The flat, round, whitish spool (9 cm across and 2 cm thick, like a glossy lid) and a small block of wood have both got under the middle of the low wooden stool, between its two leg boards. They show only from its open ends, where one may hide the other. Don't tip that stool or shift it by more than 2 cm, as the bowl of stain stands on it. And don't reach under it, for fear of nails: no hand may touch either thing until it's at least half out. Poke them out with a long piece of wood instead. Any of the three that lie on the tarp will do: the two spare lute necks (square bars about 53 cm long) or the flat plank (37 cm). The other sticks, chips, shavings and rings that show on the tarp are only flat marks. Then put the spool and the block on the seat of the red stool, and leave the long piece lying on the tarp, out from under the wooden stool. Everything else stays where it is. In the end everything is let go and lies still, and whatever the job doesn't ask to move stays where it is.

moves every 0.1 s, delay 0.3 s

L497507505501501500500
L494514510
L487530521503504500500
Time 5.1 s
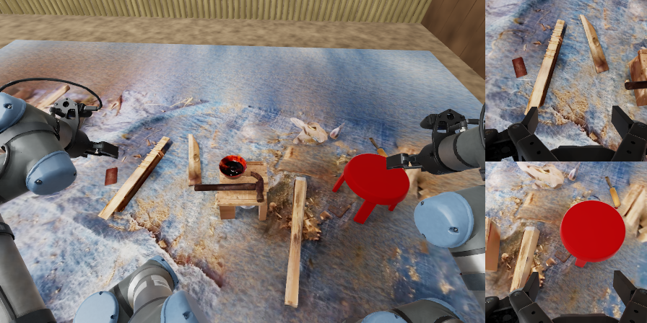C548 R614632361503586551600501493088 L398637375504587548600499494088

L482540528503505499500
L477552536504507499500
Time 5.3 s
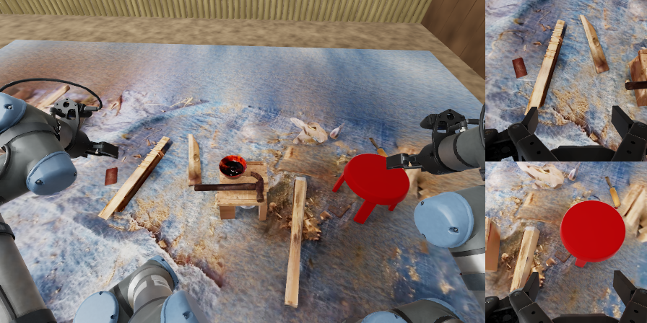C548 R614632361503586551600501493088 L397639377504587549600499494088

L476555539504506499500
L475559540505507499500
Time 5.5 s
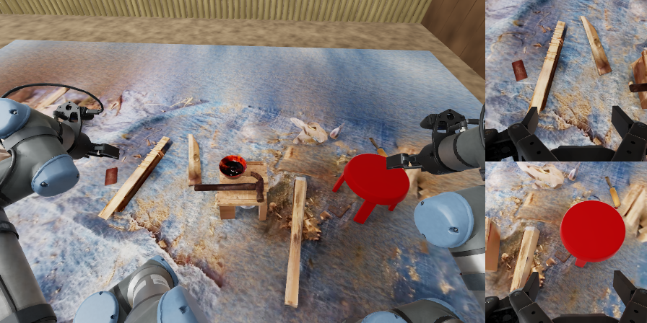C548 R614632361503586551600501493088 L394645381506586551600499490088

L475559539506507499500
L476561537506508499500
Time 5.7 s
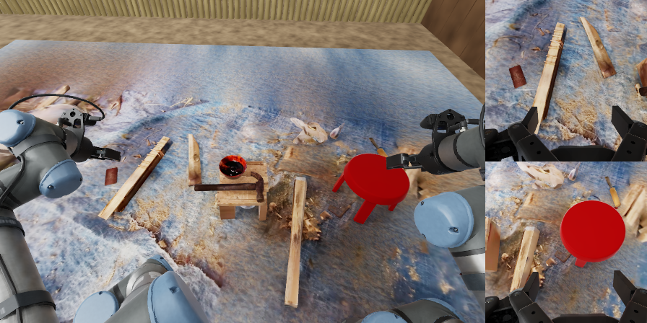C548 R614632361503586551600501493088 L390655388508585553599499487088

L478562536506508499500
L479564534504506499500
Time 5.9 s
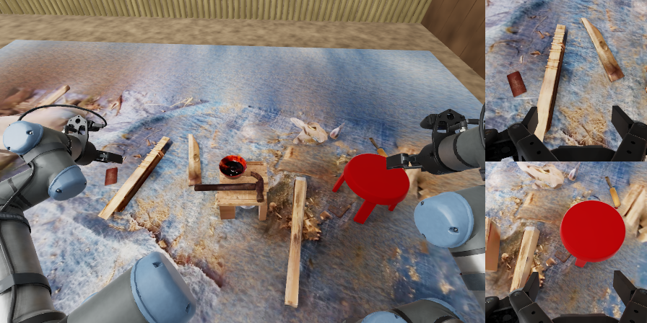C548 R614632361503586551600501493088 L385665396511583555598499482088

L480565532503504499500
L483567527502503500500
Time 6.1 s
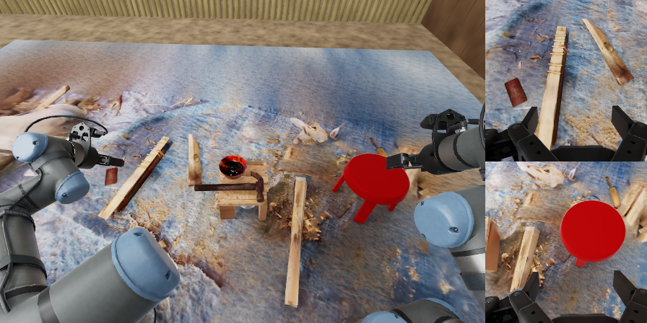C548 R614632361503586551600501493088 L381676402514580558597499477088

L486569524502504500500
L489566520502504500500
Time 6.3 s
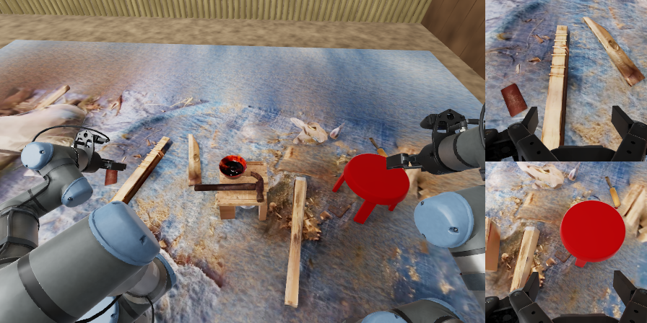C548 R614632361503586551600501493088 L377688408516579559597499475088

L489563518502503499500
L493547513
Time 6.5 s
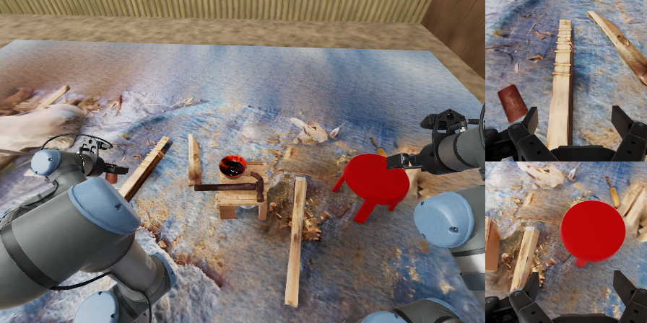C548 R614632361503586551600501493088 L375700413517578560596500472088

L494535509501502499500
L498516504
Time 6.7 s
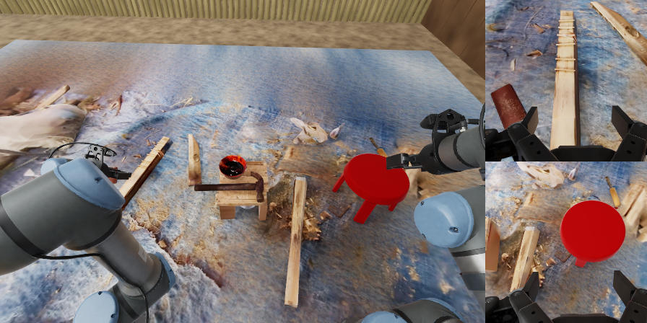C548 R614632361503586551600501493088 L373711416519577560595500470088

L499508502
hold
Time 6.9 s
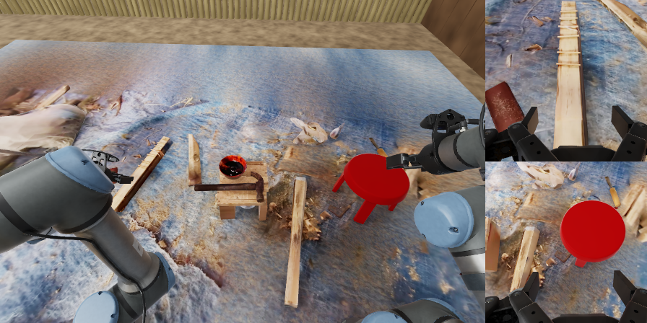C548 R614632361503586551600501493088 L372718418520577561595500470088

hold
L500506502
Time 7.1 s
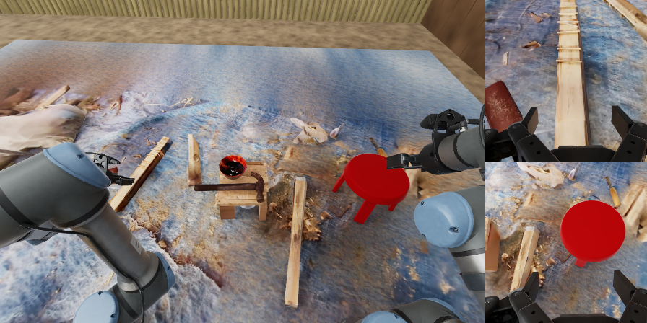C548 R614632361503586551600501493088 L371720418520577561595500468088

L501512503
L502523505
L503529506
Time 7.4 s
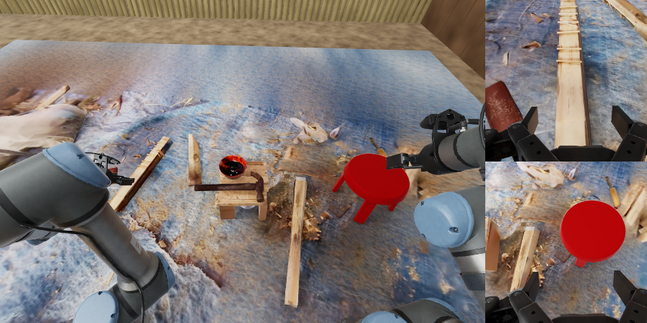C548 R614632361503586551600501493088 L371720418520577561595500468088

L504531506
L503527506
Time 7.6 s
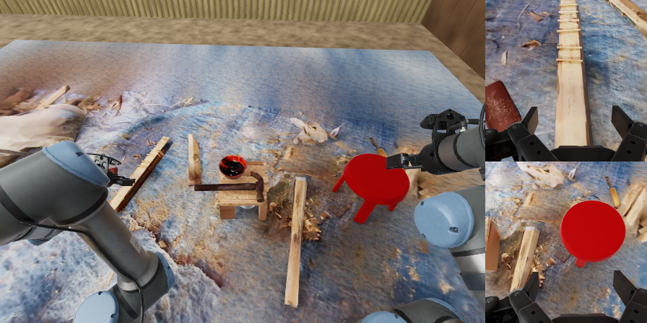C548 R614632361503586551600501493088 L371723419520577561595500468088

L502522504
L502519504
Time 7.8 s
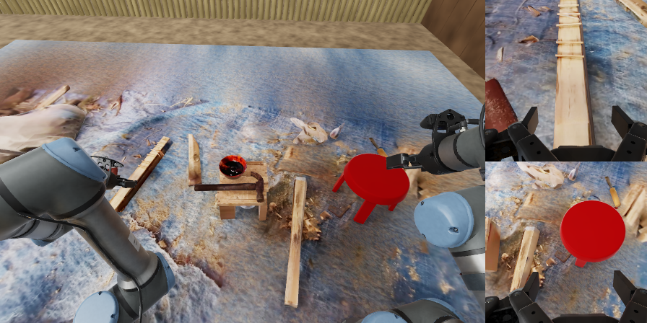C548 R614632361503586551600501493088 L372729421520577561595500468088

L501510502500499500460
L501505501500499500460
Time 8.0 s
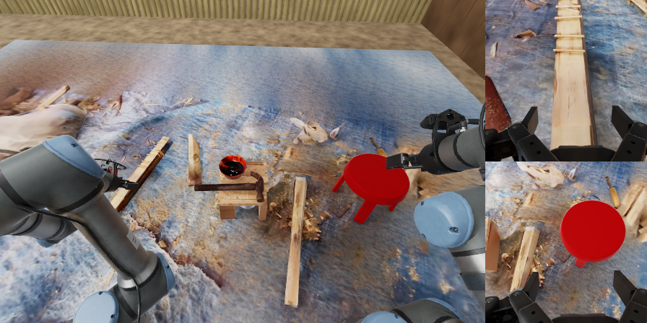C548 R614632361503586551600501493088 L372733422520577561595500468088

L500500500500500500460
L500501500500500500460
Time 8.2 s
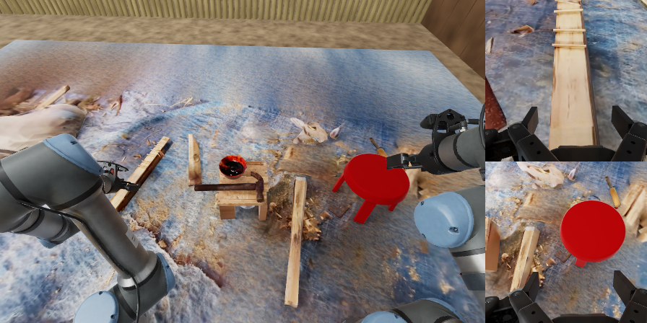C548 R614632361503586551600501493088 L373736422520577561595500469088

L500501500500500500460
L500500500500500500460
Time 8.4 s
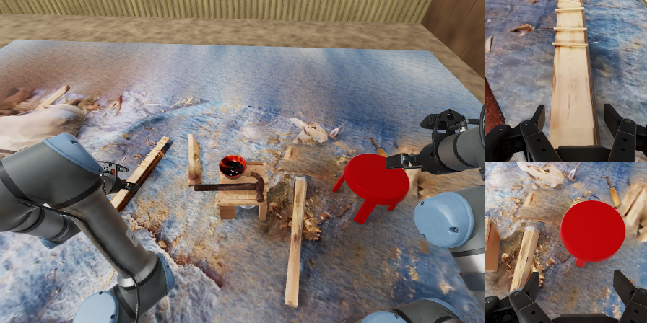C548 R614632361503586551600501493088 L373736422520577561595500469058

L500500500500500500460
L500500500500500500460
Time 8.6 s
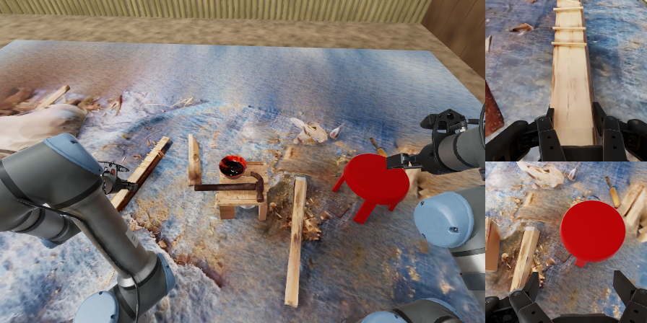C548 R614632361503586551600501493088 L373736422520577561595500469041

L500500500500500500460
hold
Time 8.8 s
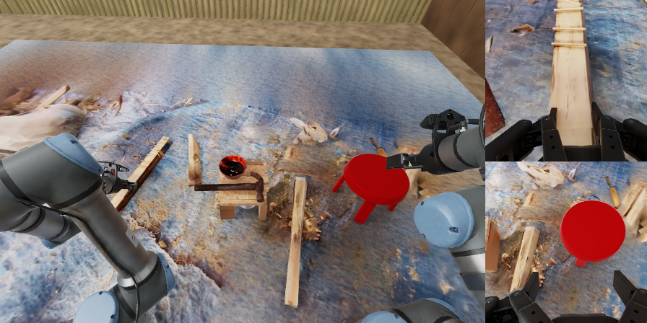C548 R614632361503586551600501493088 L373736422520577561595500469041

hold
hold
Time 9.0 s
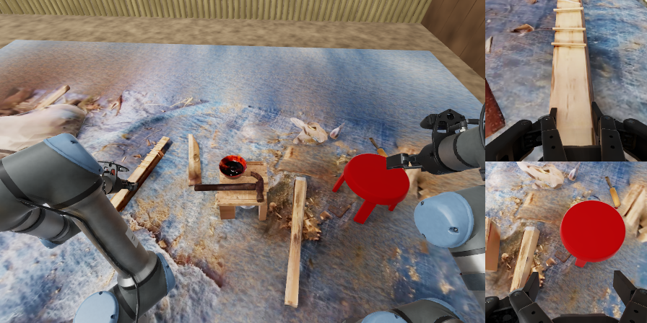C548 R614632361503586551600501493088 L373736422520577561595500469041

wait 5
L502491498500499500490
L505482496500497500490
L515472489500490500490
L524470483500483500490
L538478473500472500490
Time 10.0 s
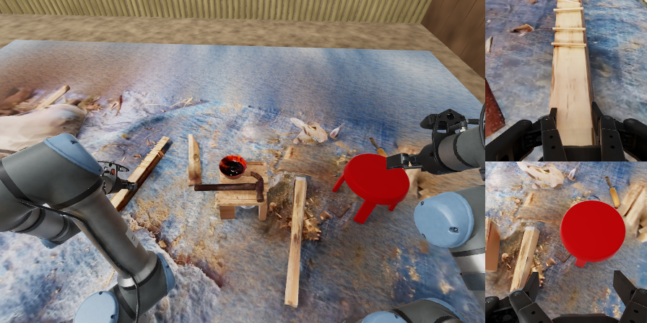C548 R614632361503586551600501493088 L373733422519577561595500470041

L545488468500465500490
L552497463500461500490
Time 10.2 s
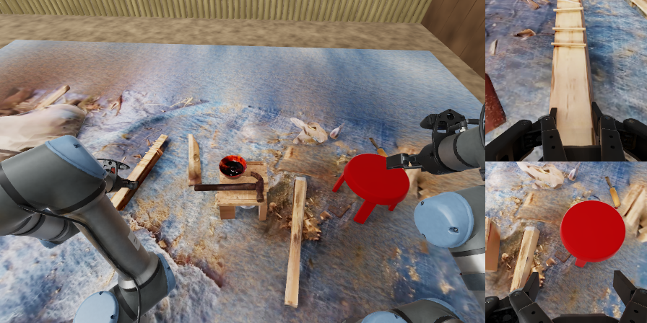C548 R614632361503586551600501493088 L377728419514577562598500479041

L551496462501461500490
L553497458501461501490
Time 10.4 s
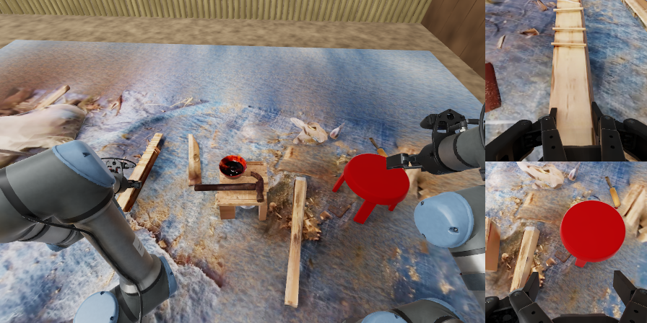C548 R614632361503586551600501493088 L385726413501577564600500500041

L554496456501460500490
L555497452500463500490
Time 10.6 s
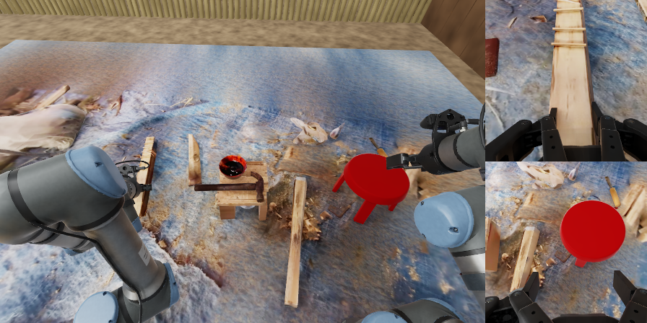C548 R614632361503586551600501493088 L394726406485577562597500524041

L555497451501466500490
L554497449501481501490
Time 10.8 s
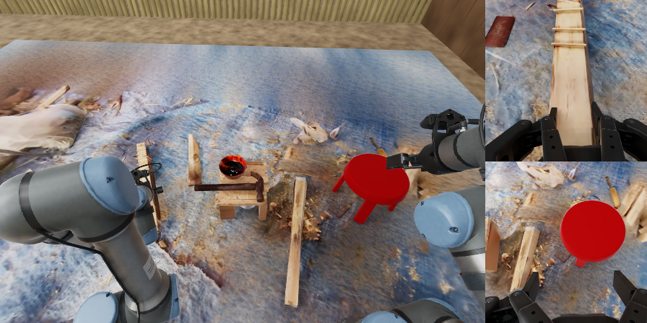C548 R614632361503586551600501493088 L404726398470577556588500547041

L554497450501493501490
L553498447
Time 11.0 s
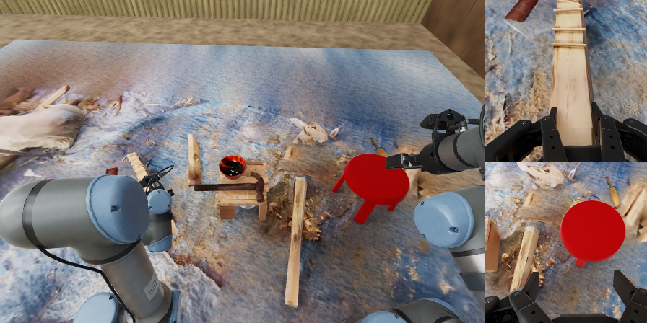C548 R614632361503586551600501493088 L414726389459577548576500565041

L553498447
L551498445501501500490
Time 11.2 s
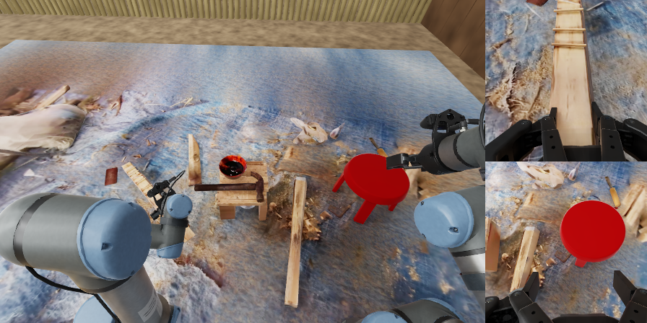C548 R614632361503586551600501493088 L423725379455577545571501570041

L550498445
L550499445
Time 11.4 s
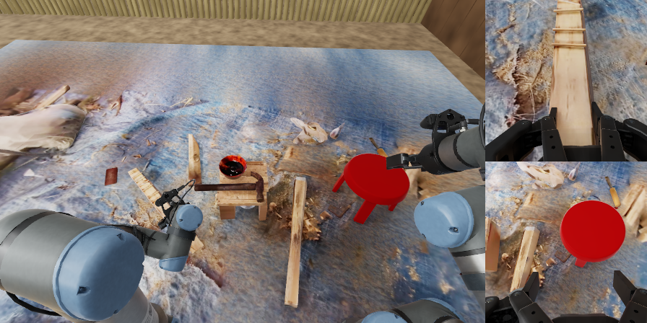C548 R614632361503586551600501493088 L433725370455577545572501570041

L551499445501501499490
L551498445
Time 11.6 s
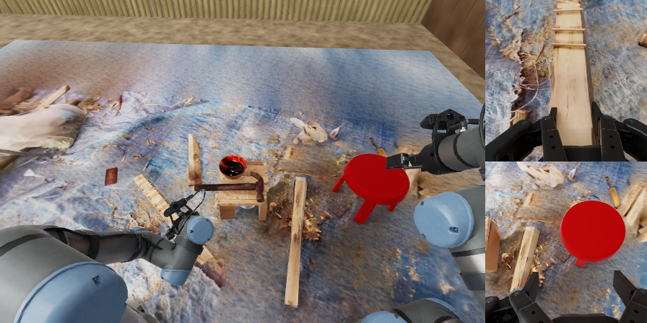C548 R614632361503586551600501493088 L442725360456577546573501569041

L551498445501502500490
L551498446
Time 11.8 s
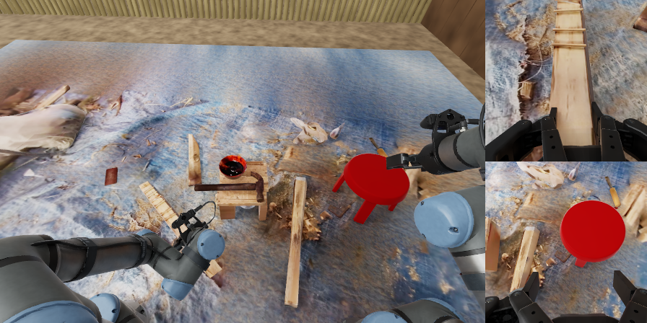C548 R614632361503586551600501493088 L451725349456577546573501569041

L551499446500502500490
L551500445
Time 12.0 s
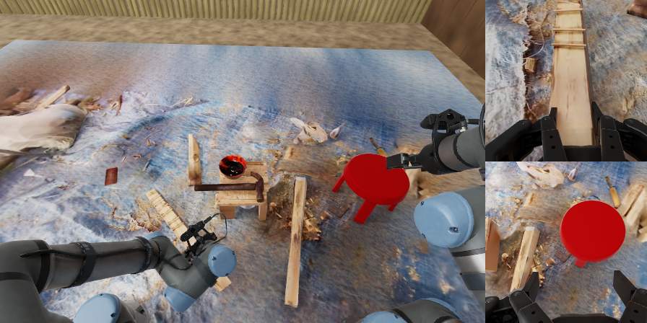C548 R614632361503586551600501493088 L460725339456577547573500568041

L551500444
L551500444501501500490
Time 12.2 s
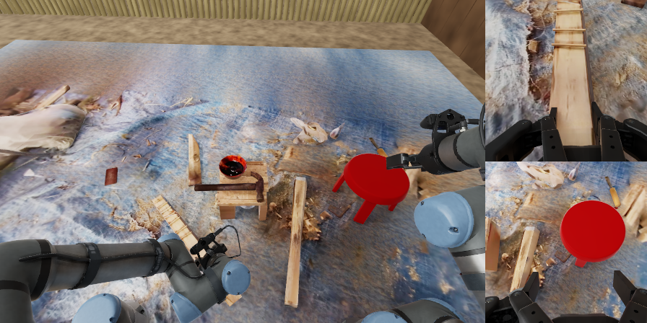C548 R614632361503586551600501493088 L469725329457576548574500567041

L550500444500502500490
L549501444500510500490
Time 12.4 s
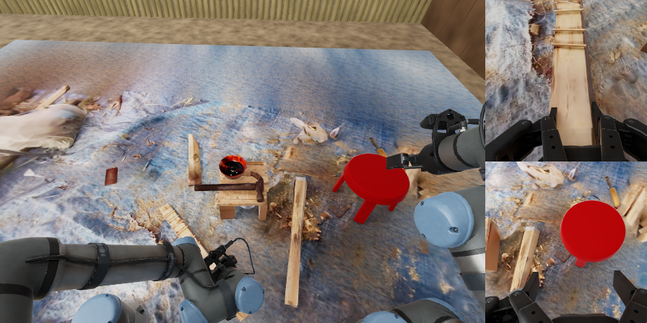C548 R614632361503586551600501493088 L478725319457577548575500567041

L548502444499518499490
L539504453499530499490
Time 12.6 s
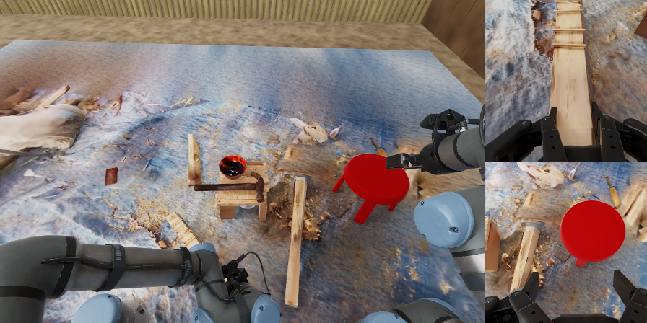C548 R614632361503586551600501493088 L486725309458577548575500566041

L532504463499536499490
L518505477499539500490
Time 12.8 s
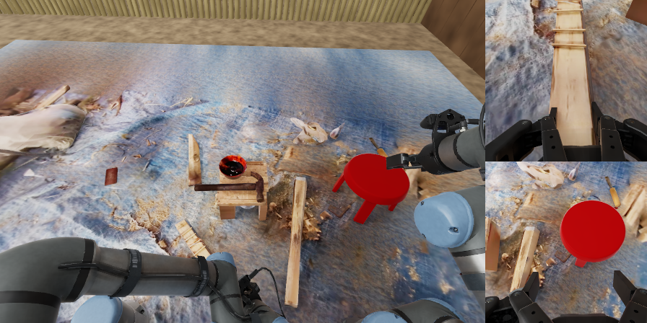C548 R614632361503586551600501493088 L495725298462577552581500558041

L513505483499537499490
L508508494499529499490
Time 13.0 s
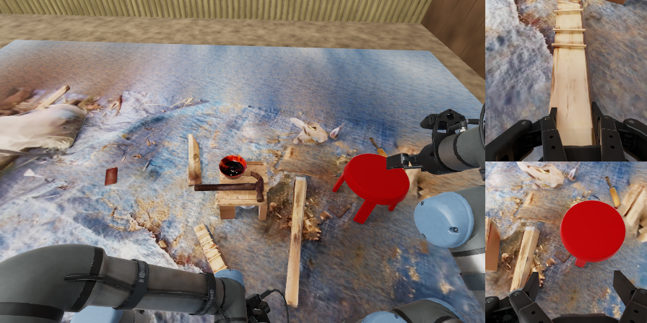C548 R614632361503586551600501493088 L501726291475578558592500539041

L507510499499521499490
L504513509500510500490
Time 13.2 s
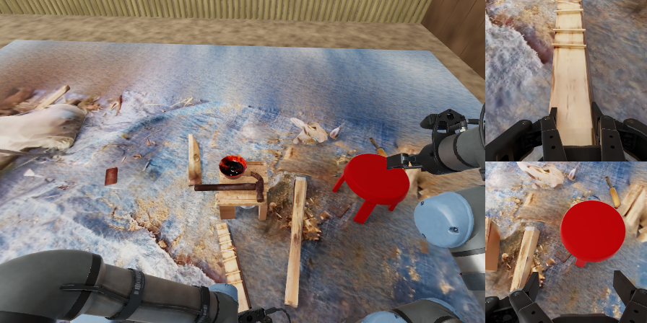C548 R614632361503586551600501493088 L504727288489578561599500517041

L501515515500504501490
L500510513
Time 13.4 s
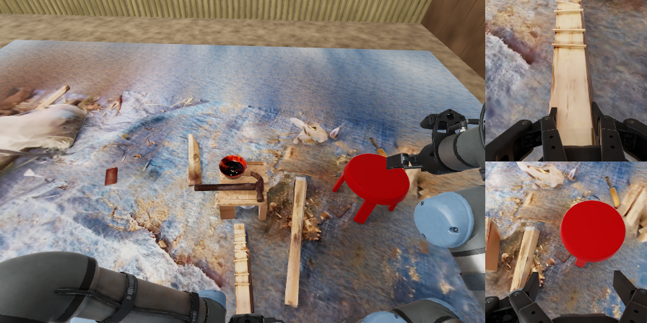C548 R614632361503586551600501493088 L505729287499579562600500502041

L500504507
hold
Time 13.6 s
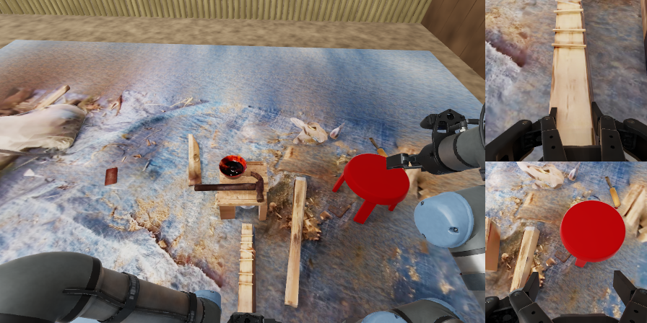C548 R614632361503586551600501493088 L505731289501579562600500498041

hold
L500500509
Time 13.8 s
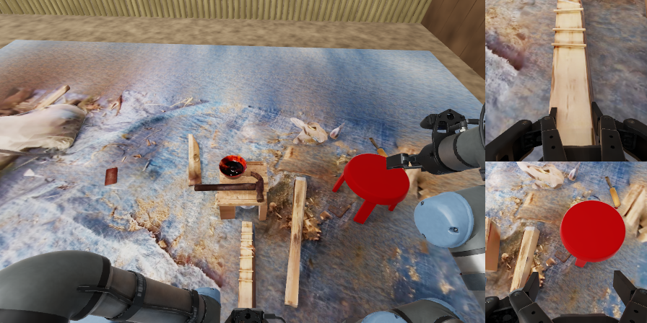C548 R614632361503586551600501493088 L505732291501579562600500498041

L500500519
L500500530
L500500534
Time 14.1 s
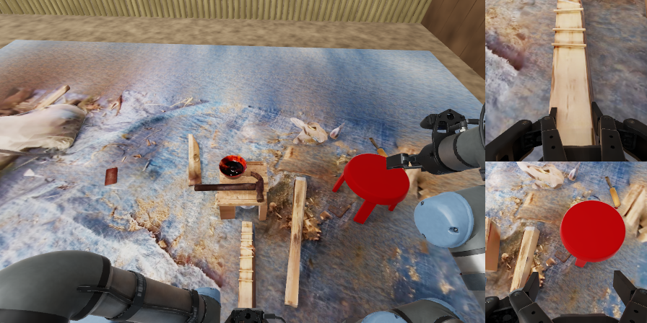C548 R614632361503586551600501493088 L505732291501579562600500498041

L500500534
L499501532
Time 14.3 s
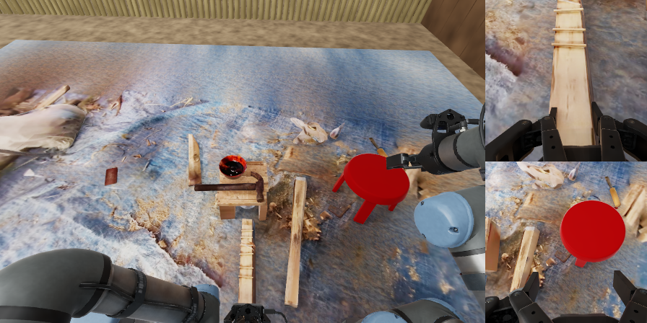C548 R614632361503586551600501493088 L506732296501579562600500498041

L500501530
L500501530
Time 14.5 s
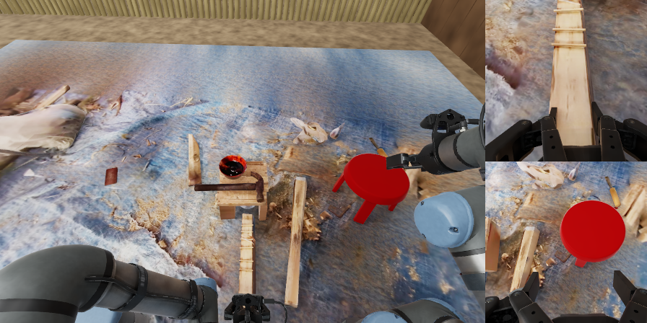C548 R614632361503586551600501493088 L506732303501579562600500498041

L500500529
L499500529
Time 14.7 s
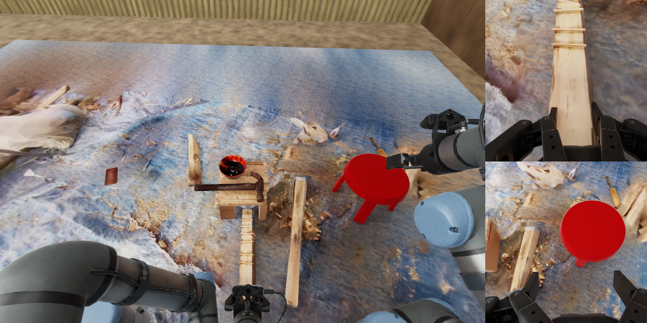C548 R614632361503586551600501493088 L506732308501579562600500498041

L499500529
L500500530
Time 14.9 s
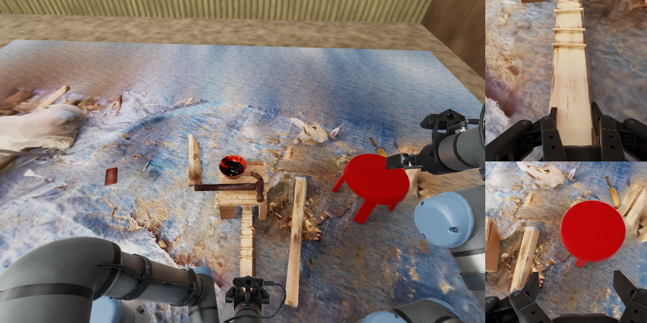C548 R614632361503586551600501493088 L506732313501579562600500498041

L500500530
L500500530
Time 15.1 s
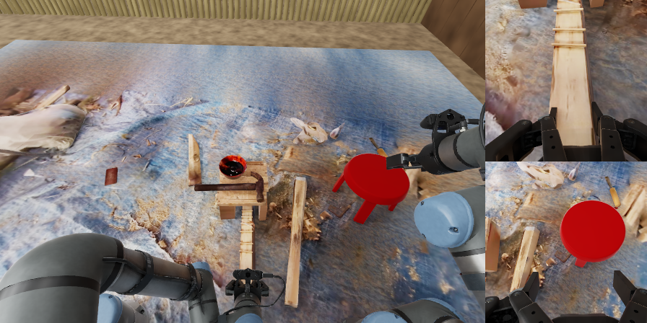C548 R614632361503586551600501493088 L506732318501579562600500498041

L501500530
L501500530
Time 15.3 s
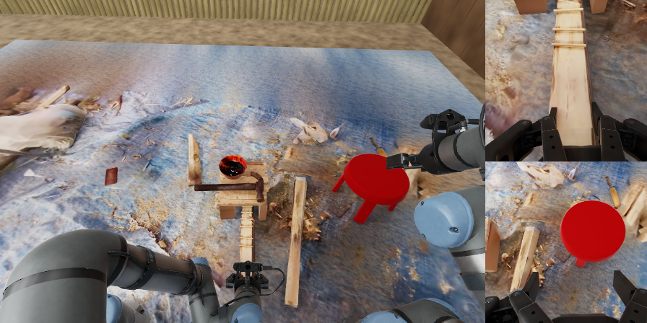C548 R614632361503586551600501493088 L506732324501579562600501498041

L501500532
L501499535
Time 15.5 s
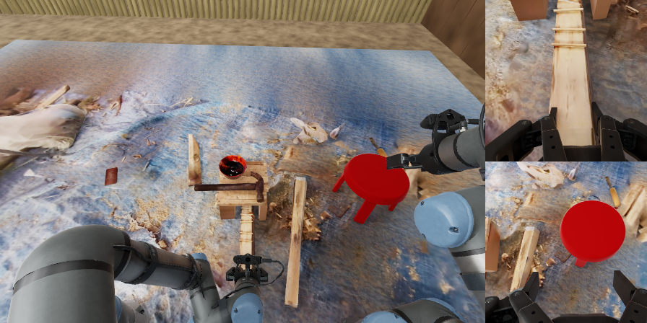C548 R614632361503586551600501493088 L506733329501579562600501498041

L501499537
L501499538
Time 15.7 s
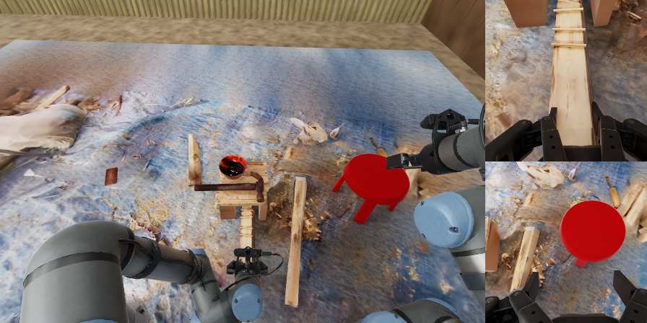C548 R614632361503586551600501493088 L506733334501579562600501498041

L501500538
L501500539
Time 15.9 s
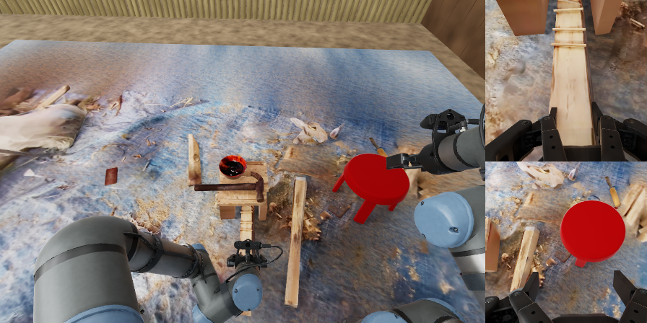C548 R614632361503586551600501493088 L506732341501579562600501498041

L501500538
L500499538
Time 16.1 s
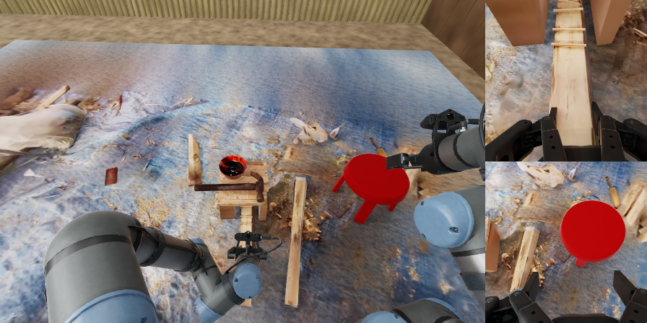C548 R614632361503586551600501493088 L506733348501579562600501498041

L501499538
L500499539
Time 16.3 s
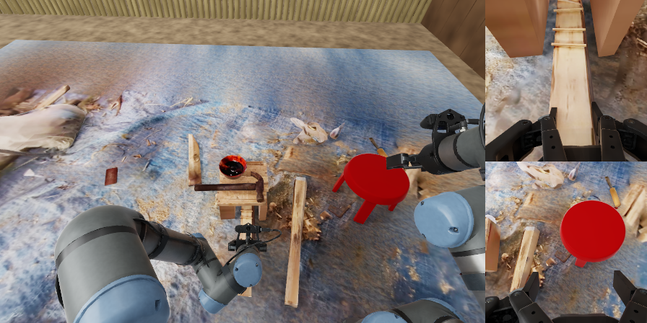C548 R614632361503586551600501493088 L506733354501579561600501498041

L501500534
L500500530
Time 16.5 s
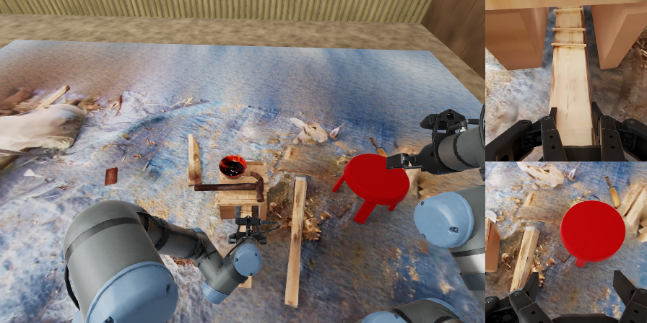C548 R614632361503586551600501493088 L506732361501579561600501498041

L501500517
L500499508
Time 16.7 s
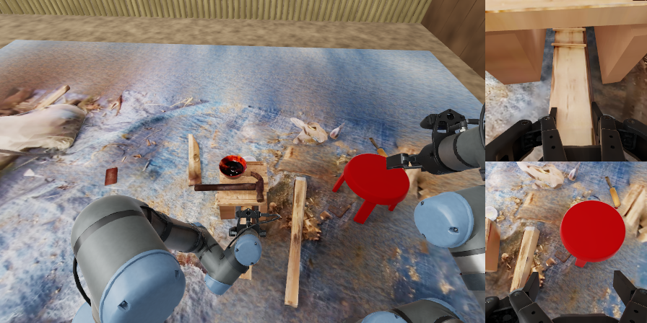C548 R614632361503586551600501493088 L506733368501579561600501498041

hold
hold
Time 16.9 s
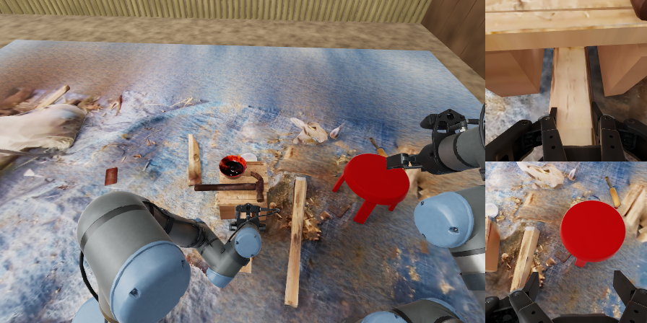C548 R614632361503586551600501493088 L507733372501579561600501498041

R494504506499499500500 L501499491
R487508511 L501499481
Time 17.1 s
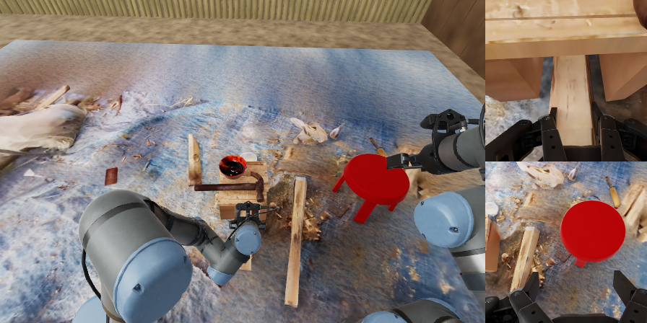C548 R614632361503586551600501493088 L507733372501579561600501498041

R473516524497498499500 L500499462
R465521531495497499500 L499499450501500499490
R455528541494495499500 L500499439
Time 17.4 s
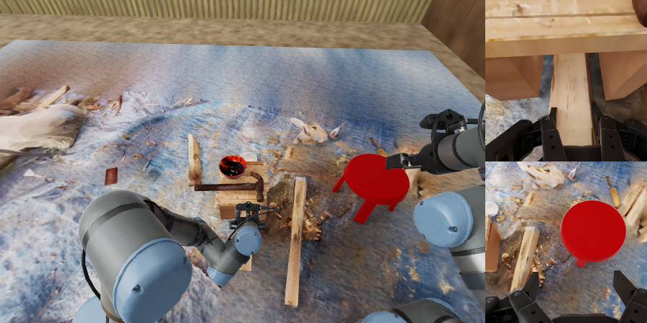C548 R613633363503586551600501494088 L507733369501579561600501498041

R452528544494495499500 L500498437502500499490
R449530546494495499500 L500498436
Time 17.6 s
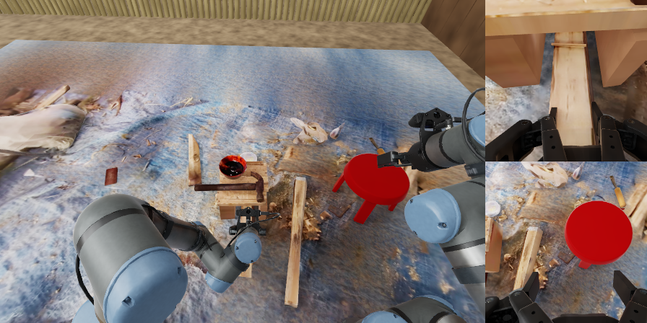C548 R607637368503587549600500495088 L507733361501579562600500498041

R449530546493496499500 L499498436
R449530546494495499500 L500499436501499500490
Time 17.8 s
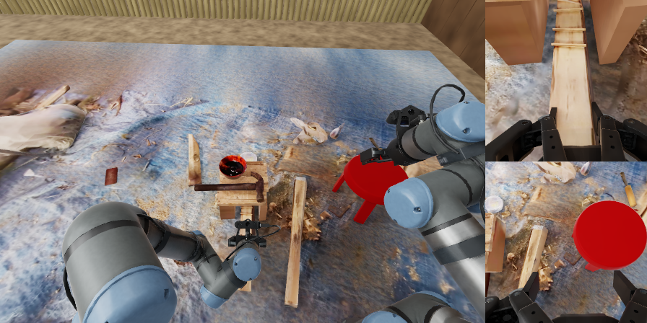C548 R598642376501589546600499499088 L507733349501578562600500498041

R449530546494495499500 L500499436
R449530545494495499500 L500499436
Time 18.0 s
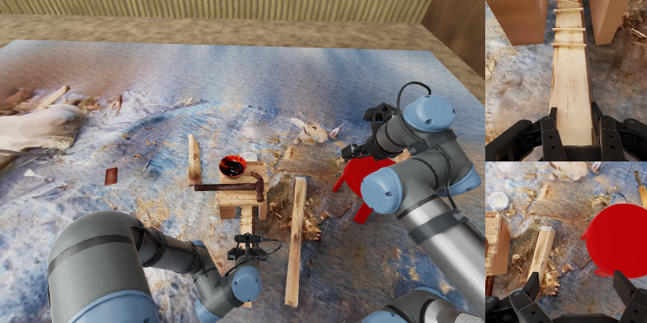C548 R590648384501591542600499501088 L506733338501578563600500498041

R449530545493495499500 L499499436501500500490
R449530545493495499500 L499499436
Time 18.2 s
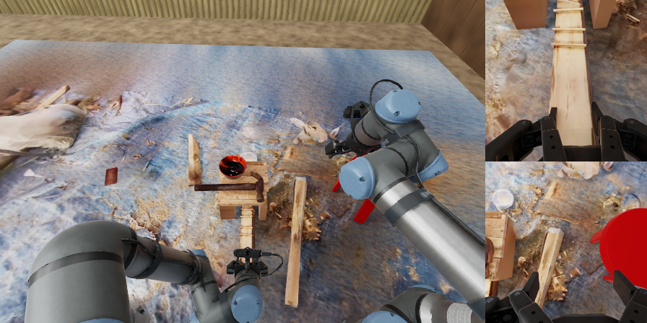C548 R581653392500592538600498505088 L506733326501577563600500499041

R449530546493495499500 L500500436
R449530546494495499500 L501500444
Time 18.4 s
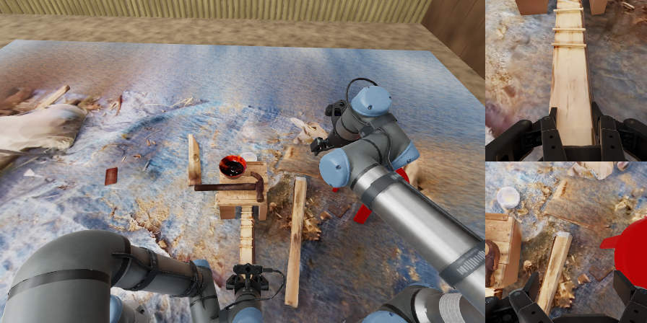C548 R572658400500594534600498508088 L506733315501577563600500499041

R448531546494495499500 L501501451
R449531546494495499500 L501505468
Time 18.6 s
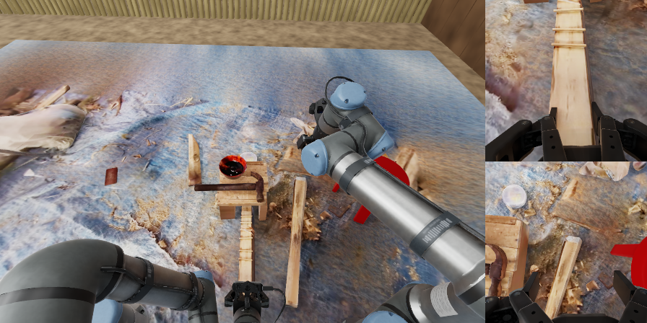C548 R563664409499595530599497511088 L505733303501577564600500499041

R449531546493495499500 L501508478
R449531545493495499500 L500507492501500500538
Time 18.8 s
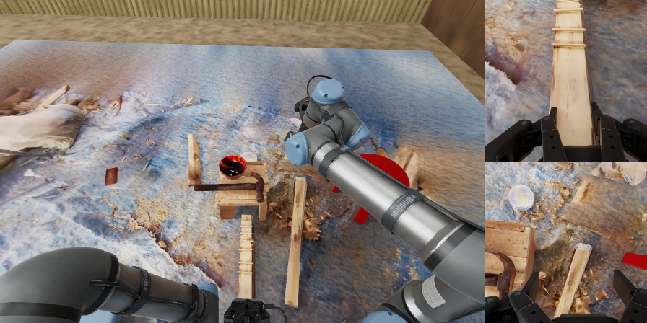C548 R554669417499596527599497514088 L505733294501577564600500499041

R449532545493495499500 L501503497501500500538
R450534544493495499500 L500500501500500500538
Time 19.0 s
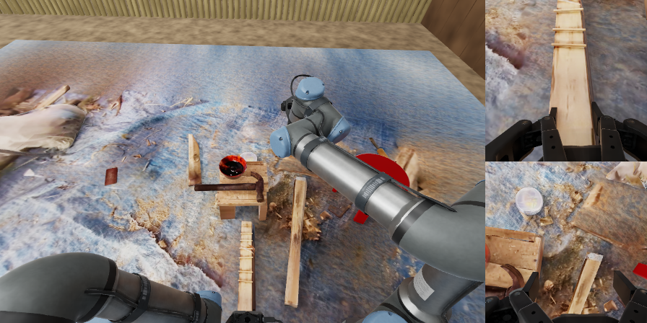C548 R545675426499597523599497517088 L505735289501577564600500499041

R451536544493494498500 L500501500500500500532
R454542540492494498500 L500500500500500500520
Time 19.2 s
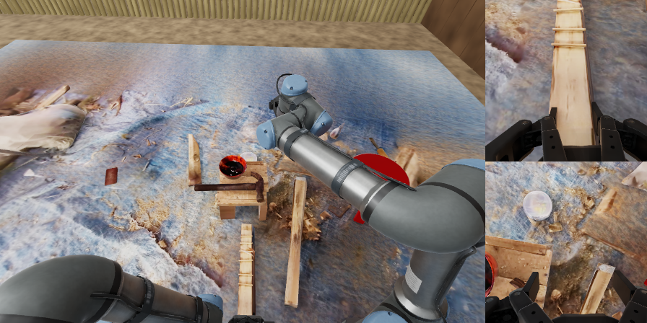C548 R536680434498598519598498520088 L505735288501577564600500498047

R456547538492494498500 L500500500500500500508
R466557529493495499500 L500493500
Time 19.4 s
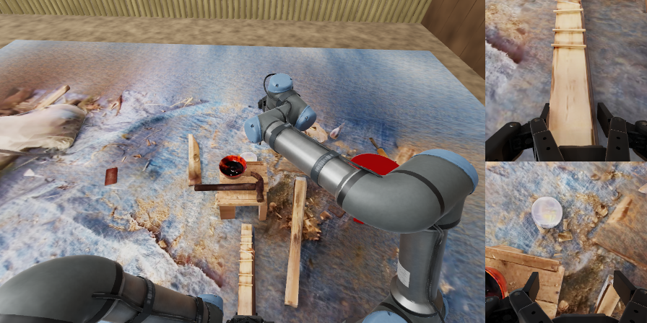C548 R527686442499599514597498523088 L505735288501577564600500498071

R473564523494495499500 L500486500
R487567510495496499500 L500471500
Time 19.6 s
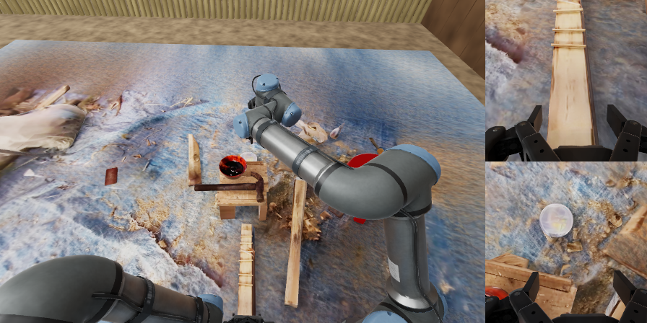C548 R519694449499600509596498527088 L505735288501577564600500498079

R494565505495496499500 L501462500
R500550499496497500500 L501449500
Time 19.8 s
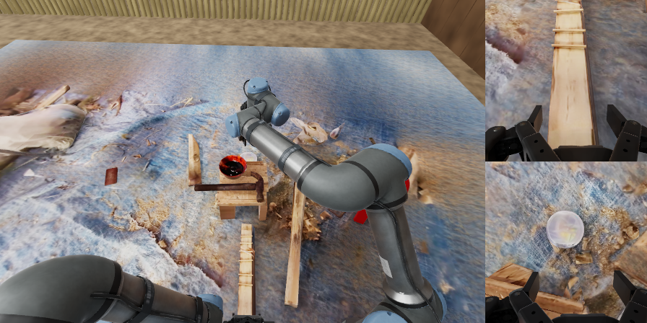C548 R514705454500600505595499530088 L505733288501577564600500498079

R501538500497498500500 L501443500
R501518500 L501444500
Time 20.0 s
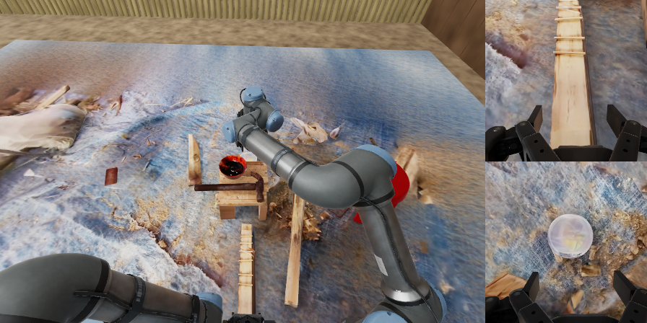C548 R512716455500600503595499532088 L505727288501577564600500498079

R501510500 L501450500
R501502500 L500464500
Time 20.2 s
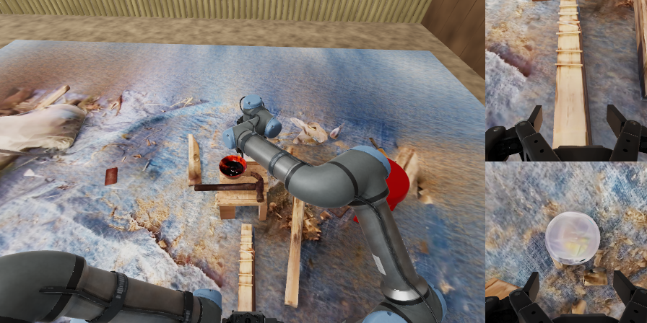C548 R512723455500600501594500534088 L505717288501577564600500498079

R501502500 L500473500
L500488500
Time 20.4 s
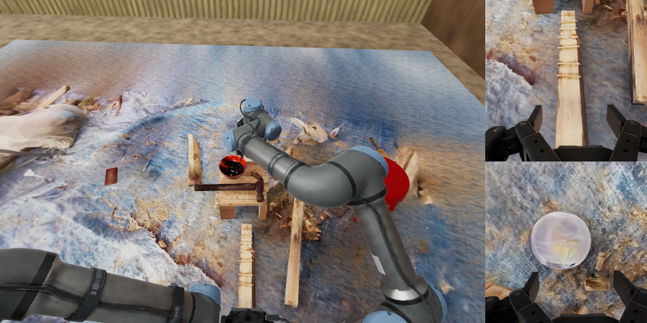C548 R512725455500600500594500534088 L505708288501577564600500498079

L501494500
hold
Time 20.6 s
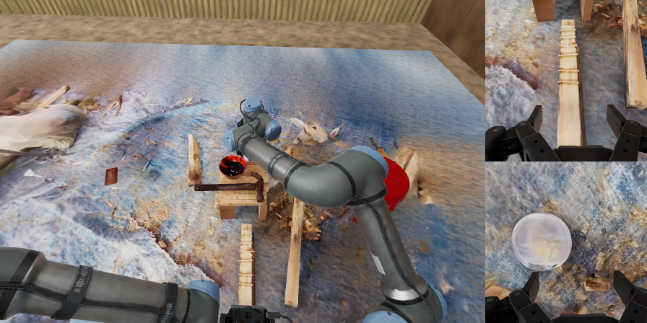C548 R512725455500600500594500534088 L505703288501577564600500498079

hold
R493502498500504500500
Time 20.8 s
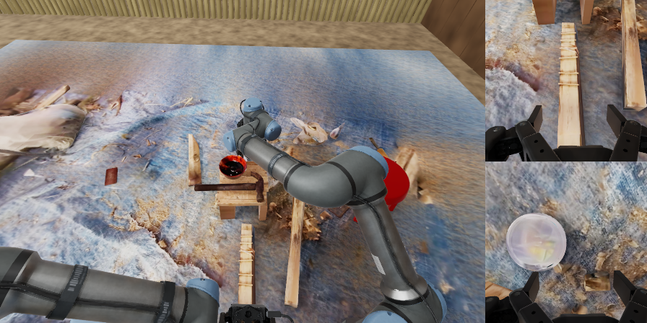C548 R513725455500600500594500534088 L505702288501577564600500498079

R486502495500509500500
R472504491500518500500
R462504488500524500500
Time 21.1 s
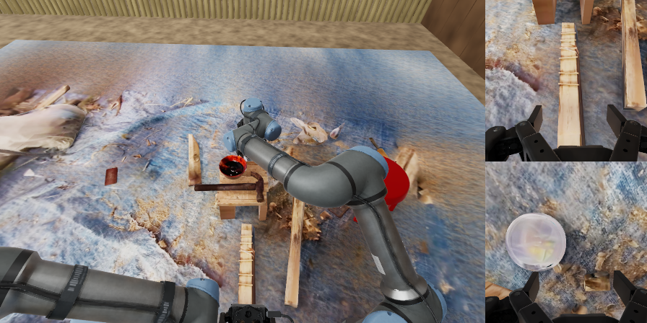C548 R512726455500600500594500533088 L505702288501577564600500498079

R461511488500525500500
R467517488500521500500
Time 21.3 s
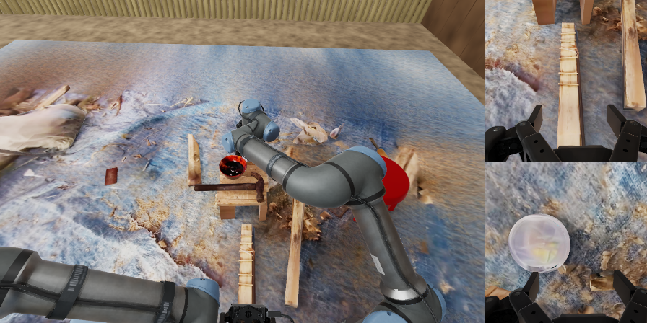C548 R509726453500600500597500525088 L505702288501577564600500498079

R482523493500511500500
R492525496500505500500
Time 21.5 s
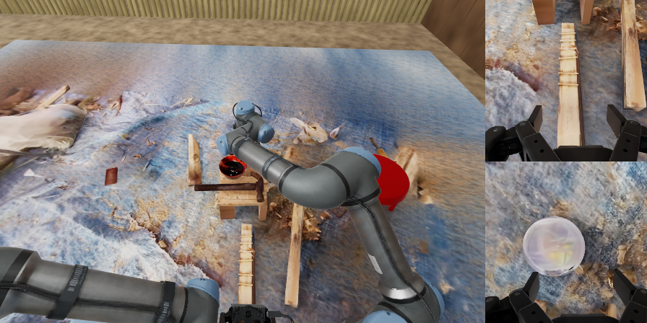C548 R501728451500600500600500508088 L505702288501577564600500498079

R499525500
R499522501
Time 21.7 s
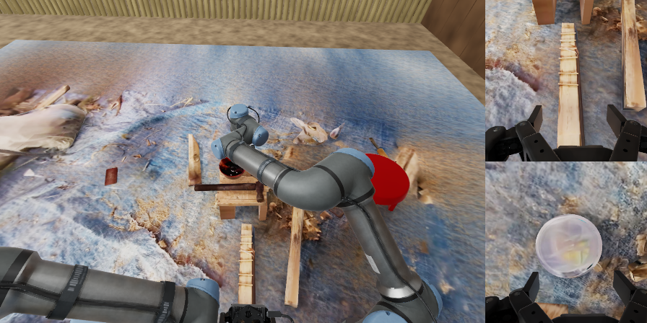C548 R497732449500600500600500498088 L505701288501577564600500498079

R500514505
R500507509
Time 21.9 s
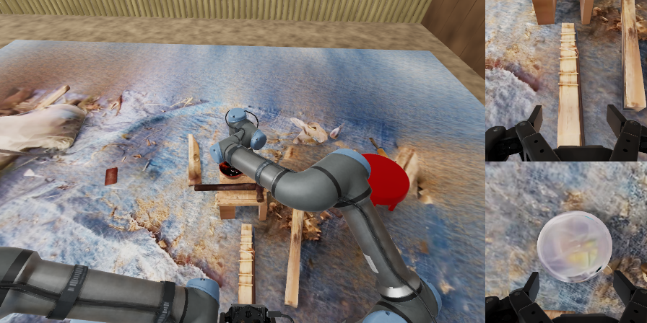C548 R497736449500600500600500498088 L505701288501577564600500498079

R500501508500500500460
R499499504500500500460
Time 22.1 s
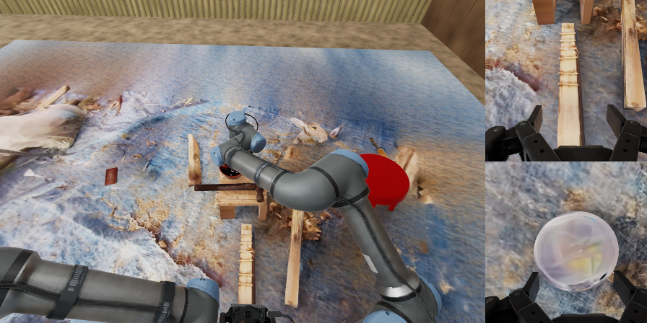C548 R497740450500600500600500498088 L505701288501577564600500498079

R500499500500500500460
hold
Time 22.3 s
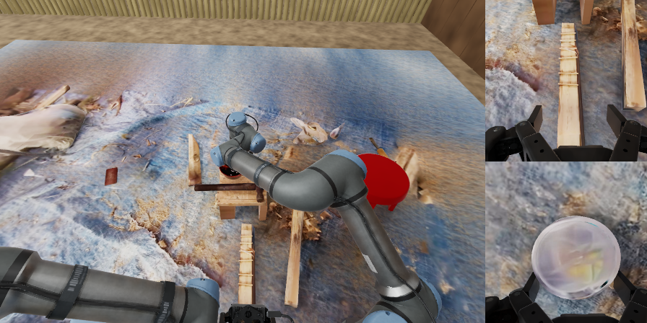C548 R497740452500600500600500498087 L505702288501577564600500498079

hold
hold
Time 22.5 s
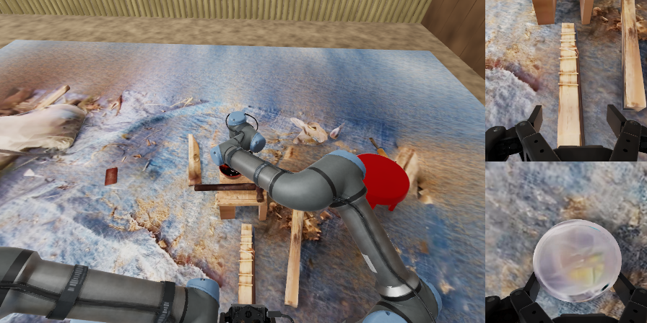C548 R497740452500600500600500498087 L505702288501577564600500498079

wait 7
R500490502
R500481504
R511465507
R522455507
R541449506
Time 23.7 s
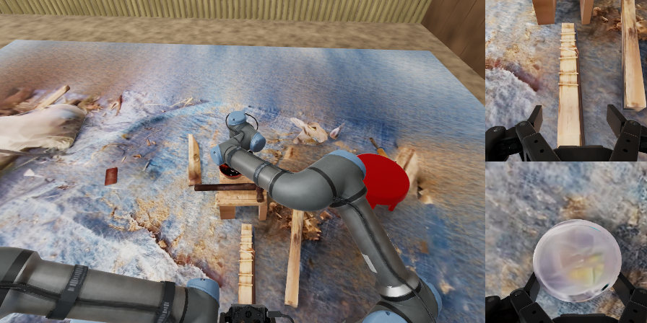C548 R497738452501600499600499498087 L505702288501577564600500498079

R550450504
R558452503
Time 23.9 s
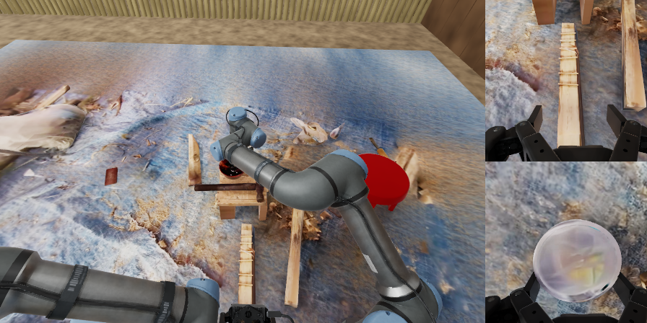C548 R500731453501600499600499498087 L505702288501577564600500498079

R558453502
R560455498
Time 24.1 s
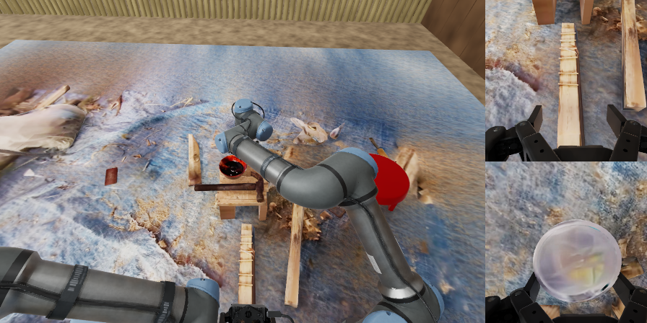C548 R509722454500600500600500498087 L505702288501577564600500498079

R562458493
R564462487
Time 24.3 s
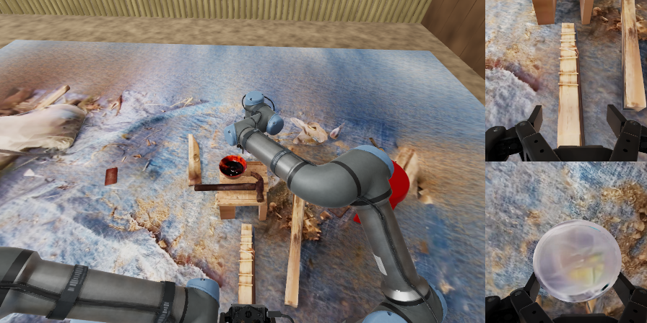C548 R519713454500600500600500498087 L505702288501577564600500498079

R564466483
R565472477
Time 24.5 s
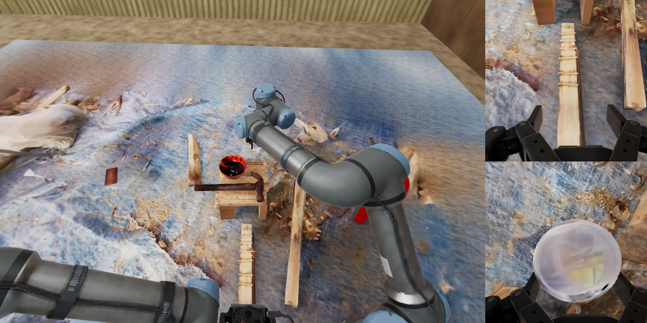C548 R530706453500600500600500498087 L505702288501577564600500498079

R565476473
R565481469
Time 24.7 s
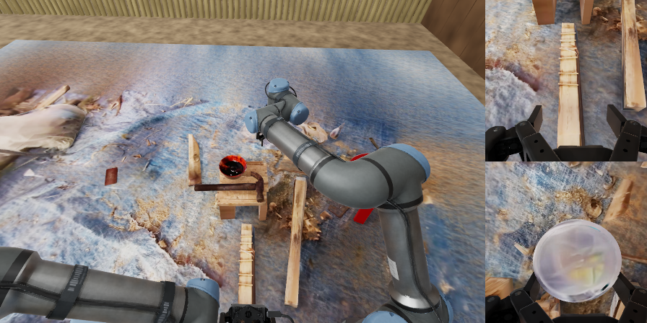C548 R542700450500600500600500498087 L505702288501577564600500498079

R564484466
R563487464
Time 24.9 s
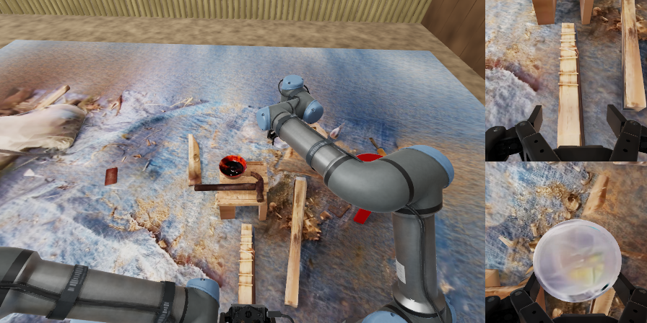C548 R554695445500600499600500498087 L505702288501577564600500498079

R563487463
R563487463
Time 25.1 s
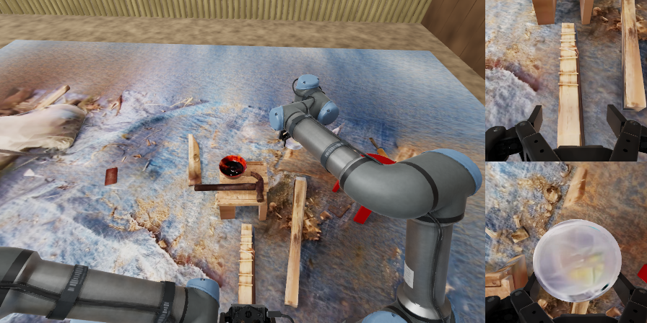C548 R565693439500600499600500498086 L505702288501577564600500498079

R563488463
R563488464
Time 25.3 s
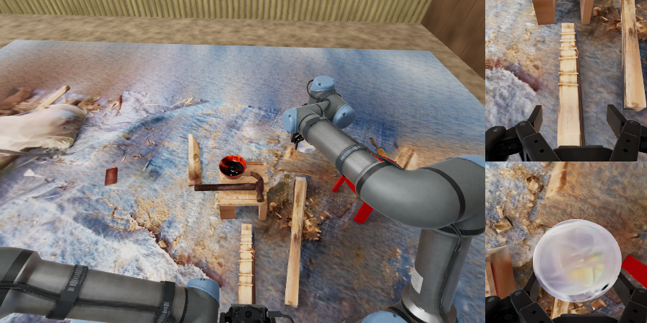C548 R577690432500600499600500498086 L505702288501577564600500498079

R563488463
R563488463
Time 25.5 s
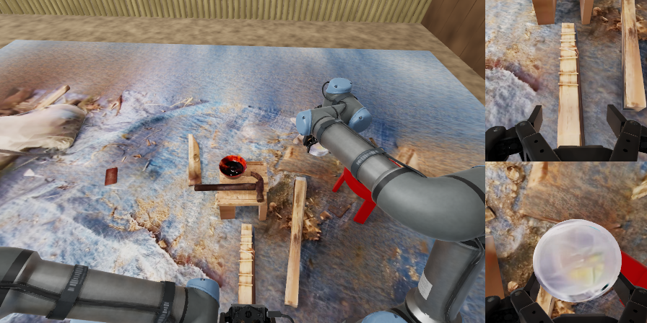C548 R588688425500600499600500498086 L505702288501577564600500498079

R563488462
R563489463
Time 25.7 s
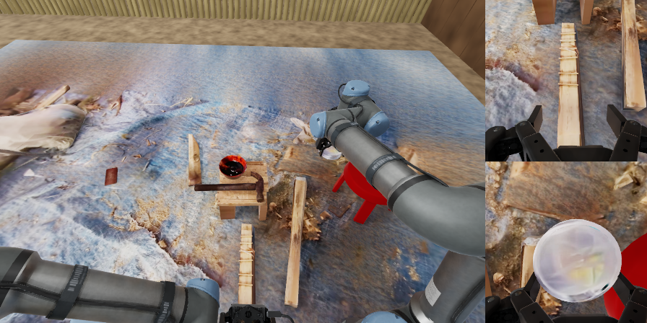C548 R599686419500600500600500498086 L505702288501577564600500498079

R564488463
R564493463
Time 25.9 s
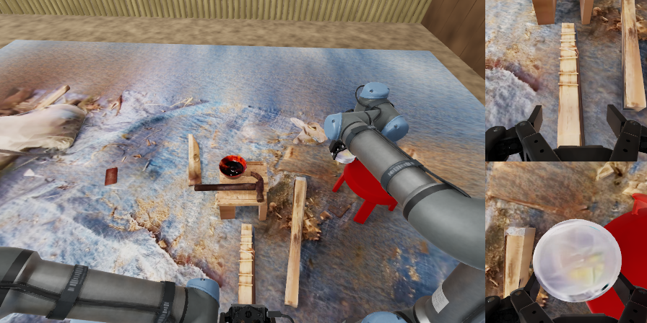C548 R611684412500600500600500498086 L505702288501577564600500498079

R564497462
R553514468
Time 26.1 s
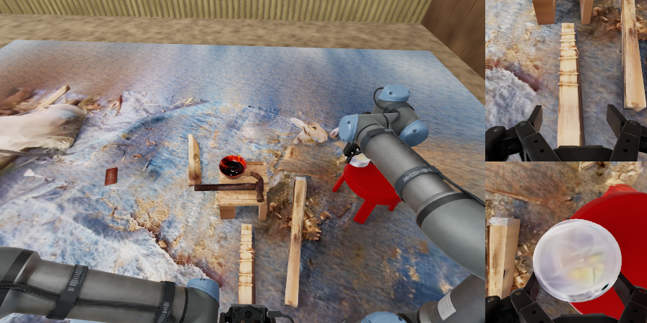C548 R622682405500600500600500498086 L505702288501577564600500498079

R543525475
R525528485
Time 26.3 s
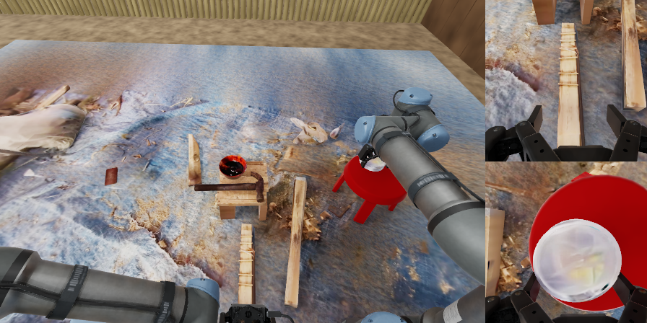C548 R633681398500600499600500498086 L505702288501577564600500498079

R516522491
R505516497
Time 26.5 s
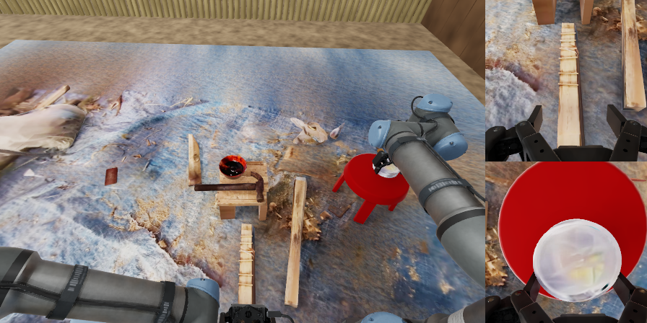C548 R642685393500600500600500498086 L505702288501577564600500498079

R503515499
R500509500
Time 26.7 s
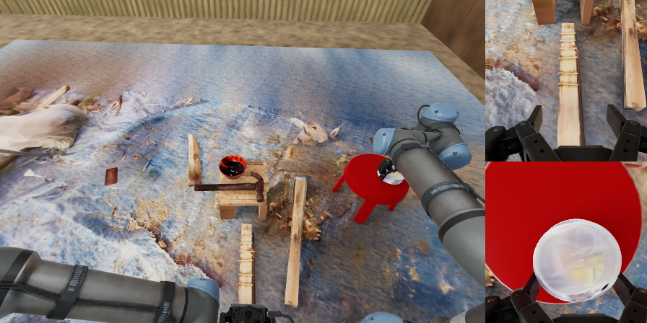C548 R645689390500600500600500498086 L505702288501577564600500498079

R500505501
hold
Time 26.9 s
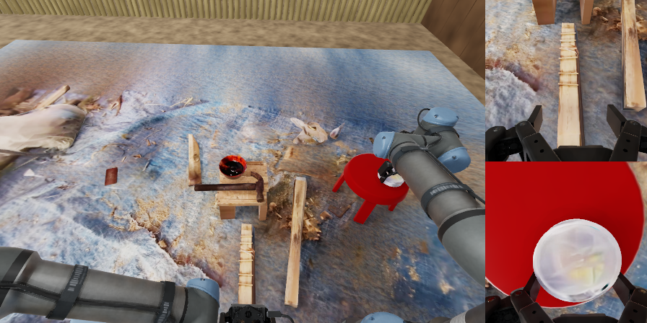C548 R646692390500600500600500498086 L505702288501577564600500498079

hold
hold
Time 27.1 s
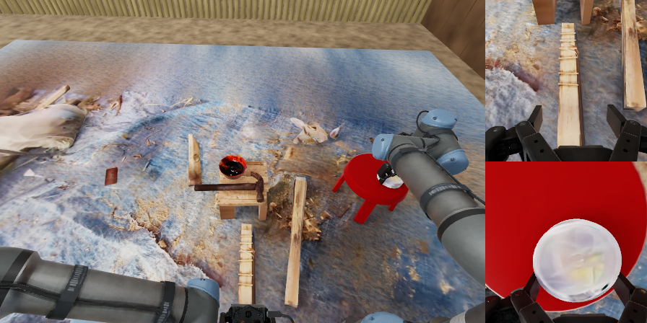C548 R646692390500600500600500498086 L505702288501577564600500498079

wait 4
R500500500500500500514
hold
hold
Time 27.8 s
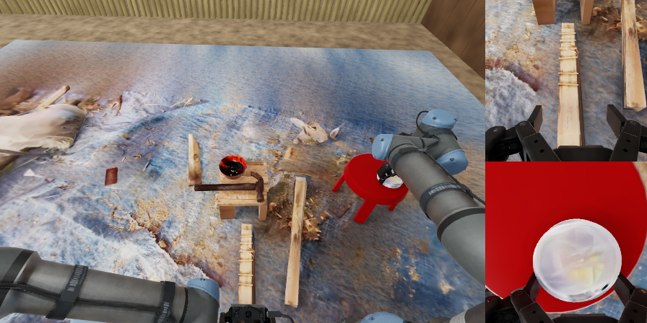C548 R646693390500600500600500498086 L505702288501577564600500498079

hold
hold
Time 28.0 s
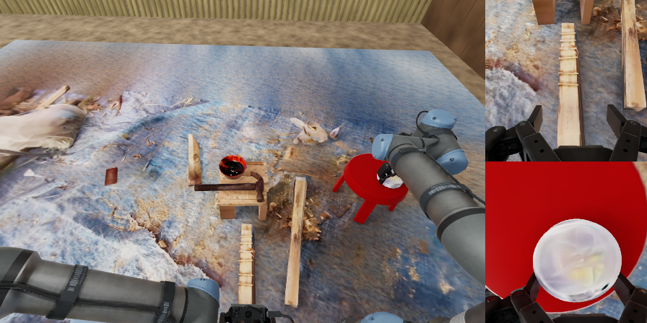C548 R646693390500600500600500498087 L505702288501577564600500498079

hold
hold
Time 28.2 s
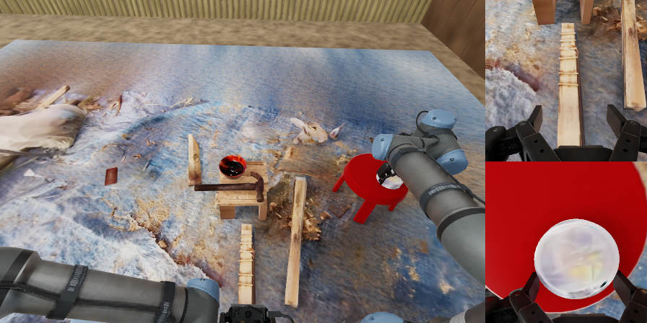C548 R646693390500600500600500498088 L505702288501577564600500498079

hold
hold
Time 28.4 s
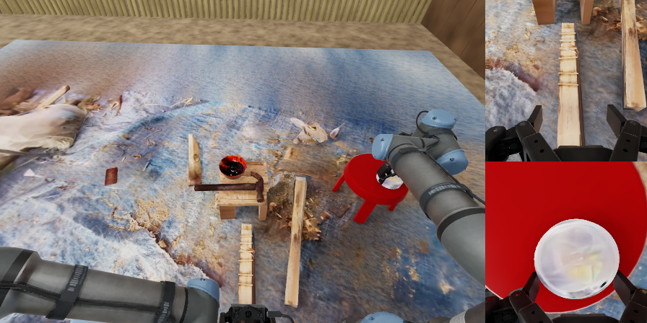C548 R646693390500600500600500498088 L505702288501577564600500498079

R500505498
R500509497
R500505491
R500496487
R500475487
R500460491
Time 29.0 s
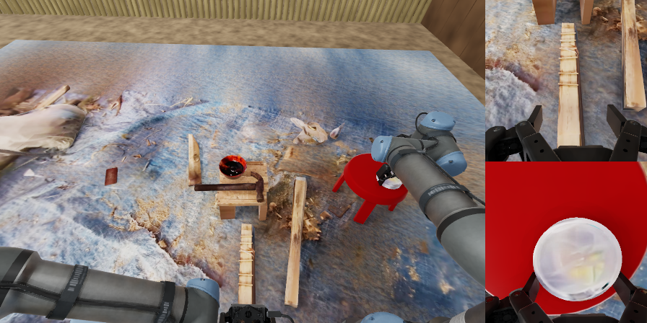C548 R646695389500600500600500498088 L505702288501577564600500498079

R483456509499498500500
R465465522498496499500
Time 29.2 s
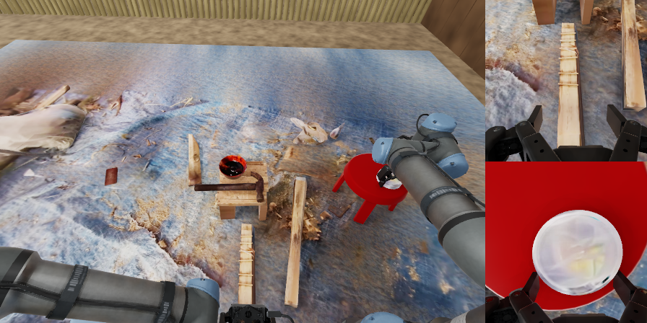C548 R645693386500600499600500498088 L505702288501577564600500498079

R446484537496494499495
R442498541495494499495
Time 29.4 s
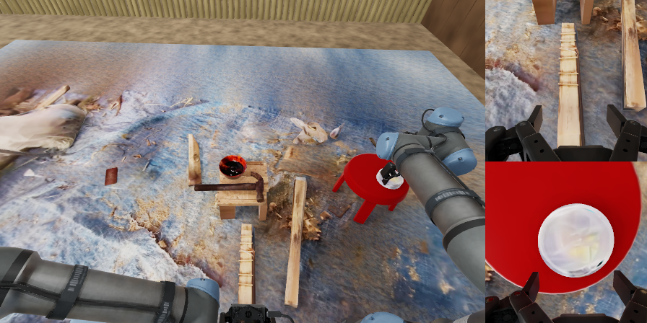C548 R645684386500600499600500498088 L505702288501577564600500498079

R438507544495494499493
R438506544495494499500
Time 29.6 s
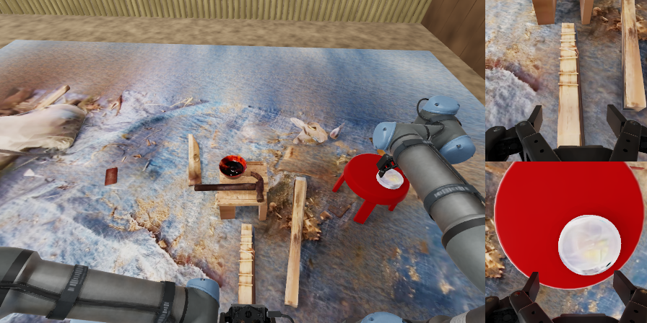C548 R635679393501600497600499502087 L505702288501577564600500498079

R438506544495493499495
R438507545495493499500
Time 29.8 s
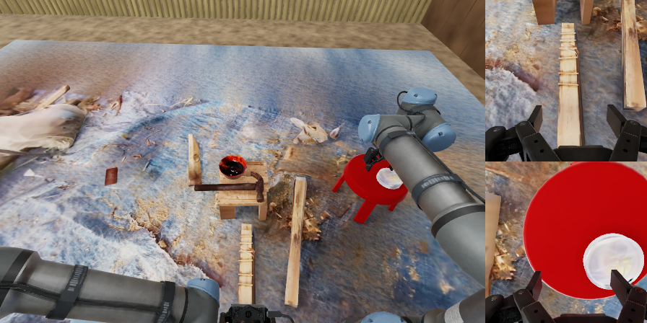C548 R625681401501600494600499506083 L505702288501577564600500498079

R438507545495493499495
R438507544495494499500
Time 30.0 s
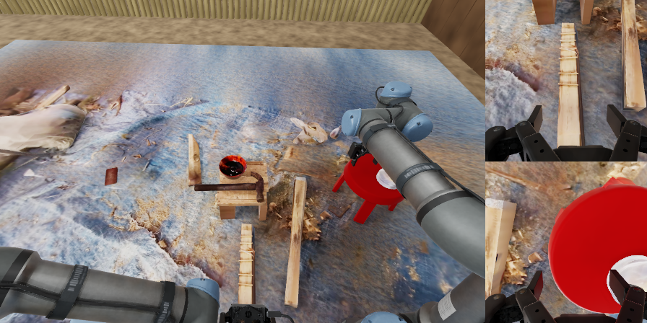C548 R614681409502600491600499510080 L505702288501577564600500498079

R438507544495494499495
R437509543495494499500
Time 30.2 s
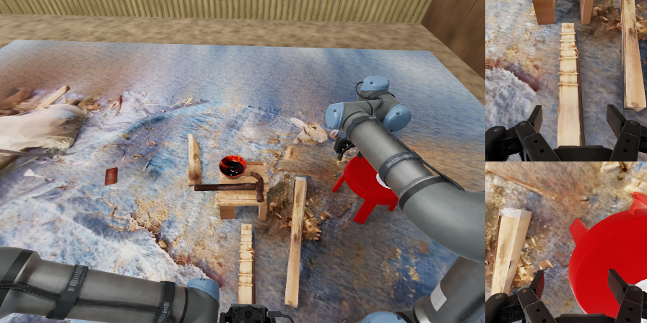C548 R602683417503599488599498514078 L505702288501577564600500498079

R436513541495493499495
R436517538495493499500
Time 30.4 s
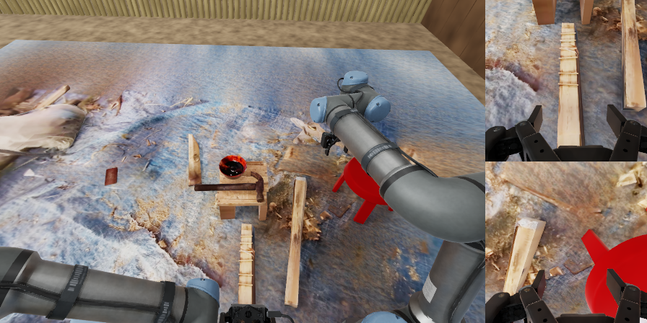C548 R591684425504599485598498518075 L505702288501577564600500498079

R435524534496494500500
R436529531496495500500
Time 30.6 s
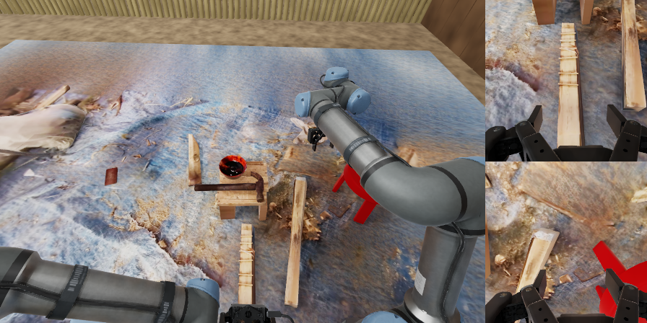C548 R580686433505598483598498522073 L505702288501577564600500498079

R437537523497496500500
R438541518497497499500
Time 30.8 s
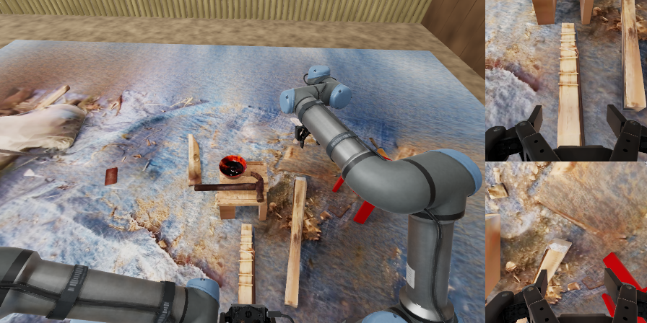C548 R569689440507598480596499526070 L505702288501577564600500498079

R441548511498498499500
R442551509498498499500
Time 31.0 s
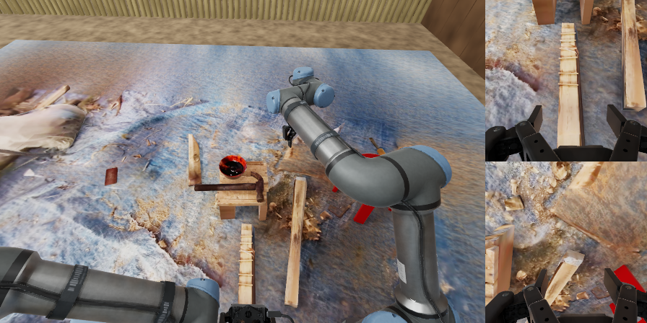C548 R557695445507597478596500529070 L505702288501577564600500498079

R447551504
R450547504499498500500
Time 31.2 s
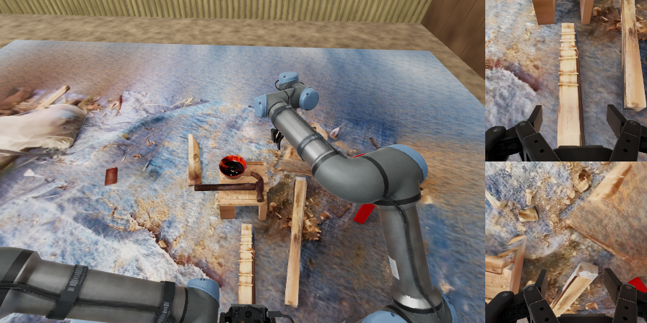C548 R546703447508597477595499530070 L505702288501577564600500498079

R463536503
R473526503
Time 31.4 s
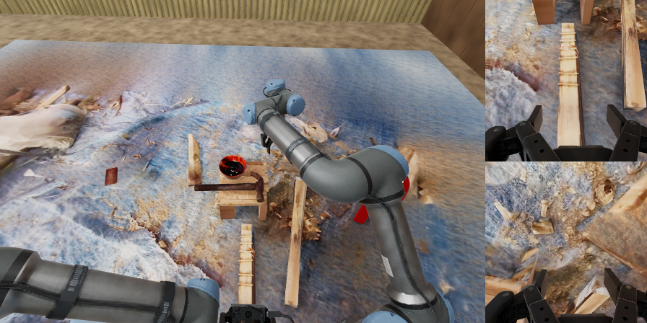C548 R536713448509597476595499532070 L505702288501577564600500498079

R487513501
R494506500
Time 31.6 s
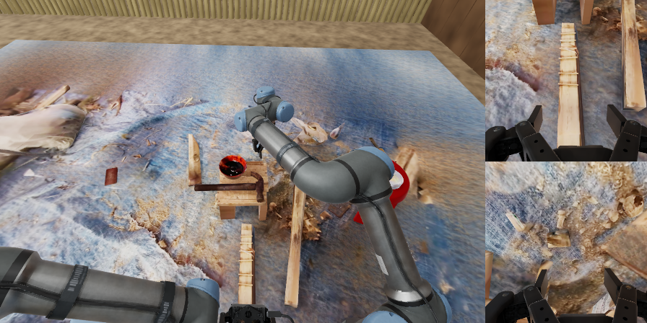C548 R529720449509597476595500533070 L505702288501577564600500498079

hold
hold
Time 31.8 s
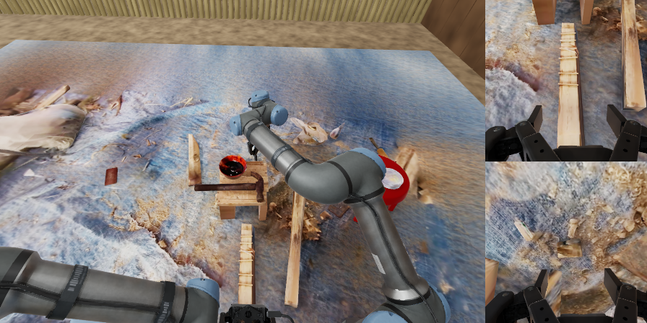C548 R526723449509597476595500533070 L505702288501577564600500498079

hold
hold
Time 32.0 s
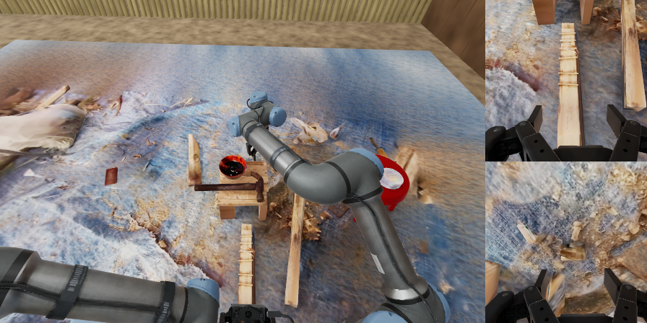C548 R526723449509597476595500533070 L505702288501577564600500498079

R501506499
R501513498
R502521497
R502524497499501500500
R502524496
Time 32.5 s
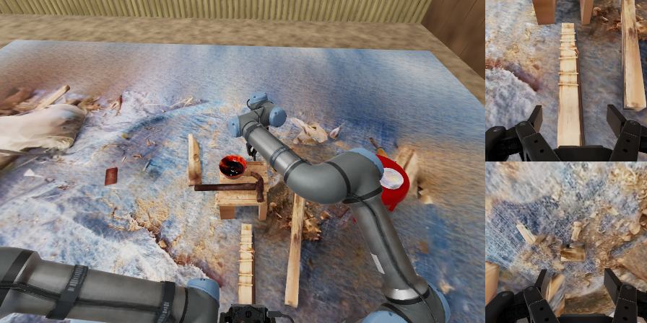C548 R526725449509597476595500533070 L505702288501577564600500498079

R501523497
R502520497
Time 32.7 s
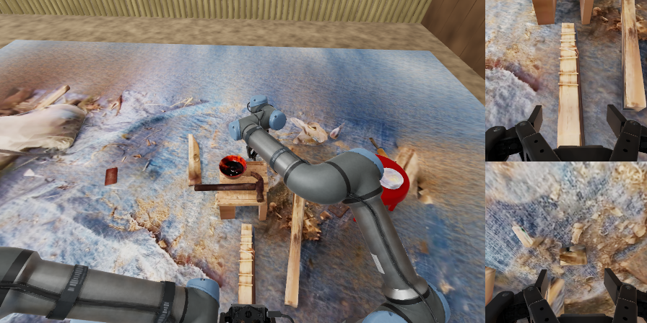C548 R526729449509597476595500532070 L505702288501577564600500498079

R501517498
R501511498500500500460
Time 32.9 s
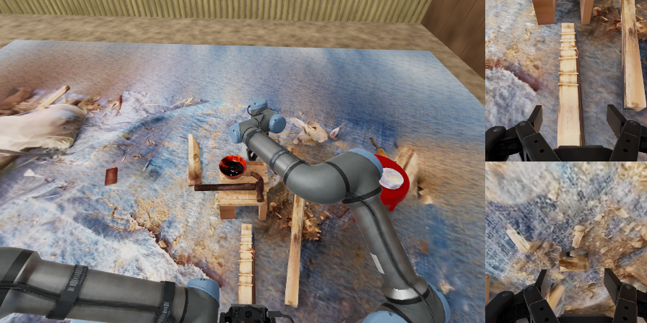C548 R526733448508596475595500532070 L505702288501577564600500498079

R500506499500500500460
R500502500500500500460
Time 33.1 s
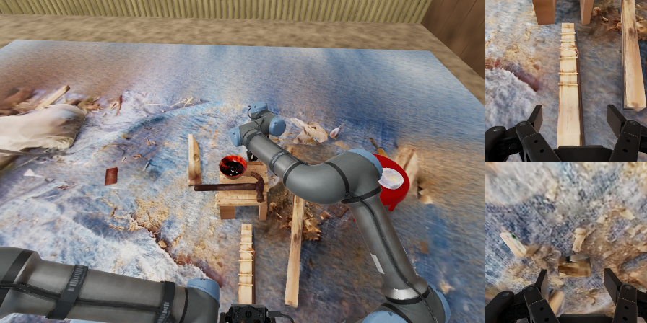C548 R526736448508596475595500532070 L505702288501577564600500498079

R500500500500500500460
R500500500500500500460
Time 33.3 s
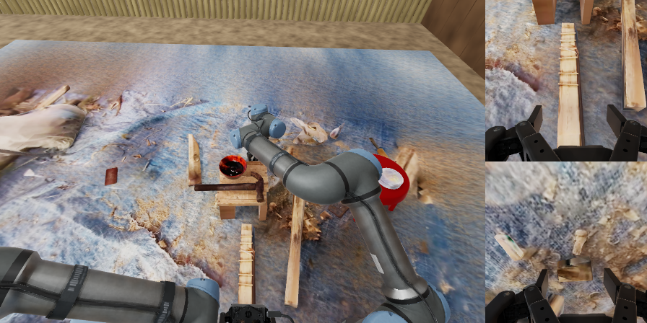C548 R527738447508597475595500532052 L505702288501577564600500498079

R500500500500500500460
R500500500500500500460
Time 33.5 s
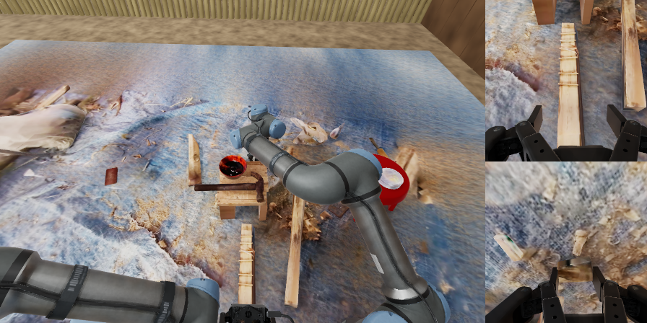C548 R527738447508597475595500532044 L505702288501577564600500498079

hold
hold
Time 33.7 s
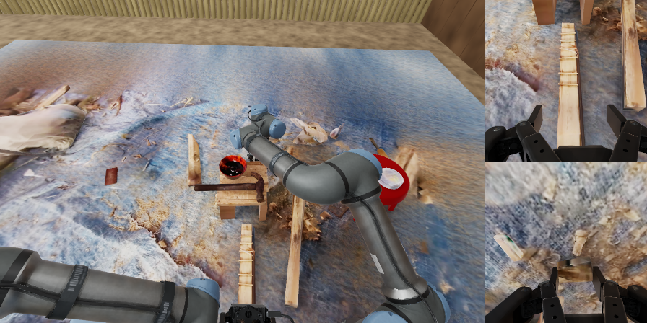C548 R527738447508597475595500532044 L505702288501577564600500498079

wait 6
R499491502
R499482504
R510465506
R523456507
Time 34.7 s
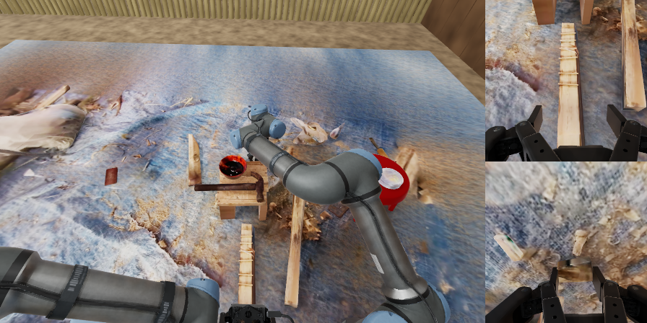C548 R527737447508596475595500532044 L505702288501577564600500498079

R543448508
R552448508
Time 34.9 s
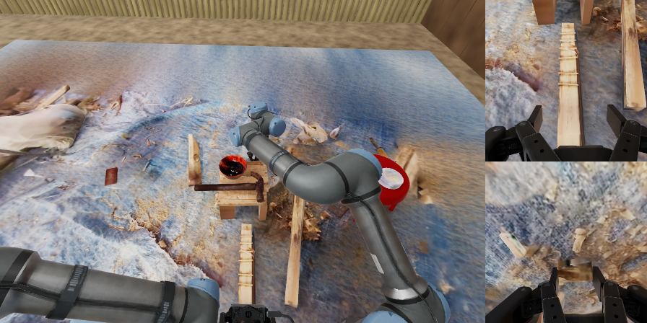C548 R527733448509596475595500532044 L505702288501577564600500498079

R560450506
R560450505
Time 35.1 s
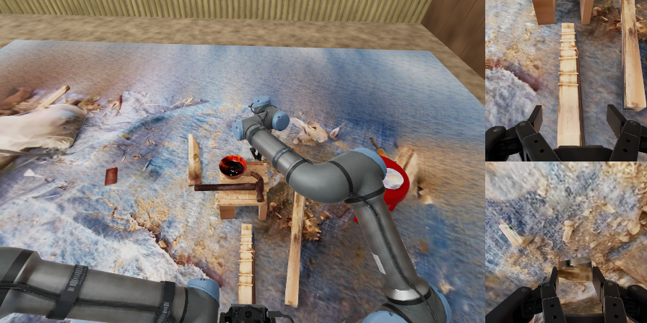C548 R533724449508596475595500532044 L505702288501577564600500498079

R561452500
R562453497
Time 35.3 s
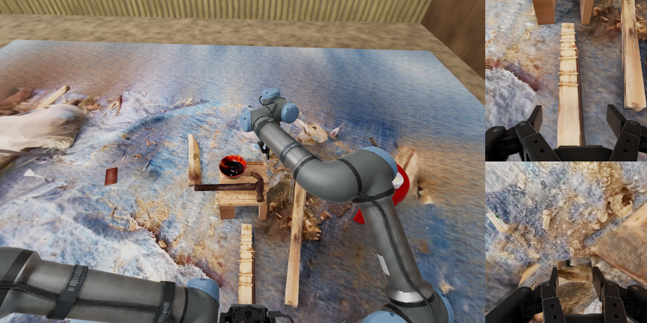C548 R544715450508596475595500532044 L505702288501577564600500498079

R564458489
R565461484
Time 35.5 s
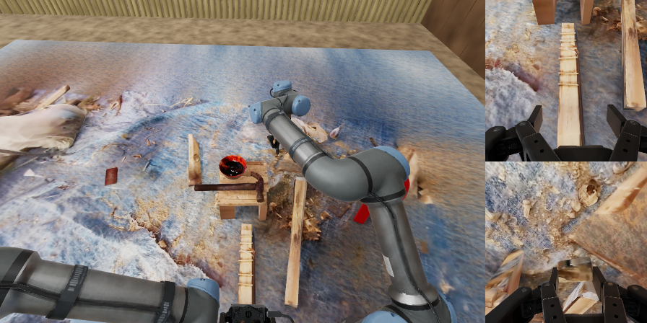C548 R554707451508596475595500532044 L505702288501577564600500498079

R566466476
R565468473
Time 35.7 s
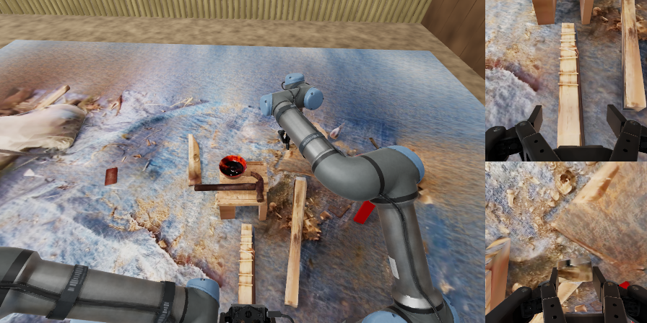C548 R565699449508596475595500532044 L505702288501577564600500498079

R565472468
R563474465
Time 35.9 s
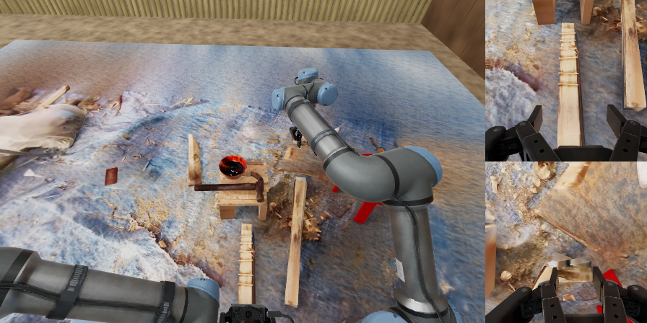C548 R577693445508596475595500532044 L505702288501577564600500498079

R563477462
R562478462
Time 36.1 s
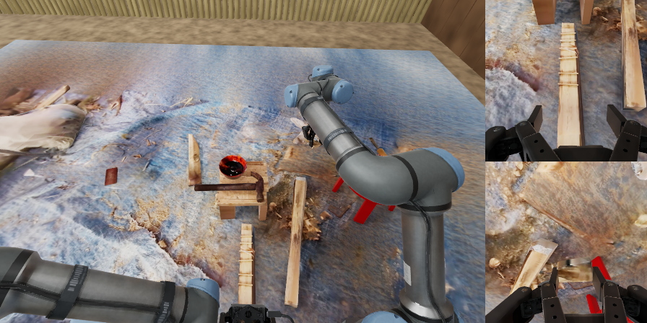C548 R589689440508596475595500532044 L505702288501577564600500498079

R563482462
R563486461
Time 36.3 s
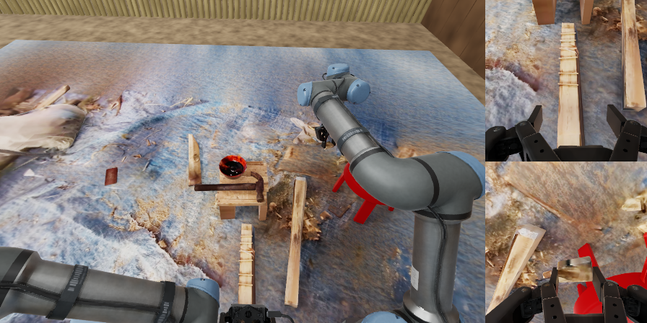C548 R600685433508596475595500532044 L505702288501577564600500498079

R555504466
R546519472
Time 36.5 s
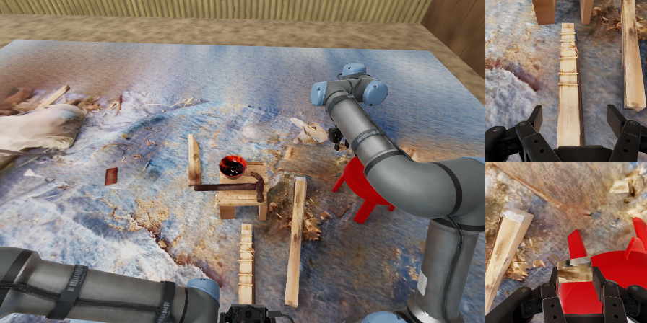C548 R611681426508596475595500532044 L505702288501577564600500498079

R528525483
R518520489
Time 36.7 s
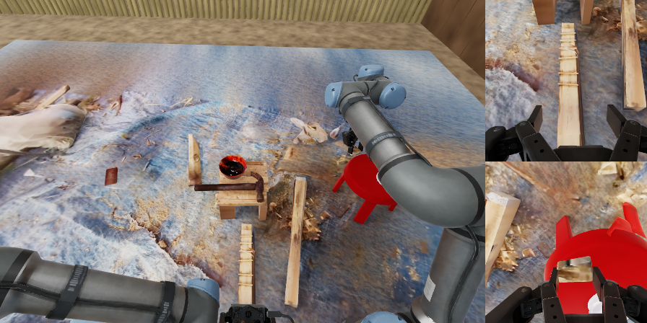C548 R622680419508596475595500532044 L505702288501577564600500498079

R507514496
R504512497
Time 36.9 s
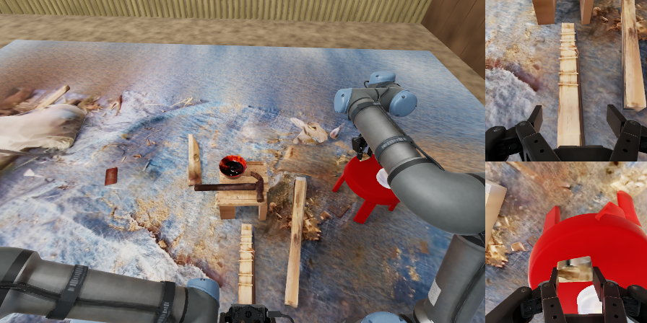C548 R628686415508596475595500532044 L505702288501577564600500498079

R501506499
R501502500
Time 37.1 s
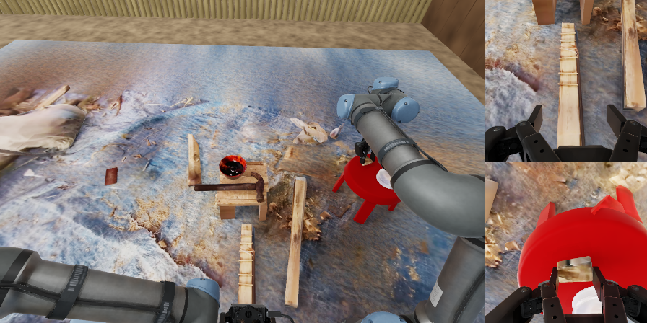C548 R629689414508596475595500532044 L505702288501577564600500498079

hold
hold
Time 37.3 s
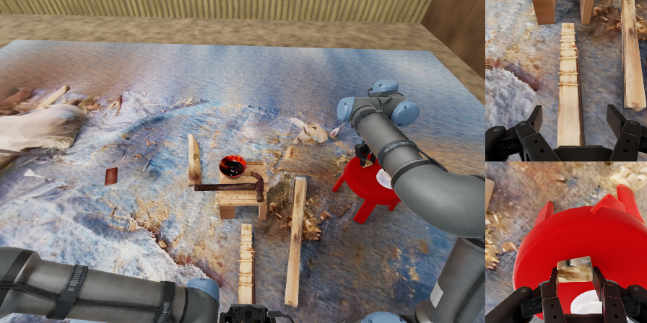C548 R629691414508596475595500532044 L505702288501577564600500498079

hold
hold
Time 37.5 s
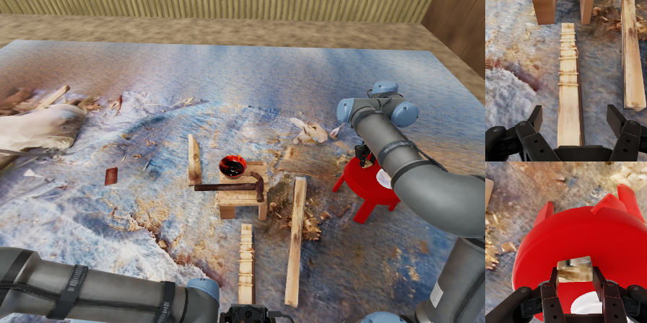C548 R629690414508597475595500532044 L505702288501577564600500498079

R501500500500500500524
R500500500500500500524
R500500500500500500524
R499500500500500500517
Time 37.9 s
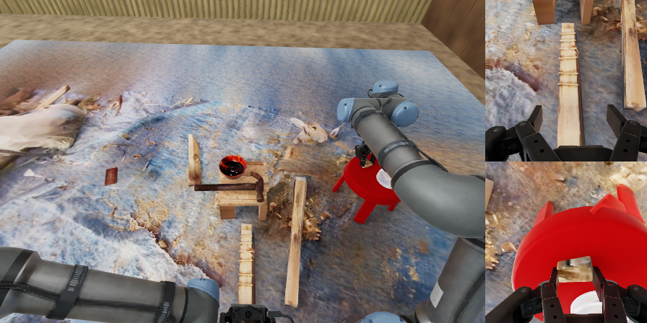C548 R629690414508597475595500532044 L505702288501577564600500498079

R500500500500500500505
hold
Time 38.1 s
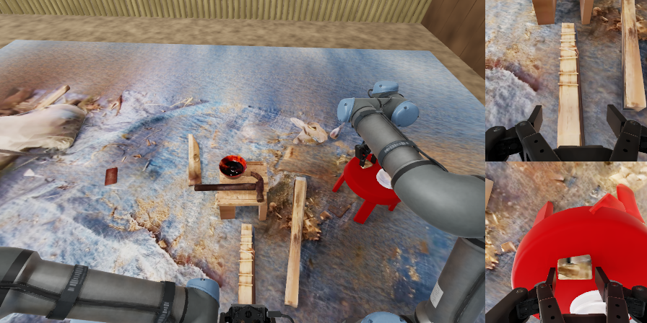C548 R630690414508597475595500532063 L505702288501577564600500498079

hold
hold
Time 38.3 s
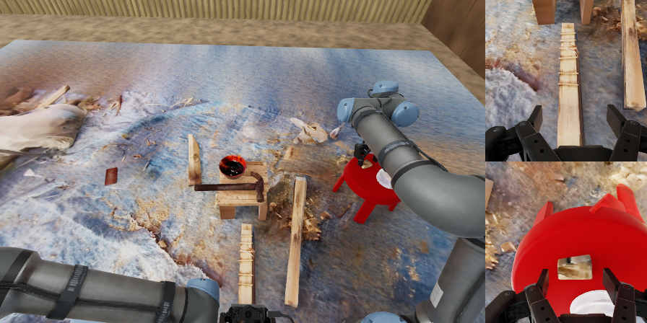C548 R630690414508597475595500532067 L505702288501577564600500498079

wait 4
R499493500
R499485500
R500469498
R501458496
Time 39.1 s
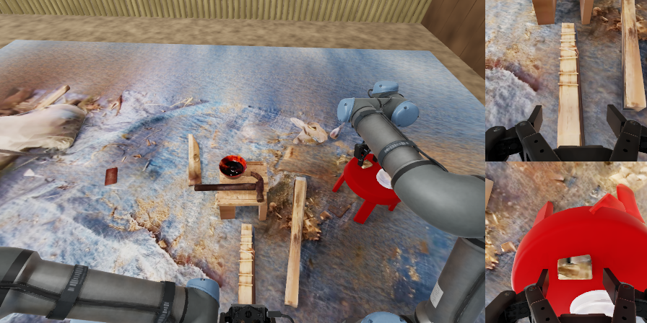C548 R630690414508596475595500532067 L505702288501577564600500498079

R504451482509500503500
R507451470517500505500
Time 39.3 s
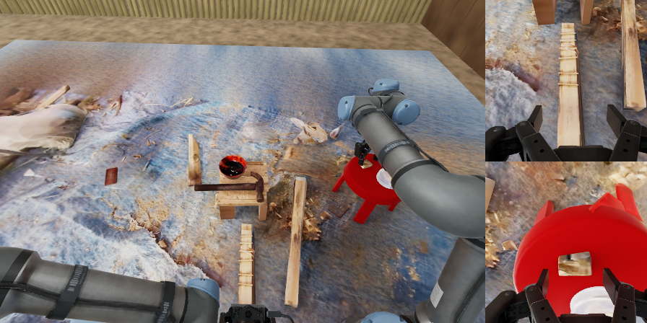C548 R630686414508596475595500532067 L505702288501577564600500498079

R509456461521500507500
R508463464519500507500
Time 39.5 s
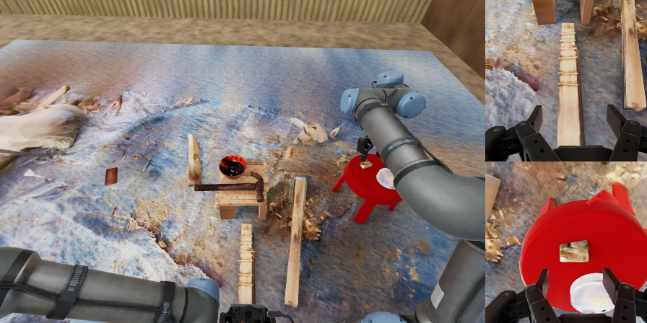C548 R630678412508597476595500532067 L505702288501577564600500498079

R506475472514500505500
R504481479510500504500
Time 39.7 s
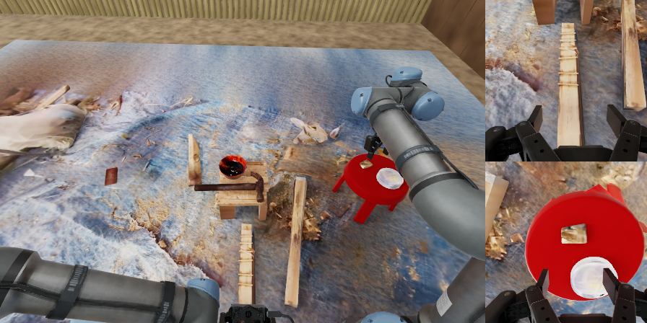C548 R631669405504599491595499532067 L505702288501577564600500498079

R502491491505500501500
R501496495
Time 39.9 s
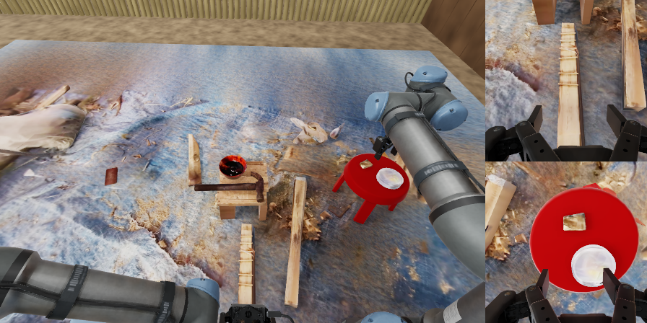C548 R633664399500600501595500532067 L505702288501577564600500498079

hold
hold
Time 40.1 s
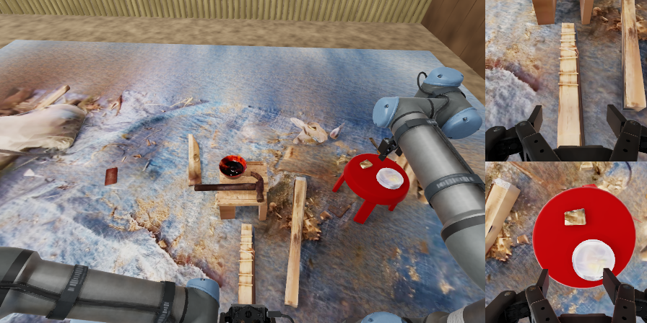C548 R633662397499600504595500532067 L505702288501577564600500498079

hold
hold
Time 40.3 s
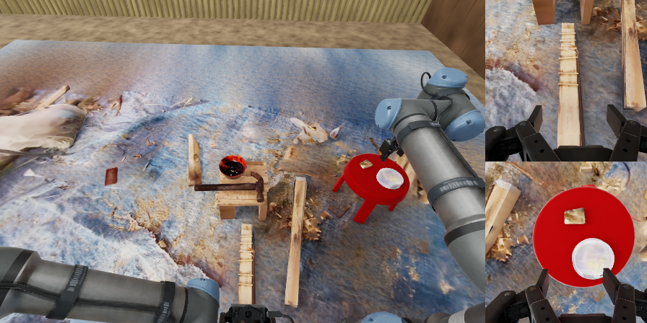C548 R633662397499600505595499532067 L505702288501577564600500498079

hold
hold
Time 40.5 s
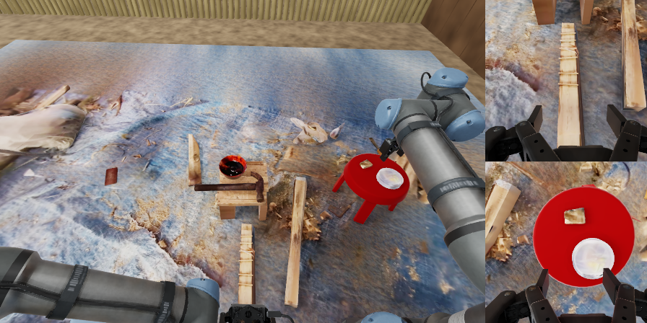C548 R633662397499600505595499532067 L505702288501577564600500498079

hold
hold
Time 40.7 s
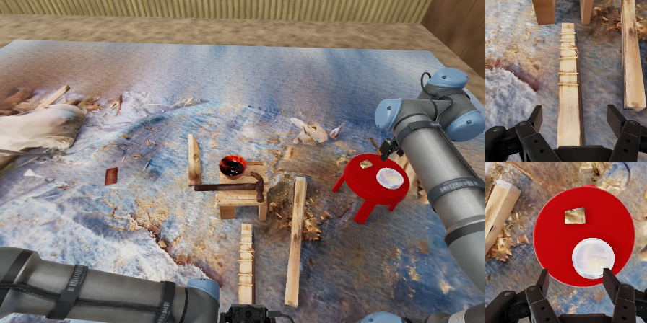C548 R633662397499600505595499532067 L505702288501577564600500498079

hold
hold
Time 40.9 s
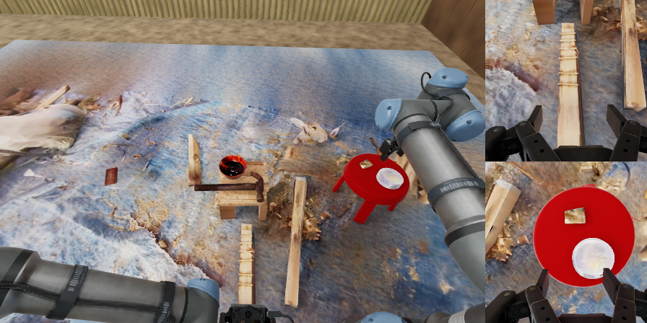C548 R633662397499600505595499532067 L505702288501577564600500498079

hold
hold
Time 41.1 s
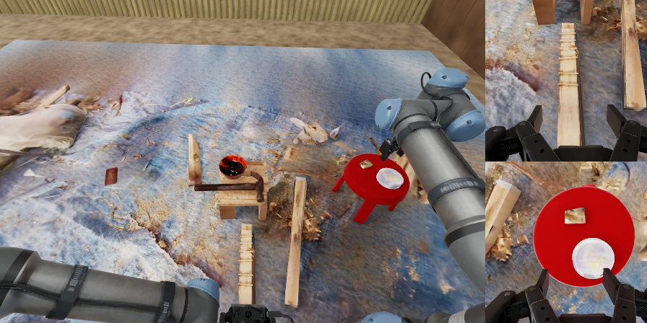C548 R633662397499600505595499532067 L505702288501577564600500498079

hold
hold
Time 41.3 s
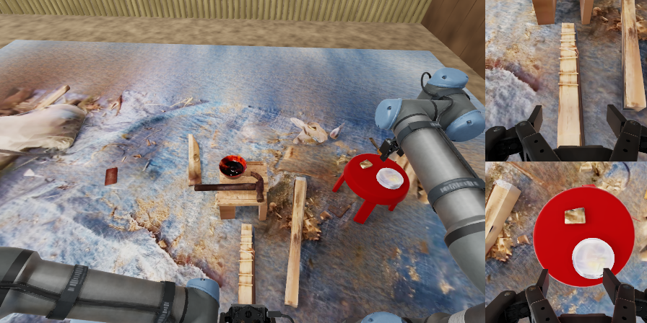C548 R633662397499600505595499532067 L505702288501577564600500498079

done
